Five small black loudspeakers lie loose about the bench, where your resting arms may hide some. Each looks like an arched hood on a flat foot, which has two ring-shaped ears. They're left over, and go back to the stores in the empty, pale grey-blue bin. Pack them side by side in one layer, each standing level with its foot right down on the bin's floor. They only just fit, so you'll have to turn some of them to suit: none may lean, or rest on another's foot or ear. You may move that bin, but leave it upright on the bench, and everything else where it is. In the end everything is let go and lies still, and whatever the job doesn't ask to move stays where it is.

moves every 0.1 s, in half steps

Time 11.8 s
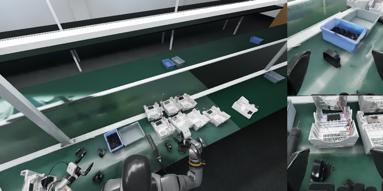C548 R555717350465561571591505541082e565709282 L406720311543526586590499456082e423712244

R488500501498494498494 L503500486499496508500
R476500502496488498494 L509500473496492516500
R458500500493476493488 L516498459493492529500
R444502498491470493488 L523494456492496539500
R438504500491466491488 L522508464488504543500e525466448
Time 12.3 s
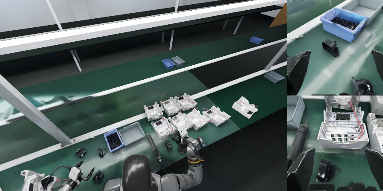C548 R549717350459564565586503551067e565707284 L408721304535536586591507460082e427711237

R436506499491466491488 L519520474483510545500e514462461
R438512498491466489488 L516526484480514540500
R440518498491466489488 L515524489480516538500
R440520498491466489488 L511524487478516538500
R442520500491466489491 L509522489476518538500
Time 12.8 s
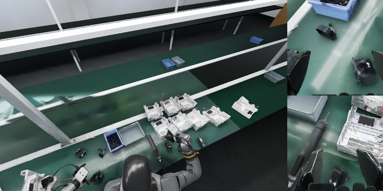C548 R534719350449571548568500573043e565703291 L412727299528560575580528447082e429704231

R442522498493466487500 L507520489476518538500e491462491
R444522498493468487500 L505518488476518536500e491460493
R442520498495468487500 L507518489476518536500
R443520502497468488500 L505516492478518536500
R444522500497466488500 L505516490478520534500
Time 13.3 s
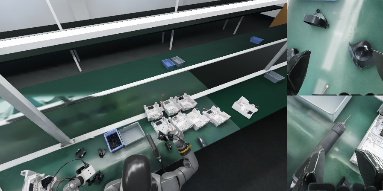C548 R521723350445577531547498588041e561700299 L413731297520579558562536430082e427696230

R443520502497466486500 L503514490476520534500
R443520502499468486500 L501514490476520534500
R444520500499468486500 L501514490476520534500
R446520500501468486500 L499512492479522532500
R445518502503468486500 L501512490479522532500
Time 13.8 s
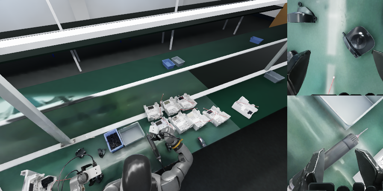C548 R508727350447583517523495597041e555699307 L414733295508591541538535415082e423690233

R445518504503468486500 L499512490479524532500
R445516504503466486500 L499512490479526530500
R447514505505466486500 L499512492479528528500
R447514505505468486500 L499512490479528528500
R447514505507468489500 L499512490479528528500
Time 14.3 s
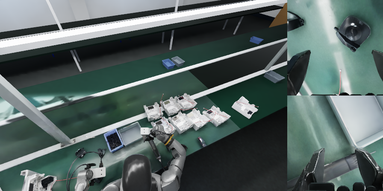C548 R496731350452587506497491600041e546697313 L415736293496597525510526404082e419685237

R447514507509468489500 L499510490479528526500
R447514507509466489500 L499510492481530524500
R445510508509466489500 L499510492481532524500
R465506506507478493500e468480517 L497506494488520517500
R471504507507482493500e472480513 L499506494489520513500
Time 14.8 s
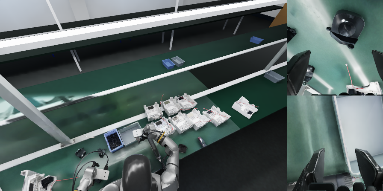C548 R486735351459591501474487596041e536696318 L415737293484598515486513402082e416681242

R468504503507480495500 L499506494489520511500
R461504504506480497500 L499506492489522511500
R475500505506486499500 L497504494493512509500
R479496506506490499500 L496504496495510508500e497486508
R479496506506488499500 L498504496495510508500
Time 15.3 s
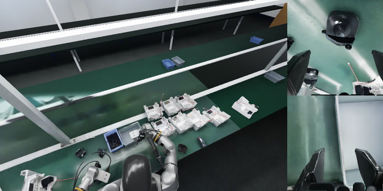C548 R481737350461592498463486592041e531694319 L416739291481598510472504404082e415679245

R475496505506488499500 L496500500495510508500
R479496506506488499500 L496498504499510506500
R479494504506490497500 L496500500497510506500
R479494504506488497500 L494502497497510508500
R481494504504490498500 L494500497497508508500
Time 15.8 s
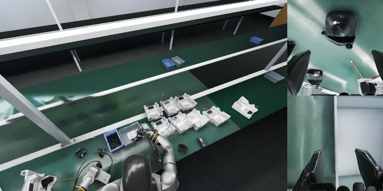C548 R477737351463593498456484588041e527694320 L416739292478597510464501407082e414678246

R488494503504494500500 L496500498498504504500
R492492503 L496502498
R494490501e498486504 L496500498
R494492501 L494500497
R492492501 L494500497
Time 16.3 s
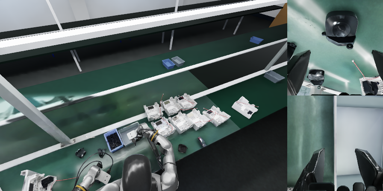C548 R477738351464593498455484588041e527693320 L416739292477597510462500408082e414678247

R490492499 L496500498
R494490501
R496492502
R498496502
hold
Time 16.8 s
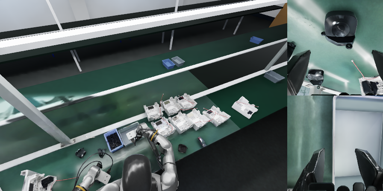C548 R476737351463593498454483587041e527692320 L416739291477597509462500407082e414678247

hold
hold
R501510492 L498530500
R500520484500504500500 L496554498
R498520482 L494552497
R497528492 L496546496
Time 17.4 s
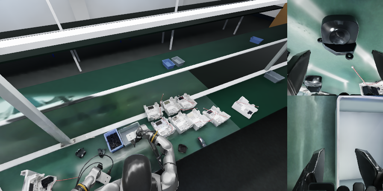C548 R476739349462593499455483588041e527694320 L415746291477597509463499407082e413678250

R498532502 L498542498
R500536504 L500540498
R502532504 L498534498
R502528504 L500528498
R500524502 L500522498
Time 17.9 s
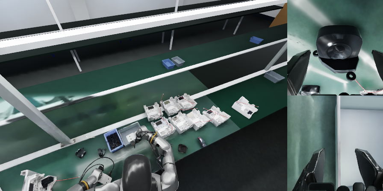C548 R475745350462592499456483588041e526696319 L415754290476597508463498407082e411678257

R500522500 L500520498
R500522500 L500518500
R500522500 L500518498
R502520500 L502518496
R502514500 L502512496
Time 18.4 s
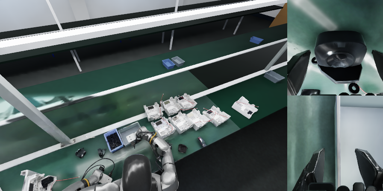C548 R475748351462592499456483588041e524698319 L415757291476597509462499407082e410678261

R502510498 L502506496
R500508496
R500506496
R500506496
R500506496
R500506496
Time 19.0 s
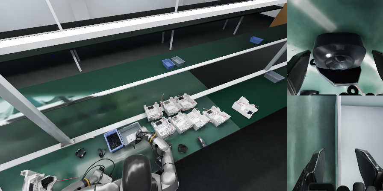C548 R475749351462593499456483588041e524698318 L415758290476597508463499407082e410678262

R500504498
hold
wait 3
R500500500500500500494 L502500500502500500494
R500500500500500500494 L500500500500500500494
R500500500500500500488 L500500500500500500488
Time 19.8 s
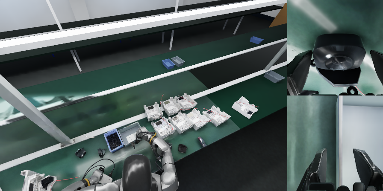C548 R475749350462593499455483588033e524698318 L415758290476597508464499407075e410678262

R500500500500500500488 L500500500500500500488
R500500500500500500488 L498500502500500500488
R500500500500500500488 L498500502500500500488
R500500500500500500488 L498500502500500500488
R500500500500500500491 L498500502500498502488
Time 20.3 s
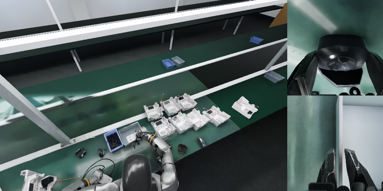C548 R475749350462593499455483588010e524698318 L415758290476597508463499407058e410678262

R500500500500500500493 L498500500500498502488
R500500500500500500495 L498500500502498500494
L498500500502500500494
L500500500500500500494
L500500500500502500504
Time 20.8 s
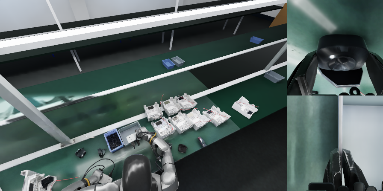C548 R475749350463593499455483588003e524698318 L415758290476597508464499407058e410678261

hold
R502498498500500500504 L500480500
R503498494 L500460500
R505498488 L505436513502500498500
R507498487 L511422525
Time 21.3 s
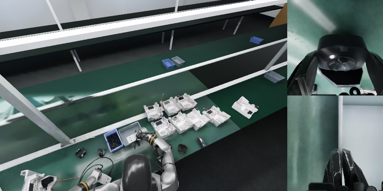C548 R476749349463593498455483588003e526698318 L414751290476597508466500406058e411679254

R508498483 L515416528502500496500
R503498488 L512442519
R508498479 L519454530503492486500
R513498469500502500500 L526458543506482477500
R519498456500504500500 L531466549509474467500
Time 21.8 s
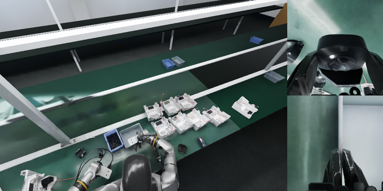C548 R478749345463593500456483588003e531700317 L419739298485598511471506404058e412679252

R517498450 L530478541508470465500
R518496444500504500500 L525490531508470463500
R518496442500506500500 L520494524510472461500
R520496442500506502500 L514496518510472461500
R520496442498504502500 L515498514510476461500
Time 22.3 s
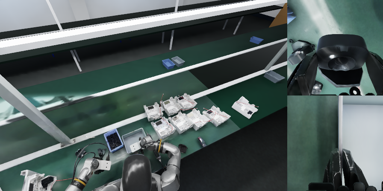C548 R483749334463593502460482590003e540702314 L423737303509598516496517401058e411681253

R520496442498504502500 L517498514510478459500
R522494442 L517496514510478459500
R524496444 L516496516510480459500
R521494450 L516496516510480457500
R517494453 L516496516510482457500
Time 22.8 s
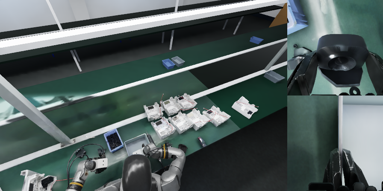C548 R488749321463593501461484591003e547704310 L427738306534591526517521404058e412685250

R517496455 L519496514508482457500
R514496463 L521496514508484457500
R513498469 L521496514509484455500
R508498479 L521496514509484455500
R508500485 L521496514509484455500
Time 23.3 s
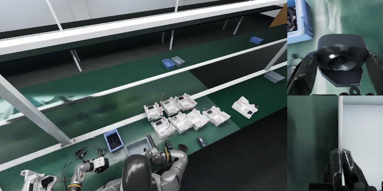C548 R491748315462593501461484591003e550705308 L431738308556575536536517408058e412689249

R503500492 L523498514509484455500
R504502496 L525498515509484455500
L529502515507484454500
L531504515507486454500
L537512514509486455500
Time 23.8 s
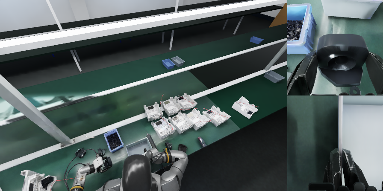C548 R491748314463593501462484591003e550705307 L437740312572551547551508414058e413697249

L541516512508486457500
L529510507505490470500
L524508504504494480500
L522508504507496487500
L521508506509496487500
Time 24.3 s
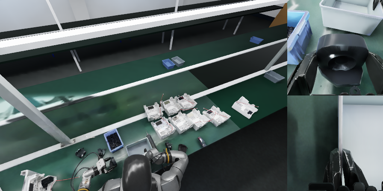C548 R491748314462593501462483591003e550705307 L444743313577534554558500418058e417706248

L518508504507496491500
L514506503505496492500
L514504505507498493500
L514504505507498493500
L514504503507498493500
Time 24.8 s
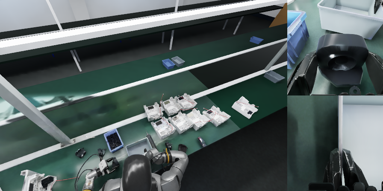C548 R491749314462593501462483591003e550705307 L447746313577528557560499420058e419711248

L510502501504498496500
L504498502
L502494504
L502492502
L502492502
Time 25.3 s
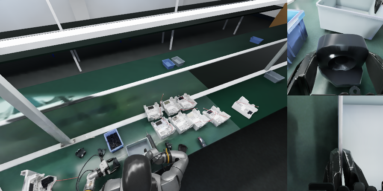C548 R491749314462593501462483591003e550705307 L448747313577527558561499421058e420712248

L502492502
L502492504
L500494502
L500496502
L498496502
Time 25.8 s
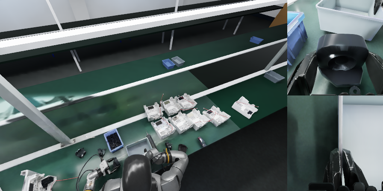C548 R491749314462593501462483591003e550705307 L449746314577526558560500420058e420712248

hold
hold
hold
hold
R498500500496502496500 L498510502
R498500500493502493500 L498518504498498498500
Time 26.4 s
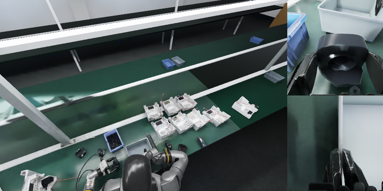C548 R491748314463593501461484591003e550705307 L448746315576525559561500421058e420712248

R498500502491502493500 L498526502
R502502502493502493500 L500530496
R500500502494500495500 L502528496
R500500502494500495500 L502526496
R500500500494500495500 L503526494
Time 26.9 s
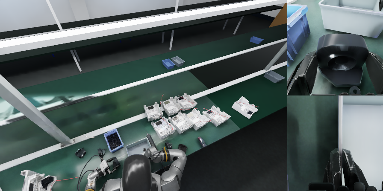C548 R491748314467594497461489592003e548704309 L447750315576525560562499422058e422716250

R498500500 L503524494
L505520494
L505514494
L504510496
L504508496
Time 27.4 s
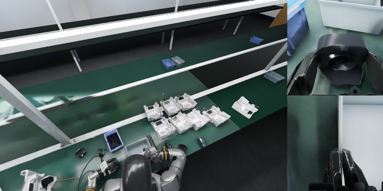C548 R491748314467594496461491592003e547704310 L447752315576525560562499422058e423717250

L504508496
L504506496
L504506496
L502504496
L502504498
L502504498
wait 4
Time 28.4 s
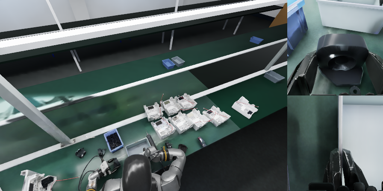C548 R491748314468594496461491592003e547704310 L448753315576525560562499421058e423717251

R500500500498500500540 L500502498500500502522
R500500500498500500540 L500502498500500502522
R500500500498500500540 L498496502502498500514
R498500500500500500535 L500494504
R498500500500500500522 L500494504
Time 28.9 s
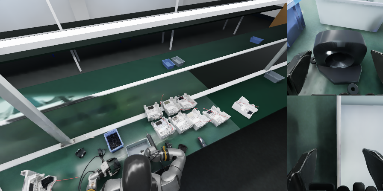C548 R491748315468594496461491592065e547704310 L448754314577526559561499421079e423717250

R500500500500500500508 L500494504
L498496502
hold
hold
R502484500 L500484502
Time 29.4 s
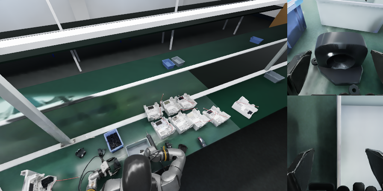C548 R491748315468595496461491592069e547704310 L448753314576526559561500421079e423716250

R502470500 L500468500
R500448500 L500448502
R500438498 L500436502
R528446505498514504500 L502426504498508504500
R555460512495528508500 L503420506493514507500
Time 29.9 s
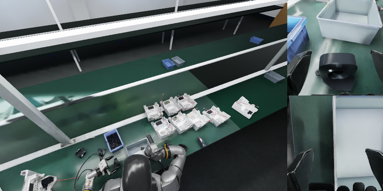C548 R494738316467594496466491594069e548699311 L448741313577529556559499419079e419709248

R545478509495522508500 L503446506495510506500
R533486509497522512500 L503468506493514509500
R537492512497530514500 L500486504490520515500
R547494515497540514500 L498494500488528521500
R542492518501540514500 L498498500488528521500
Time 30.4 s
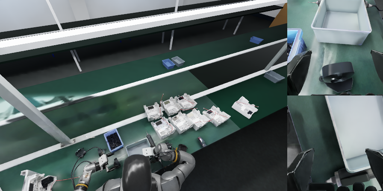C548 R504736318459591501491495599069e559701301 L449735314582540541545500411079e413700253

R542492520503540514500 L496502500490528523500
R546494521503542514500 L494506497487528525500
R546492521505542515500 L492510495489528525500
R546492521505540515500 L490510495489528527500
R546492523507540515500 L490510497491528527500
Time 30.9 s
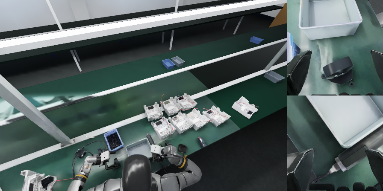C548 R514736321452587515524496597069e565706287 L449735314581556519523501403079e410695261

R548492523507542515500 L490510497491528527500
R550494523507542513500e510506443 L490512497493526527500
R550494523507542513500e506506446 L488512495493526529500
R550496519507542513500 L488512495495528530500
R550496519509544513500 L490510495497530530500
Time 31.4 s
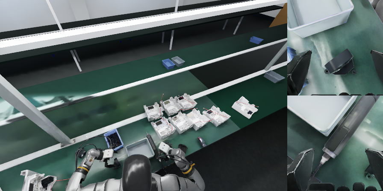C548 R525736325451581534554498584069e566709274 L448736313571571501500501400079e409692269

R552498519509542511500 L490512495499528530500
R554498520509542509500 L488512495499528530500
R554500518509542509500 L488512497501528530500e501490528
R555502516509544509500 L488510499503528530500e503488528
R557504516509544507500 L488512497503528530500
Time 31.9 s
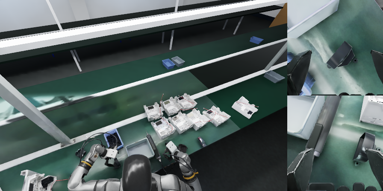C548 R534735329458573554578499563069e561714266 L447737313554583488476501403079e410691276

R559504514509544507500 L490512497503528528500
R559506512510544505500 L488510501507528529500
R559506512510544505500 L488508503509528529500e504488521
R557508510510544503500 L488508503511528527500e502484518
R559510508510544503500 L488508501511528525500
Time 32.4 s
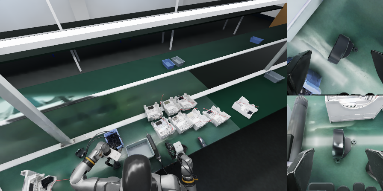C548 R546736333474565572594501534069e555720262 L446738312534592482454500411079e410691280

R557510508510542503500e475516485 L490512501511528525500
R557508508510542501500e475514489 L491506507515530526500
R553508510510542501500 L491506507518530524500e503486512
R551508509512542501500 L489506509520528524500e501480510
R549506509510538499500 L489508507518526522500
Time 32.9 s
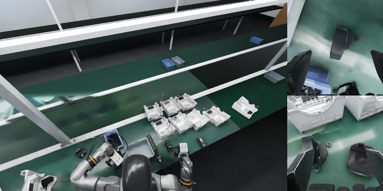C548 R557737336498557582600502501069e548725261 L445740312515598487435500424079e411689283

R546506507508534497500 L491510505514524518500
R538506504506526497500 L493504509515520514500
R522506500504516498500 L495500510511512509500
R518504500502512496500 L495498510511508509500e500482504
R514504501502512496500 L495500512511508507500e502480504
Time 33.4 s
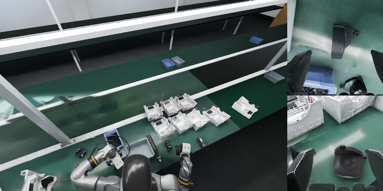C548 R564738338512553584599502484069e543727262 L445741313506600493425500434079e411689284

R516504502502512496500 L493502507509508509500
R514504501504512498500 L493506505507508507500
R516504502504512498500 L493502509511508507500
R514504501502512498500 L493500511511508507500
R508502501500508496500 L493500509507504507500
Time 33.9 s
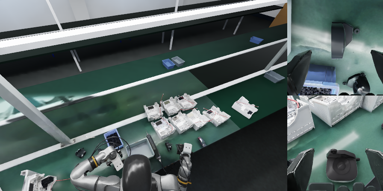C548 R568738339521551584597502474069e541728264 L445742312503600496421500439079e411687284

L493498509506502505500
R498504498 L495498510
R494502499 L495496510
R494502499 L493496509
R494502497 L495498508
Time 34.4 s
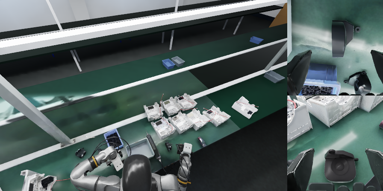C548 R568739339523551583596501473069e540728264 L445742313502600498420500440079e411687284

R496502498 L495500506
L495500506
hold
hold
hold
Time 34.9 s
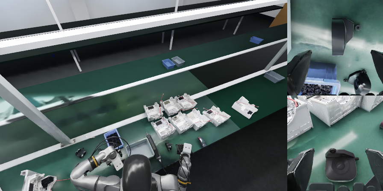C548 R568739338522551583596501474069e540728263 L444741313501600499420500440079e411687284

hold
R502526502500500500510 L502512502500498500494
R506550503500502498510 L502522504500498500494
R506548503500502498506 L502522504500496500488
R504542502 L500522502500498500488
R502538502 L500524502500498500488
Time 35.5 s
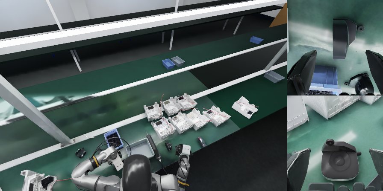C548 R569747339524550583596500473079e537729261 L444745314501600499421500439063e411689285

R500540500 L500526500500500500488
R500534502 L500522500500500500488
R500528502 L500518500500500500488e502496504
R500524500 L502516500500500498492e502494504
R500520500 L500514498
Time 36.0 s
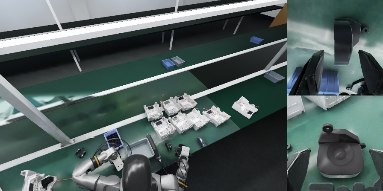C548 R569753339524550583596499472079e536729260 L444749315501600499421500439045e412690286

R500520500 L499516494
R500520500 L498512496
R498518500 L500512498
R498512500 L502508498
R498506500 L502506498
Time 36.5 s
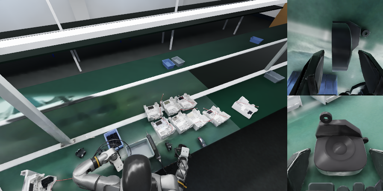C548 R569756339525550583596499472079e535729260 L444751314501600499421500439045e412691286

hold
hold
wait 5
R500502500500500502494 L502500500500500500494
R500500500500500502494 L500500500500500500494
R500500500500500500488 L500498500500500500488
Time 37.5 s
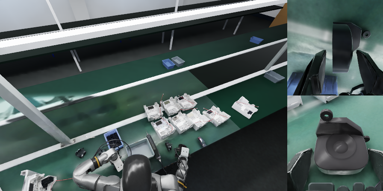C548 R569757339524551583596499473072e535729260 L444752314501600499421500439038e412691286

R502498500500500500488 L500498500500500502488
R502498500500500500488 L500498500500500502488
R502500500500500500488 L500500500500500500488
R502498500500502498488 L500500500500500500488
R502498500500500498488 L500500500500500500488
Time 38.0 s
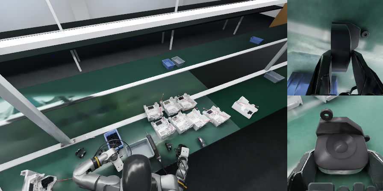C548 R569757338524551583596500473058e535729260 L444752314501600499421500438024e412691286

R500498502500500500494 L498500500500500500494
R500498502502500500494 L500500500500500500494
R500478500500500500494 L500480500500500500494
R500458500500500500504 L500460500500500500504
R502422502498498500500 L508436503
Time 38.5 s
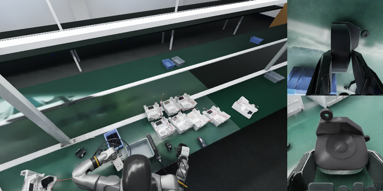C548 R569752339524551583596499473058e537728261 L444747315500600500421500438024e412689286

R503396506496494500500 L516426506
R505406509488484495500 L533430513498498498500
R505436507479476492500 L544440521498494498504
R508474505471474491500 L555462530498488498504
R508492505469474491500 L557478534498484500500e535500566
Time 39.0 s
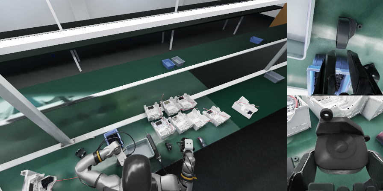C548 R571735342517558580599488488058e551724267 L453735320501600501422502438014e415688293

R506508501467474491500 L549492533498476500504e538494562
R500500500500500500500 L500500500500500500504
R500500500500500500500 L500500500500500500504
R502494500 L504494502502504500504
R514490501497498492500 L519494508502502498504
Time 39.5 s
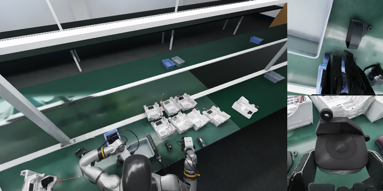C548 R571734342513562577599484497058e556720269 L457733322501600501423502436004e418686299

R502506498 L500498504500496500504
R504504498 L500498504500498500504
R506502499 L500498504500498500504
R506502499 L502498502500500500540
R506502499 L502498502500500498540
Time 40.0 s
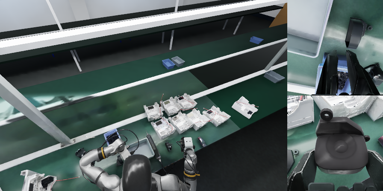C548 R571735342512563577599485497058e556720269 L457733322501600501424501435022e418686299

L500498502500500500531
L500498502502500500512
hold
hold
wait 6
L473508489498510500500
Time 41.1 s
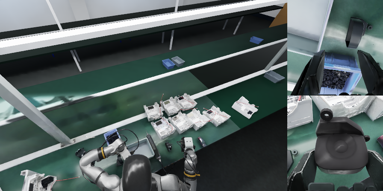C548 R571735342513563577599485497058e556720269 L456733322501600502424502435043e418686298

L448516477496520500500
L451518473494522499500
L482528484496518498500
L501540494498508496500
L500552498e503506506
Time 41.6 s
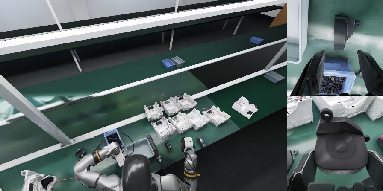C548 R571735342513563577599485496058e556720269 L450739319501600500418501443043e414686291

L498550498e503504508
L496546498
L497542494
L498534496
L498526498
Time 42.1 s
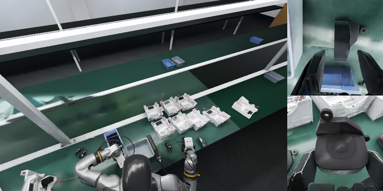C548 R571735342513563577599485496058e556720269 L450747319502600500417502444043e414687292

L498524498
L496522498
L498522496
L498522496
L498516496
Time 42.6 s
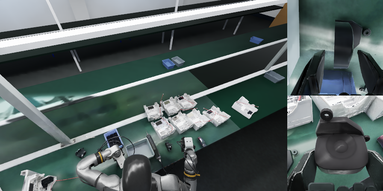C548 R571735342513563577599485496058e556720269 L449750319501600500418501443043e415689293

L498510496
L498506496
L498506496
L498506496
L499506494
L500504496
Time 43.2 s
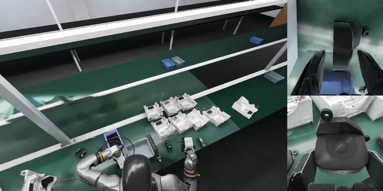C548 R571735342513563577599485496058e557720269 L449751319501600500418501443043e415689293

hold
hold
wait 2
R500500500492494501500 L498500500500500502494
R500500500486488501500 L498500500500500502494
R500504500474480499500 L500500500500500500488
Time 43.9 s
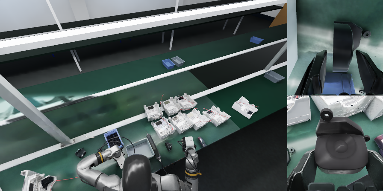C548 R573734342511566574598483501058e559717270 L449751319501600500418501443036e415690293

R498506500468474499500 L500500500500500500488
R500508498464472498500 L500500500500500500488
R498510498464472498500 L500500500500500500488
R498510498464472496500 L500500500500502500488
R500508498464472496500 L500500500500502500488
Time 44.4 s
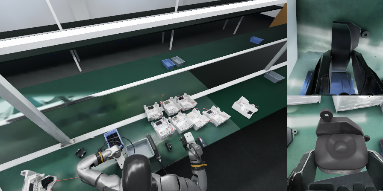C548 R573734342500583556595482527058e568704276 L449751319501600500418501443024e415690293

R502508496464472494500 L500500500500500500494
R504506496465474492500 L500500500500500500494
R506510497465474490500 L500500500500500500494
R509512495463474488500 L500500500500500500504
R513518493463476486500
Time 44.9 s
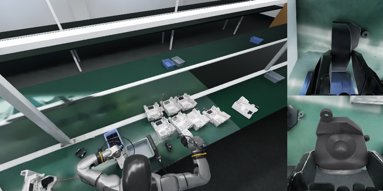C548 R573735342496594533584486552058e570692285 L449751319501600500418501443024e415690293

R517522490464476482500
R519524488464476480500 Le502490504
R521520490464476476500 Le502490504
R521520492466478476500
R521522492466478474500 L501502494
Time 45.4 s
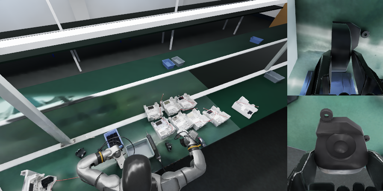C548 R574739342505600508569491572058e567690294 L449751319500600500417500444024e415689294

R523518494469478473500
R522514496471478473500
R522514496473478471500
R520512498473478471500e476494534
R520510500477480469500e477492532
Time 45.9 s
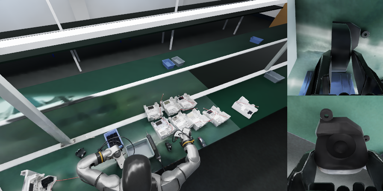C548 R576743341525596489551496586058e562691302 L449751319501600500418500443024e415688294

R518510498479482472500
R514510497484486478500
R516504504486486476500
R517502506487486474500
R514500505488488477500
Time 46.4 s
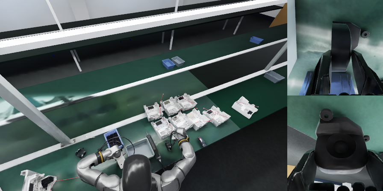C548 R578747340543588481538502592058e558692306 L449751319501600499418500443024e415688294

R514494505495494485500
R509490507501500492500e495488508
R505488509e497486508
R505490507
R508492503504504498500
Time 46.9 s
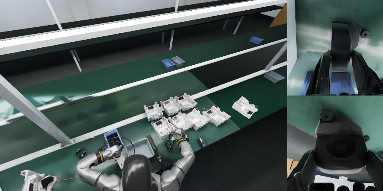C548 R578748340547586479536503593058e556692308 L449751319501600499418500443024e415688294

R507490507504504498500
R503490506
R502494504
hold
hold
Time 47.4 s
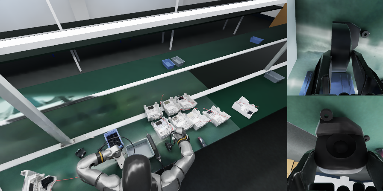C548 R579747341547586480537502593058e556691308 L449751319501600499418500443024e415688294

R500504502 L500480502
R500508502 L500460502
R500510500 L510438505
R500512498 L519428508498498500500
R500512498 L523424508
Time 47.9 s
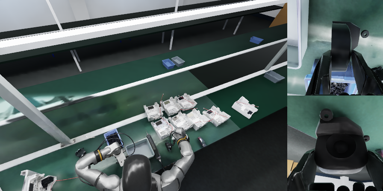C548 R579748341547586480537501593058e556692308 L451740321501600501418501443024e416684295

R500518498 L538444520498488500500
R500524498 L555462530498480500500
R500522496 L549480529498478500500
R500520496e493500505 L533488530500466500500e534482538
R500520498e493500505 L531494529500458500500e537478536
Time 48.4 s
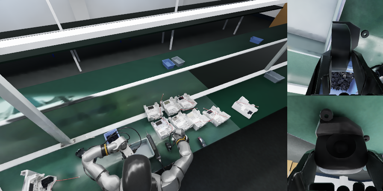C548 R579751341548586481537500593058e555694309 L461733326501600500426501433024e422682303

R500516496 L520502518498468500500
R502512496 L517506514498468500500
R502508496 L518500520500470500500
R500508496 L524498523502470500500e534484524
R500508496 L512498517502478500500e523478514
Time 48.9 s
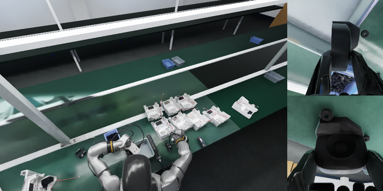C548 R579753341547586480537501593058e554694310 L467733329501600500441501419024e428680309

R500506496 L509500513500480502500
R500504496 L509504511498482502500
R500504496 L514500516500482500500
R500504496 L512496517502482500500
R500504496 L514494518504482498500
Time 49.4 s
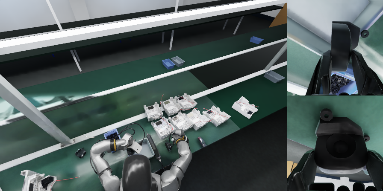C548 R579753341547586480538501593058e553694310 L469734330500600498451498413024e432679311

R500504496 L514494518504484498500e519484508
R500504496 L511494513504488498500e514484505
R500504498 L503496508502494500500
R500504498 L500500504
R500504498 L501498506
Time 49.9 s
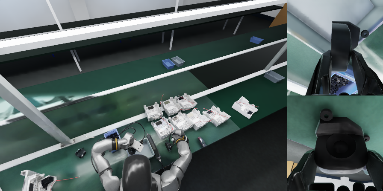C548 R579753341547586480538501593058e553694310 L471734331500600499455499411024e434677312

R502504498 L501496508
R502504496 L501496506
R500504498 L501496506
R500502498 L502498504
R500502496
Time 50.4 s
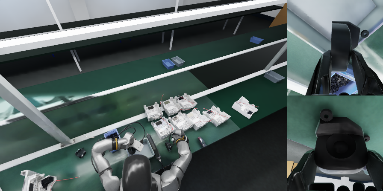C548 R579753341547586480538501593058e553694310 L471734332500600500456500410024e434677312

R500504498
R500504498
R500504498
R500504498
R500502498500500500522 L502520502500502500500
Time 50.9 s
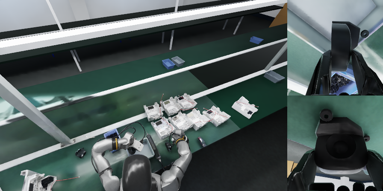C548 R579753341547586480538501593058e553694310 L471734332500600500456500410024e434677313

R500502498500500500522 L502542502498506498500
R498500500500500500513 L500554502
R500496504 L498550502
R500496504 L498542502
R502496504 L498536502
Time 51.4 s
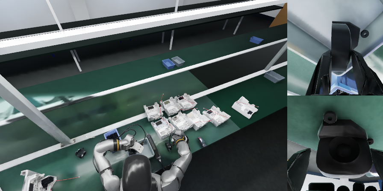C548 R579754341547586480537502593079e553695309 L471744332502600499454500411024e435683314

R502496502 L498530500
L498524500
L496522500
L496520500
L498520498
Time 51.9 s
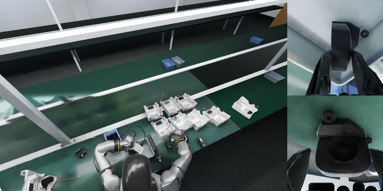C548 R579754341547586480537501593079e553695310 L471748332502600499454500411024e435685314

L498520498
L498516498
L498510498
L498504498
L498504496
L498504496
L498504496
L498504498
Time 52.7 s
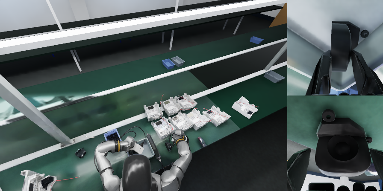C548 R579754341547586480537501593079e554695309 L471750332501600499454500411024e436687314

hold
hold
hold
hold
L500500500500500500514
L500500500500500500508
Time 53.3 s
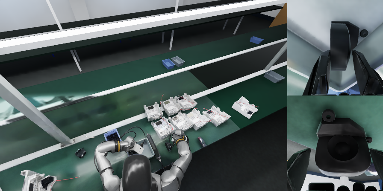C548 R579754341547586480537501593079e554695309 L471750332501600499454500411031e436687314

hold
hold
hold
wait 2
R500484500 L500484500
R500470500 L500470500
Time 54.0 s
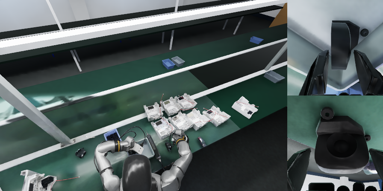C548 R580752341548586481537500593079e554693309 L471749333501600500454500411033e435686314

R498450500 L500448498
R496442498 L502436496
R494434497500488502500 L476440496500500502500
R494434495500478504500 L450452493500498504500
R492458495498482504500 L459474492
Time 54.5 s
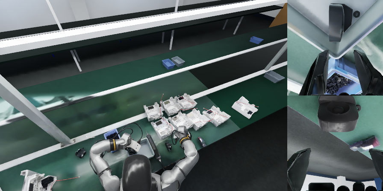C548 R581737341548586485533498594079e560684305 L465738333500600501456501410033e431679310

R486486499495474506500e511470487 L455490491499504506500
R490498501497468506500e512474483 L438496494503504510500
R492504497497472506500 L444496498505502509500
R492510495497470508500 L444500496503502508500
R492508501499466508500 L436500495503502510500
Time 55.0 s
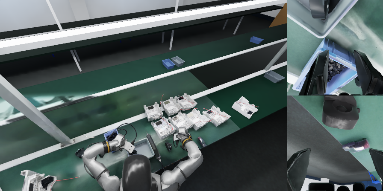C548 R580735341548588494513500599079e563679302 L453737332494600504456501410033e424677304

R492508499497472508500 L444500496503502510500
R488508501497468508500 L444500496503504510500
R492506501499464508500 L434500497505502511500
R494506499499470506500 L442500498503500508500
R490508503497468506500 L444502498503502508500
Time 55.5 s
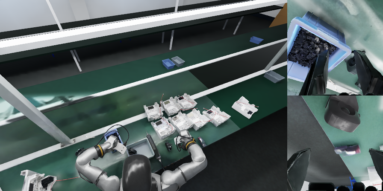C548 R580736341544590504491500600079e565676297 L439736331487599507455500411033e418676296

R492508503497466508500 L434502499503502510500
R496506502497472506500 L440502500503500508500
R492508499497470508500 L440504498503502510500
R492508499497466508500 L432504497503500510500
R494508497495472506500 L440504498503498508500
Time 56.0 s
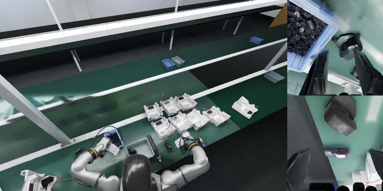C548 R580736341539591513469500595079e567675293 L425736331480598510456500410033e414676289

R494510499495470506500 L440504500503500508500
R496510498495466506500 L430504499503500510500
R498508498495472506500 L440504498503498508500
R498508496495472506500 L438504498503500510500
R498510496495468506500 L430504497503500510500
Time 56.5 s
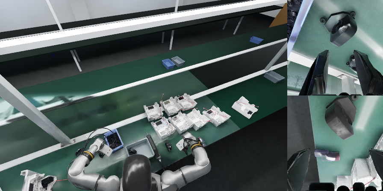C548 R579737342532593519448500586079e567674292 L412737331474596513455500411033e412676284

R496510496495472506500 L438504498503498508500
R498510496493472505500 L436506497503498508500
R498510496493468505500 L428506497503498510500
R499510494494474503500 L438504496501498508500
R496510496494472503500 L436504495503498508500
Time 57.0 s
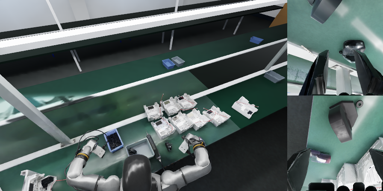C548 R579738342525594523431501572079e567674291 L398737331468593516455500411033e412676282

R496512498493468505500 L428506495503498510500
R498510496494474503500 L436506493503498508500
R496510496494474503500 L438504496503498508500
R496510498495472506500 L440504496503498508500
R498510498494472503500 L436506495501496510500
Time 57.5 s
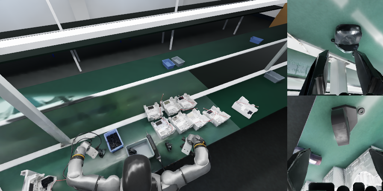C548 R579739342517595525417501556079e567675293 L385738331462590519456500410033e412677281

R498508496496484504500 L458504496501498506500
R496508496496486502500 L464504494
R496506498496488504500 L467504493502496504500
R498506498496488502500 L463504492500496504500
R498506498498490504500 L470504495500498504500
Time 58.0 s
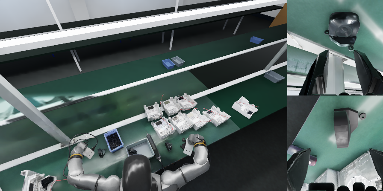C548 R579740342514596525411501546079e567675294 L378738331459589521456500410033e412678283

R498506498498490502500 L472504495
R498506498498492502500 L475504493500496504500
R496506498498492502500 L475502491
R496506500498492502500 L477502492
R496506500498492502500 L481504492500498504500
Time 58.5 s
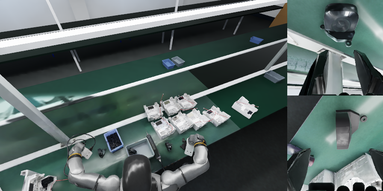C548 R579740342512596525409501540079e566675294 L374738331458588521456500410033e412678284

R496504500 L487504493
R496504498 L489502493
R496504500 L493502493
R496504500 L493502493
R498502498 L493502493
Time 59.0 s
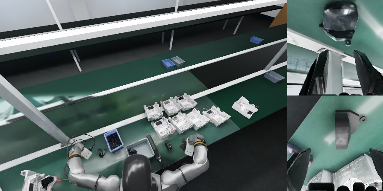C548 R579741342511596525408501539079e566675294 L373739331457588521455500411033e412678285

R498502498 L493502493
L495502493
L496502496
hold
hold
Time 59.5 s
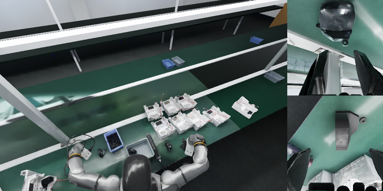C548 R579741341511596524408501539079e566675295 L372739330456587520456499410033e412679285

hold
hold
R500504500500500500494 L497508508500496496540
R498506502500500500494 L494518516501496494540
R498506504500500500488 L497534512501496494535
R500504504500500500488 L498544504500498496516
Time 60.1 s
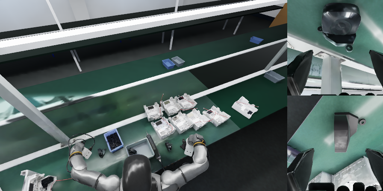C548 R578742342511597524408501539067e566676295 L372743331458589519457499410077e413681289

R500508504502500500488 L498550502500498498505
R500510504502500500488 L498548504
R500508504502500500488 L496530502
R498518504500498500488 L496520502
R500526500500500500493 L498518502
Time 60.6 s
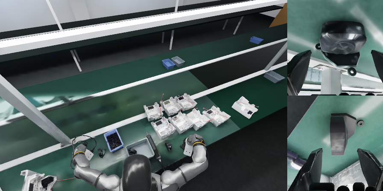C548 R577745342509597524408499538045e566677296 L372752332458589519458500409080e414686292

R504528500 L498520500
R506522501 L496514500
R506518503 L496512500
R506516501 L498510500
R506516501 L496510500
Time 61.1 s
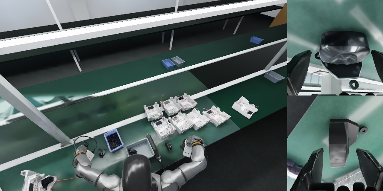C548 R577749342509597524408499538044e566679297 L372756332459589519458500409080e415689293

R504516498 L498510500
R506514501 L496508500
R506508501 L496504498
R506502501 L496500498
R506500499
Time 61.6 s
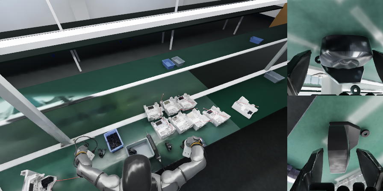C548 R577751342509597524408499538044e565681298 L372757332458589520458500409080e415690294

R504500498
R504500498
R504500498
hold
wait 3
R500500500500500500494 L500500502500500500494
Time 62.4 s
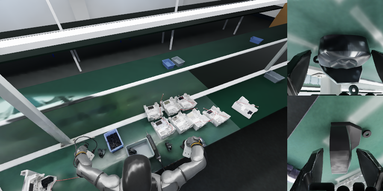C548 R578752342510597524408500539043e565681298 L372757332458589519458500409079e415690294

R500498500500500500494 L500500500500500500494
R500498500500500500488 L500500502500500500488
R500500500500500500488 L500500500500500500488
R500500500500500500488 L500500500500500500488
R500500500500500500488 L502502500500500500488
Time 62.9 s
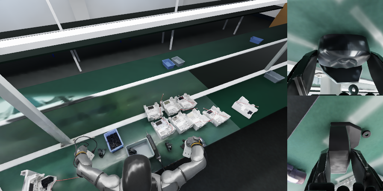C548 R578752342510597524408500539025e565681297 L372757332458589519458500409060e415690294

R500500500500500500488 L502502500500500500488
R500500500500500500488 L500500500500500500488
R500500500500500500494 L500500500500500500494
R500500500500500500494 L500502500500500500494
R500480500500500500494 L500480500500500500494
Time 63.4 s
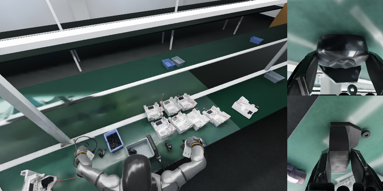C548 R578751342510596525408500539024e566680297 L372757332458589520458500409058e415689293

R500460500500500500504 L500460500500500500504
R490440497 L515424495498502498500
R479430494 L523402488494502497500
R459442492500504504500 L550418481489504487500
R447458488498506504500 L571450477484506476500
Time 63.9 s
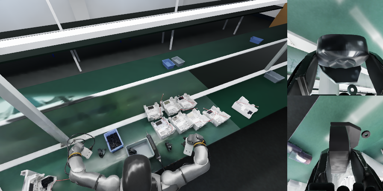C548 R576738341513596524409502541024e567674293 L375739330461590518460501408058e412679286

R444472492498506504500 L570472481485504474500
R434480495502510504500 L574484484485502468500
R423488490502514502500 L578494482484502462500
R409494487502518504500 L582498480484500458500
R405496488502520504500 L582498480484500456500
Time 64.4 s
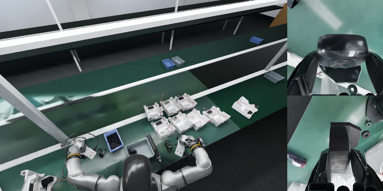C548 R562735338515596523413502549024e567672290 L390737323485599504462498408058e412677283

R407496486502522504500 L580498482484500456500
R409496487502522502500 L580498480485500454500
R409498485502522502500 L579500478482500456500
R411498485502522502500 L579502478482498456500
R413496483502524502500 L581504478482500456500
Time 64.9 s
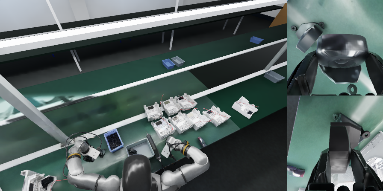C548 R543735335518596521422501563024e565673296 L406738317516598491463497407058e412678284

R415496483502524500500 L581506478483500454500
R415496483502524500500e463530563 L581506478485500454500
R417496483502524500500e453528568 L581506478485500454500
R447494490502518502500 L556502488491500469500
R451492491504518502500 L556504488489500469500
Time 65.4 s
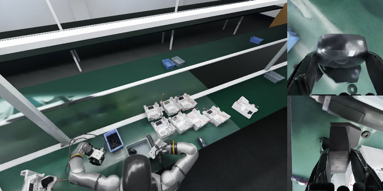C548 R527735332521596518433501574024e556678309 L421739312544588480465497407058e412680285

R439496488502518500500 L564508482488500465500
R417496483502520502500 L577514476484500456500
R423496486502524500500e404494552 L579512476485500454500
R431498487502526500500e407488541 L573512479486500456500
R443500486500524498500 L564508482490500463500
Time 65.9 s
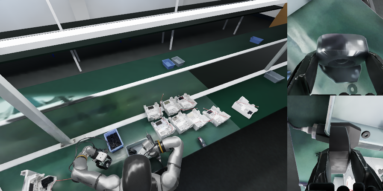C548 R509734328523596516442501582024e539679319 L435743306567569471464495407058e412685288

R455504487500520500500 L552506487493500469500
R472498495502512500500 L533502493496500479500
R474496497502510502500 L529504495498500484500
R472496495500508502500 L525504495497498486500
R468496495500506502500e464486502 L525506495495498485500
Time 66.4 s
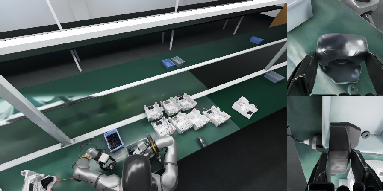C548 R503735326525596514450500586024e529680321 L442745304575557468464495407058e413689289

R472496497500506502500e468482501 L522504496497498486500
R479498494 L521502496497500488500
R481502492500504502500 L518502498499500488500
R478498496502504502500 L518502498499500488500
R476496498 L516502498499500490500
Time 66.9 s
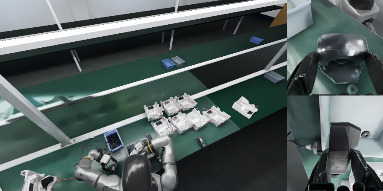C548 R499735325526596513453501588024e524678321 L446746303580550467464496407058e414692290

R480496498 L512500499499500492500
R486496499 L508498501
R490496499e492490499 L506498503
R492496499 L504498502
R492498497 L504498502
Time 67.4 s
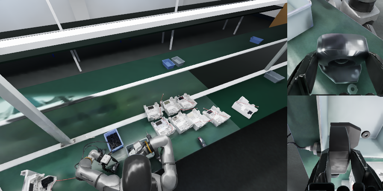C548 R498735325527596513454501589024e522677321 L447746303581548467464496407058e414693291

R492498499 L504498500
R492498499 L504498500
R494498501
hold
hold
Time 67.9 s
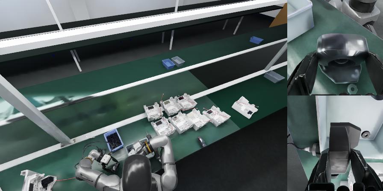C548 R497734325525596513453500588024e522677321 L447746303581548467464497407058e414693291

hold
hold
R498522500500504500500 L498508496
R496546502 L499518494502502498500
R500540502 L498516496
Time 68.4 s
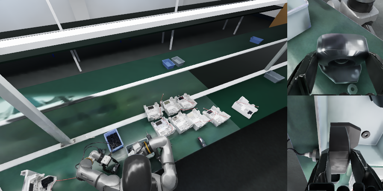C548 R496739324525596512454501589024e521680321 L447748301581547466463497407058e414695291

R503536506 L498514504
R504536504 L497514506
R504540502 L498518504
R506532505 L496516504
R504526502 L496512504
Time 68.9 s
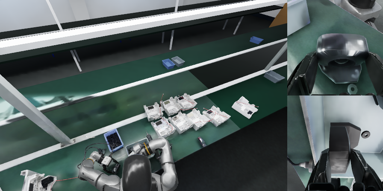C548 R497746325525596512455500589024e521686321 L448751302582547466463498407058e415698292

R502524502 L496508504
R502522500 L498508502
R502520500 L498508502
R504520500 L498508502
R502518500 L498508504
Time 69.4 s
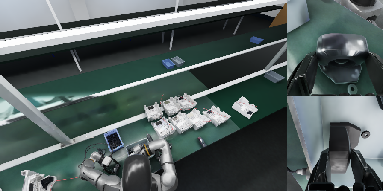C548 R497750325525596512455500589024e521689320 L448753302582547466463498407058e416700292

R502514500 L498506502
R502508500 L496504502
R504504498 L496502502
R504504498
R504504498
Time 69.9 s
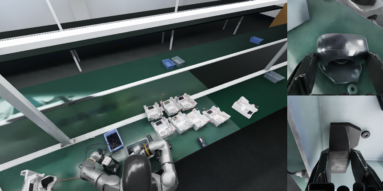C548 R496751325525596513455500589024e520690320 L447753302582547466463498407058e416701292

R504504500
R504504500
R504504500
R502504498
R502504498
R502502498
R502502498
R502502498
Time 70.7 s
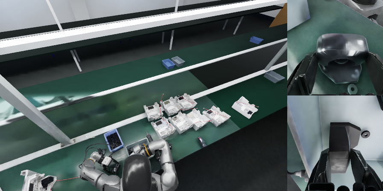C548 R497751325525596513455500589024e520690320 L447753302582547467463498407058e416701292

R502504498500500498514 L500500500500500500523
R502502498500500498507 L500500500500500500523
L500500500500500500515
hold
hold
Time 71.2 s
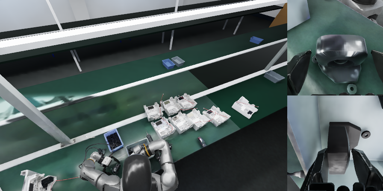C548 R497751326526596514455499589031e520690320 L447753302582547467463498407080e416700292

hold
hold
R498484500 L500484500
R498470500 L500468500
R498450500 L500450496
R500438498 L505442492
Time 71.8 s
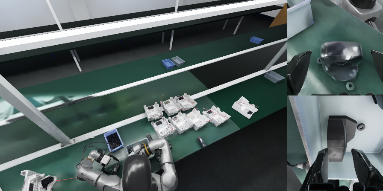C548 R497745326526595514455499589031e522686321 L446747303581549468464499407080e414695291

R528438505498492502500 L505430492498510504500
R555444512498484502500 L507424491501520510500
R565466515496472502500 L505450488504530517500
R559488510496460500500 L506480484504536521500
R549502509496456500500 L503498490508538521500
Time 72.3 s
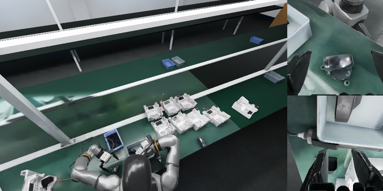C548 R509736330524596516444500583031e535675319 L446735303570557458449499414080e413683288

R537502510498456500500 L500500496512540521500
R529504509500456500500 L500502496516540520500
R529504511500458500500 L498502498518540520500
R531504509500458500500 L500502500520538518500
R529504509498458500500 L500502502520540518500
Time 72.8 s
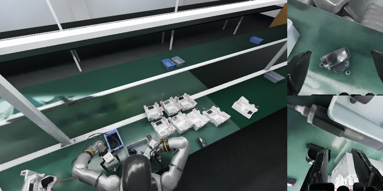C548 R518736333518596522423500564031e547670313 L445736302547572448427498432080e414681291

R531504509498458500500 L502504502520540516500e511478515
R531506509498458500500 L502504502523540514500e511476515
R533506509500458500500 L498506498521538514500
R531508509500458500500 L497508494521538512500
R533508509498460500500 L500506498523540510500
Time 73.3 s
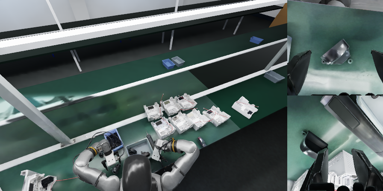C548 R525736335510596525407500538031e556668306 L444737302524583450411498455080e415677293

R533508509498460498500 L502504502527540509500
R535508510498460498500 L501504506527540509500
R535508508498460500500 L501504506527540507500
R537508508498462500500 L503504508530542505500
R537510508498462498500 L503504508530542503500
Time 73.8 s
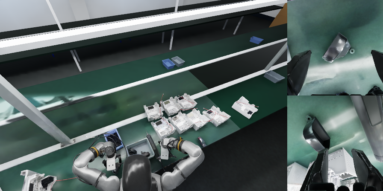C548 R532738338502596527400500509031e560668301 L444738303506592462402499481080e415676292

R539510508498462498500 L503504508530542501500
R539510508496462498500 L503504506530542501500
R540512506496464498500 L503504506528540499500
R538512506496468498500 L505504507526538497500
R532510503498478498500 L505504507520530498500
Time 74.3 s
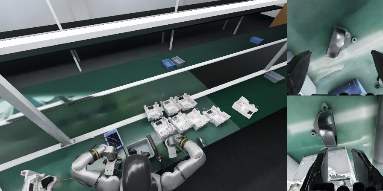C548 R538739341495596527402500482031e561668300 L444739304498598479400500508080e414675290

R528510501498482498500 L503502506516524498500
R522510500498484500500 L503502506514522497500
R522510500496484500500 L504502504515520495500
R522508500496486500500 L506504503515520495500
R520508500498490500500 L506502505512518497500
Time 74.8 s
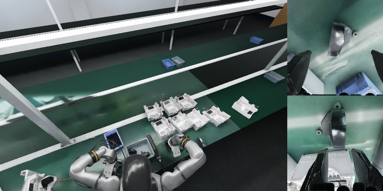C548 R542740342492596526405500469031e561668300 L444740304498599488402501521080e414675288

R514506497 L506504505517526496500
R510504497 L506506505521534494500
R506504497 L504504504517528496500
R507504495 L504502504510516497500
R507504495 L504500504504506498500
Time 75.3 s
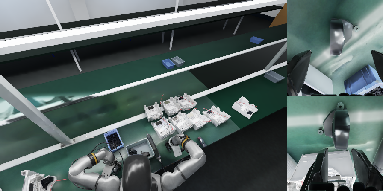C548 R543740342491596526405500467031e562668299 L444741305500600497406501534080e413676285

R505504494 L504500502
R505504494 L504498502
R504502496 L504498502
hold
hold
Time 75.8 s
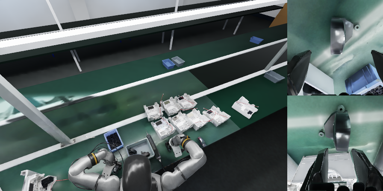C548 R543741341491596525405500468031e562668299 L444741305500600497407501536080e413676285

hold
hold
R500514500500500500513 L502512502502500500494
R498526500500500500513 L502526502502498500494
R498532504502498500507 L504532502502496500488
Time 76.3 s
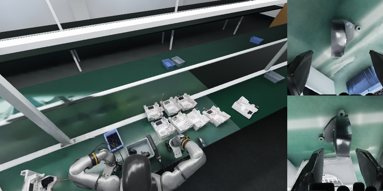C548 R544744340491597524405499468043e562669300 L445743305500600498407501536073e413677286

R497528506 L502530502502498500488
R497524506 L500526502500498500488
R497520506 L498522502500498500488
R497516506 L498518502500498500488
R497516506 L496516502502498500488
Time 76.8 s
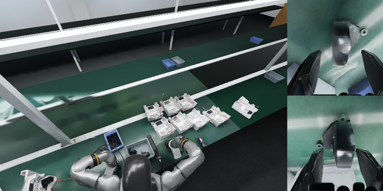C548 R544749341491597525405500468043e561672302 L445748305501600498407501536051e413679288

R498516504 L496516502500498500491
R498516504 L496518502
R498510504 L498512502
R498504504 L498506500
L498502500
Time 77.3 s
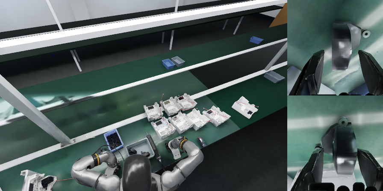C548 R544751341491596525405500468043e561673303 L445751305501600498407502536045e413680289

L496502500
L496502500
L496502500
hold
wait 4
L500500500500500500494
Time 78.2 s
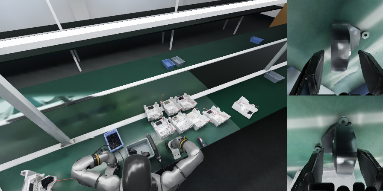C548 R543751341491596525405500468043e561673303 L445751305501600497407501536044e413680289

L500500500500500500494
L500500500500500500488
L500500500500500500488
L500500500500500500488
L500500500500500500488
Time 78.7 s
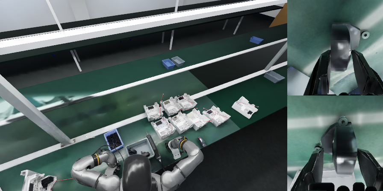C548 R543751341491596525405500468043e561673303 L445751305501600497407501536026e413680289

L500500500500500500488
L500500500500500500488
L500500500500500500494
L500500500500500500494
L500480500500500500494
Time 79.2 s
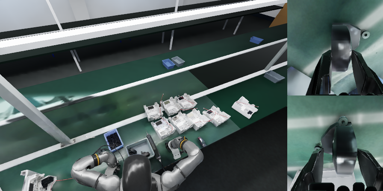C548 R543751341491596525405500468043e561673303 L445751305501600498406501535024e413679289

L500460500500500500504
L512428505
L523408508
L542424522496504498500
L553450534494504497500
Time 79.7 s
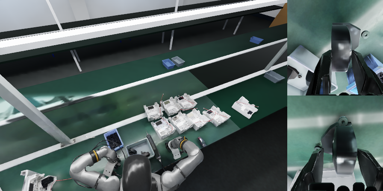C548 R543751341491596525405500468043e561673303 L449736309500600499407500537024e415674290

L552470538
L551480548500500498500
L557490554500502498500e540510560
L555494554e542514559
L558492558502502496500
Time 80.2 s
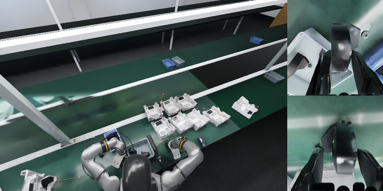C548 R543751341491596525405500468043e561673303 L460735319499600496408501540024e424675304

L560488562504504496500
L559490556502504496500
L556488558502504496500
L556488558502504496500
L555488556504504496500
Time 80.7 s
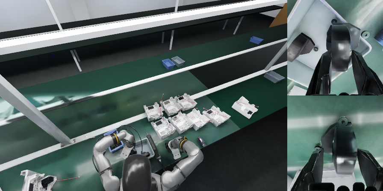C548 R543751341491596525405500468043e561673303 L472735330498600497411500545024e437676314

L536486540
L531486533503502494500
L531486529
L533486530
L527486527502502496500
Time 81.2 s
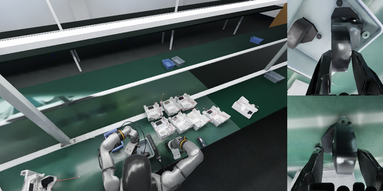C548 R543751341491596525405500468043e561673303 L478735337499600497411500546024e446678317

L524486523
L522486518
L520484518
L520486518
L520486516504502496500
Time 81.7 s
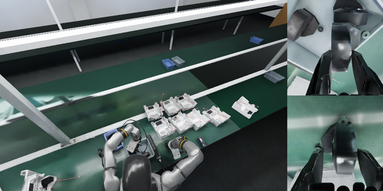C548 R543751341491596525405500468043e561673303 L481735340499600496412501547024e451679318

L519486514
L513486511
L507486509
L507486507
L508486505
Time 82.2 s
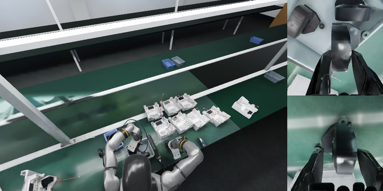C548 R543751341491596525405500468043e561673303 L482735341499600497412501547024e453679318

L508488505
L506492503
L504494502
hold
hold
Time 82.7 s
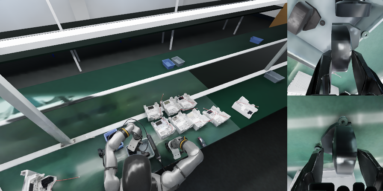C548 R543751341491596525405500468043e561673303 L483734341500600498412501548024e453678318

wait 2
L504510496
L507518495
L505530494
L502534496
L500542500
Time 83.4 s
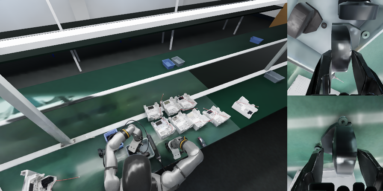C548 R543751341491596525405500468043e561673303 L484738340501600498412502547024e453682319

L500544502
L500540502
L500532504
L498526504
L498524504
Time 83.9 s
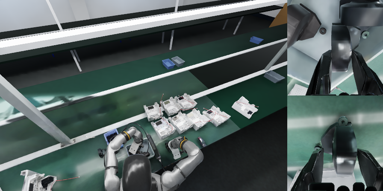C548 R543751341491596525405500468043e561673303 L484746340500600498412501548024e453687319

L498520502
L498520502
L498520502
L500520502
L498512502
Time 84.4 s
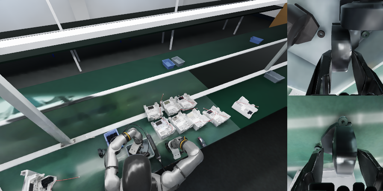C548 R543751341491596525405500468043e561673303 L484750340500600498412501548024e454689319

L498506500
L498504500
L498504500
L498504500
L498504498
hold
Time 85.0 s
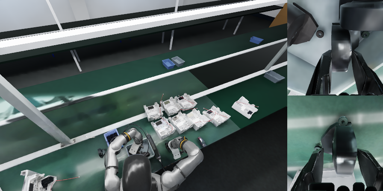C548 R543751341491596525405500468043e561673303 L484750340500600498412501548024e454689319

hold
hold
hold
R500500500500500500494 L498500500500498502514
R500500500500500500494 L498500500498498502507
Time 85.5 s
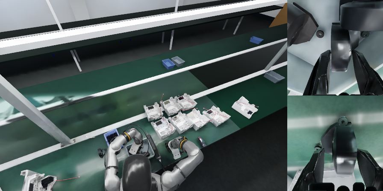C548 R543751341491596525405500468040e561673303 L484750340500600498412501547030e454689319

R500500500500500500488
R500500500500500500488
R500500500500500500488
R500500500500500500488
R500500500500500500488
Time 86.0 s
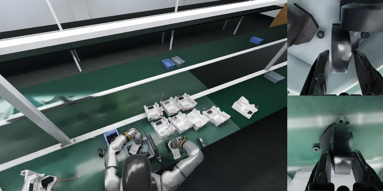C548 R543751341491596525405500467024e561673303 L484750340500600497412501547031e454689319

R500500500500500500488
R500500500500500500494
R500500500498500500494
R500480500500500500494 L502486500
R502460500500502500504 L500470500
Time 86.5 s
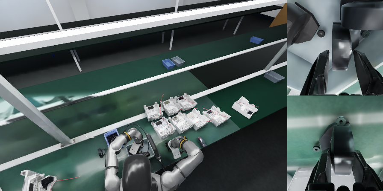C548 R543749342491596526406500467024e561672303 L484749341500600498412501547031e454688319

R488432497500500500500 L500450500
R475418491 L498440498
R453434489496492500500 L473452491498496498500
R441462486494488499500 L443468486498488498500
R435478489496486502500 L427478484498484500500
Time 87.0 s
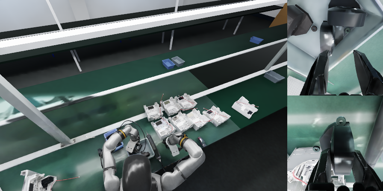C548 R536736341491596525407501463024e560666301 L477738341500600498409501542031e446681317

R440486494498482502500 L431486483498482500500
R450492495500480502500 L429494487498476500500
R456498497500478500500 L429500487500474500500
R456496499502476502500 L429504487498472500500e439510468
R456496499502474500500 L425506486498470500500e441512464
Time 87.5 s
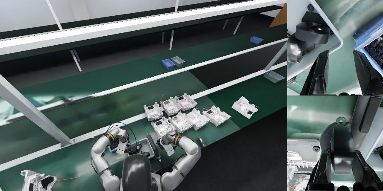C548 R525735340487597522414500449024e556665305 L459737338500600497402500522031e432679311

R460496500502476500500 L431502491500472498500
R460496500502474500500e486508517 L432498493502472498500
R460496500502474502500e486510517 L428502493502472498500
R460496502502476502500 L428506493502472500500
R459496504502476500500 L428506493502472500500
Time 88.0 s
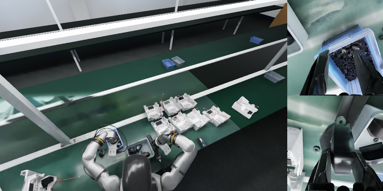C548 R516735339482597519426499433024e552666309 L442737335500600498400500499031e422680303

R462498502502476500500 L424506492500472500500
R461496504502476500500 L422506494500470500500
R461494504502476502500 L422510494500470500500
R461494504502476502500 L420510494502470500500
R465494504504478502500 L424510494502472500500
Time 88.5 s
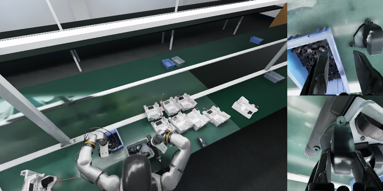C548 R508735339478597514440498420024e547666312 L425739333501600498403500476031e417681297

R475494505504484500500 L446506496502480500500
R479494506504488500500 L456506497500484500500
R479494506502488500500 L458508496500484502500
R479494506502490502500 L456508494500484502500
R483494506502492502500 L464508494500488502500
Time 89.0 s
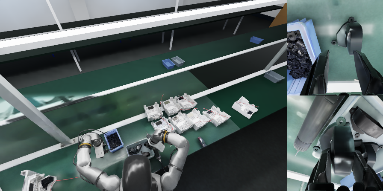C548 R503735339477597512448499414024e544666314 L416740333501600499407501464031e417682296

R485494507504492502500 L468506495500490502500
R487494505504494500500 L473506493498490502500
R487494505504494500500 L479506494498492500500
R487494505502494502500 L479506494498492500500
R487494507502494502500 L477508494498492502500
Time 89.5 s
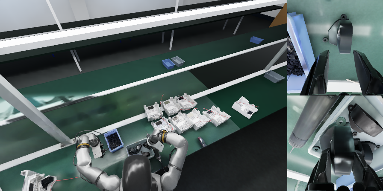C548 R501735339476596511452499412024e542666315 L412740333502600499409501459031e417682297

R489494507 L479508494500492502500
R491494505 L484506494
R495494506 L490504495
R495494506 L492504495
R495494506 L494504495
R495494506 L492504495
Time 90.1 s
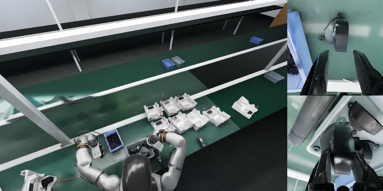C548 R500735339476596511454499411024e542667315 L410741332501600499410501457031e417683297

R498496504 L492504495
L494502495
L496502498
hold
hold
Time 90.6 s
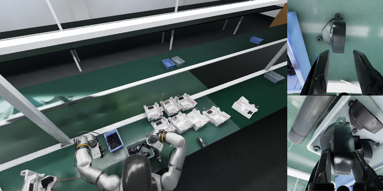C548 R500735339475596512454499411024e542667315 L409741332501600499410500456031e417683296

hold
hold
R494508499 L502504502500502500513
R488518497502502502500 L502508504500500500513
R488530497 L501512506500500500507
R492536497 L501512506
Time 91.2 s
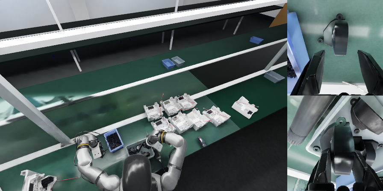C548 R499738340475596514453500412024e541669316 L410743332501600498410500457043e417684297

R496544496 L500520504
R502546498 L498526502
R504542500 L498526502
R502536500 L498520502
R502530500 L498516502
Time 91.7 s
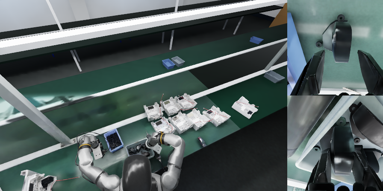C548 R498746339474596513453499412024e541674318 L410748333501600499410500456043e418686298

R502524500 L500514502
R502522498 L500512502
R502522498 L500512502
R502522498 L498512500
R502522498 L498512500
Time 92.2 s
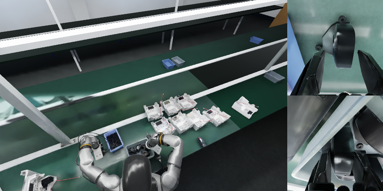C548 R498750339474596513453499412024e540676318 L410751333501600499410500457043e418688298

R502516496 L498506500
R502510496
R502506496
R502506496
R502506496
R502506496
R502506496
R502506496
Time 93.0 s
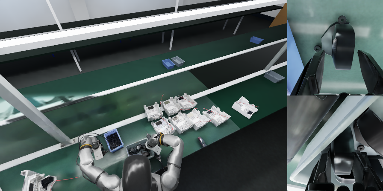C548 R498751339474596513453499412024e540677318 L410752333501600499410500456043e418688298

R502506496
R503504494
R503504494
R503504494
R503504494
R502504496498500500514 L498500500500500500494
R502504496498500500508 L500500500500500500494
R502502498 L500500500500500500488
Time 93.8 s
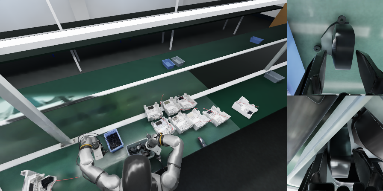C548 R498751339473596513453498412033e540678318 L410752333501600499410500457036e418688298

L500500500500500500488
L500500500500500500488
L500500500500500500488
L500500500500500500488
L500500500500500500488
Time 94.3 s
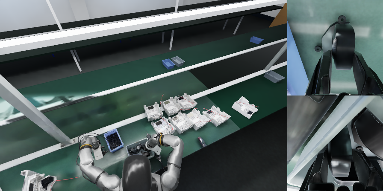C548 R498751339473595513453499412032e540677318 L410752333501600499410500457024e418688298

L500500500500500500494
L500500500500500500494
R502484500 L500486500500500500494
R500468500 L500472500500500500504
R498448498 L504454500
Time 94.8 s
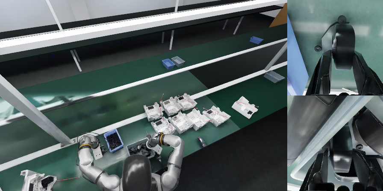C548 R500748340475596514453501412032e541675318 L409748333500600500410500456024e418686298

R490434497 L504444498
R494426495 L506434497
R499426492 L507430495
R511440491 L527438491498504496500
R521456492 L552448487496510496500
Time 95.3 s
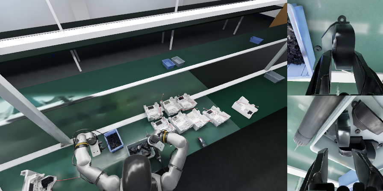C548 R503734340476596514452500412032e544666314 L411733333499600501409500458024e417679296

R523466494 L566460483496514496500
R532476499 L580478484496524496500
R538484502 L584494483496530498500
R536490502 L578500486496530500500
R542496502 L578500488498532498500
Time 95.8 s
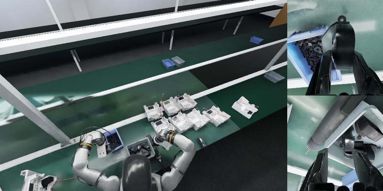C548 R513730340475596513451499413032e551664308 L426729330500600499403500476024e416675293

R548496503 L582500486498534498500
R538498504 L567502491500530498500
R538500502 L569500491500530498500
R546500503 L575500492502534498500
R540500504 L565500493502530500500
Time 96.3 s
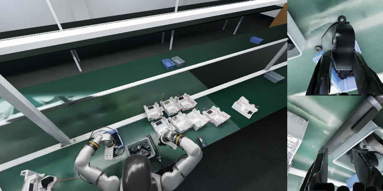C548 R525730341475596513451499413032e557664303 L441729328500600497400500500024e418674296

R516500502 L565500493502530498500
L575502492502534498500
R494500501 L565500493502530498500
R492498501 L565502493502530498500
R492498501 L573504491500532498500
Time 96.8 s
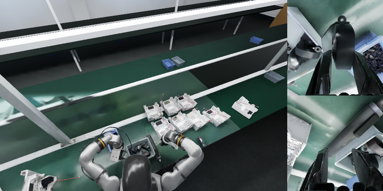C548 R526730341475596513452499412032e558664302 L455731326499600498403500523024e423674302

R494498501 L565502493500530498500
R494500501 L561502492502528498500
R496500502e492488501 L561504492502528498500
Re492486501 L565506493502528498500
L540500498502516496500
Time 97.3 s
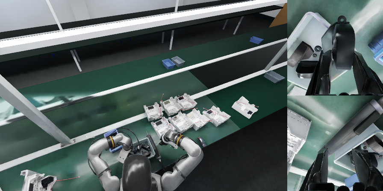C548 R526730341474596513454500411032e557663302 L468732324499600497410500544024e431675310

R502504496 L534500500502514496500
L532500497502514498500e525492513
L534502498500514498500e529492515
L526504499500510500500
L522506498500508498500
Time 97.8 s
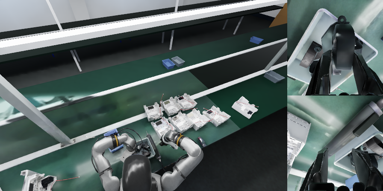C548 R526730341474596513453499412032e557663302 L474733323499600498415500553024e436674313

L520502500500508498500
L520502500500508498500
L522500498500508498500
Re492488501 L520500498500508498500
Re492488501 L516498500
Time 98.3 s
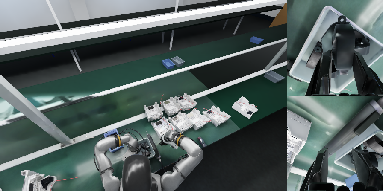C548 R526729341474596514453500412032e557662302 L478734322498600498418500557024e439675314

R502502498 L510498501
R502506498 L508498501
L506498501
R502498504 L506496501
R500498504 L506496501
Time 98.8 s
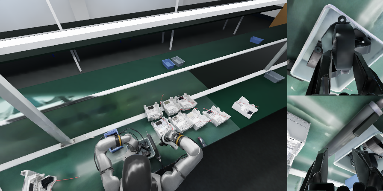C548 R526730341474596513453499412032e556661302 L478734323499600498418500558024e439675314

L506498501
L504498500
hold
hold
hold
L508510499
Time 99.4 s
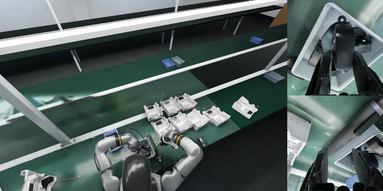C548 R526730341474596513453499412032e556661302 L479734323499600498419501558024e440675315

L516518500500498498500
L514528501
L505532507
L501540506
L500542504
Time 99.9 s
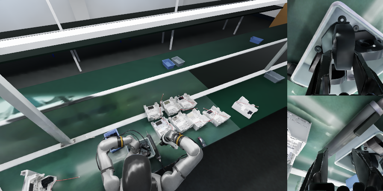C548 R526730341474596513453499412032e556661302 L481740322501600497418503557024e441680316

L497540506
L497532506
L498528504
L498524504
L496520504
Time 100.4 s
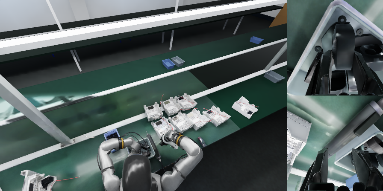C548 R526730341474596513453499412032e556661302 L481747322501600497418502557024e441684316

L496518504
L498520502
L498520500
L498514502
L496506502
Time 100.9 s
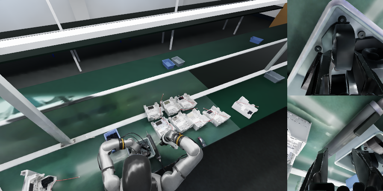C548 R526730341474596513453499412032e556661302 L481750322501600498418502557024e442686316

L498504502
L496504500
L496504500
L496502500
hold
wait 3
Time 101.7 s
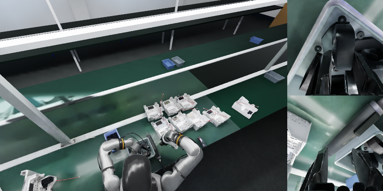C548 R526730341474596513453499412032e556661302 L481750323500600498418501557024e442687316

L500500500500500500514
L500500500500500500508
hold
hold
hold
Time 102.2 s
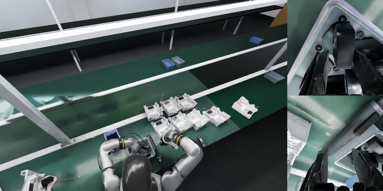C548 R526730341474596513453499412032e556661302 L481750323500600498418501557033e441686316

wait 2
L500486500
L500470500
L502448496
L505436494
L505410492
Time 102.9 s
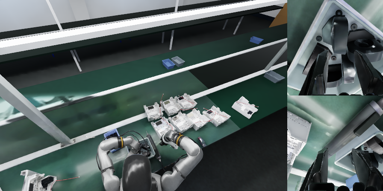C548 R526730341474596513453499412032e556661302 L480741324500600500417500556033e441680316

L505390492
L505422490
L505468486494502497500
L503496494
L502498498
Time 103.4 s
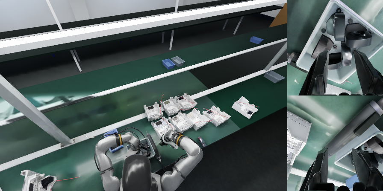C548 R526730341474596513453499412032e556661302 L481729323500600499418501557033e441672314

L502498498
L502498498
hold
hold
hold
hold
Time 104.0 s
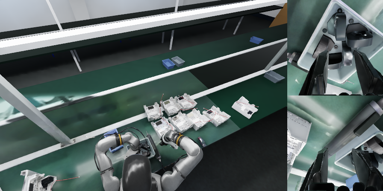C548 R526730341474596513453499412032e556661302 L481729323501600499418501557033e441672314

hold
hold
hold
hold
hold
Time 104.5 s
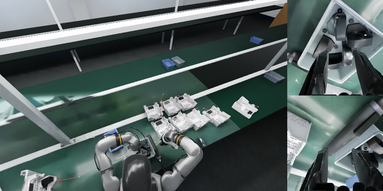C548 R526730341474596513453499412032e556661302 L481729323501600499418501557033e441672314

hold
hold
hold
hold
hold
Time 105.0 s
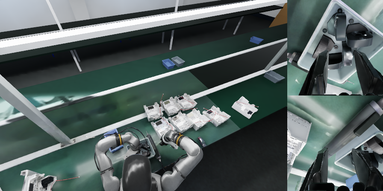C548 R526730341474596513453499412032e556661302 L481729323501600499418501557033e441672314

done
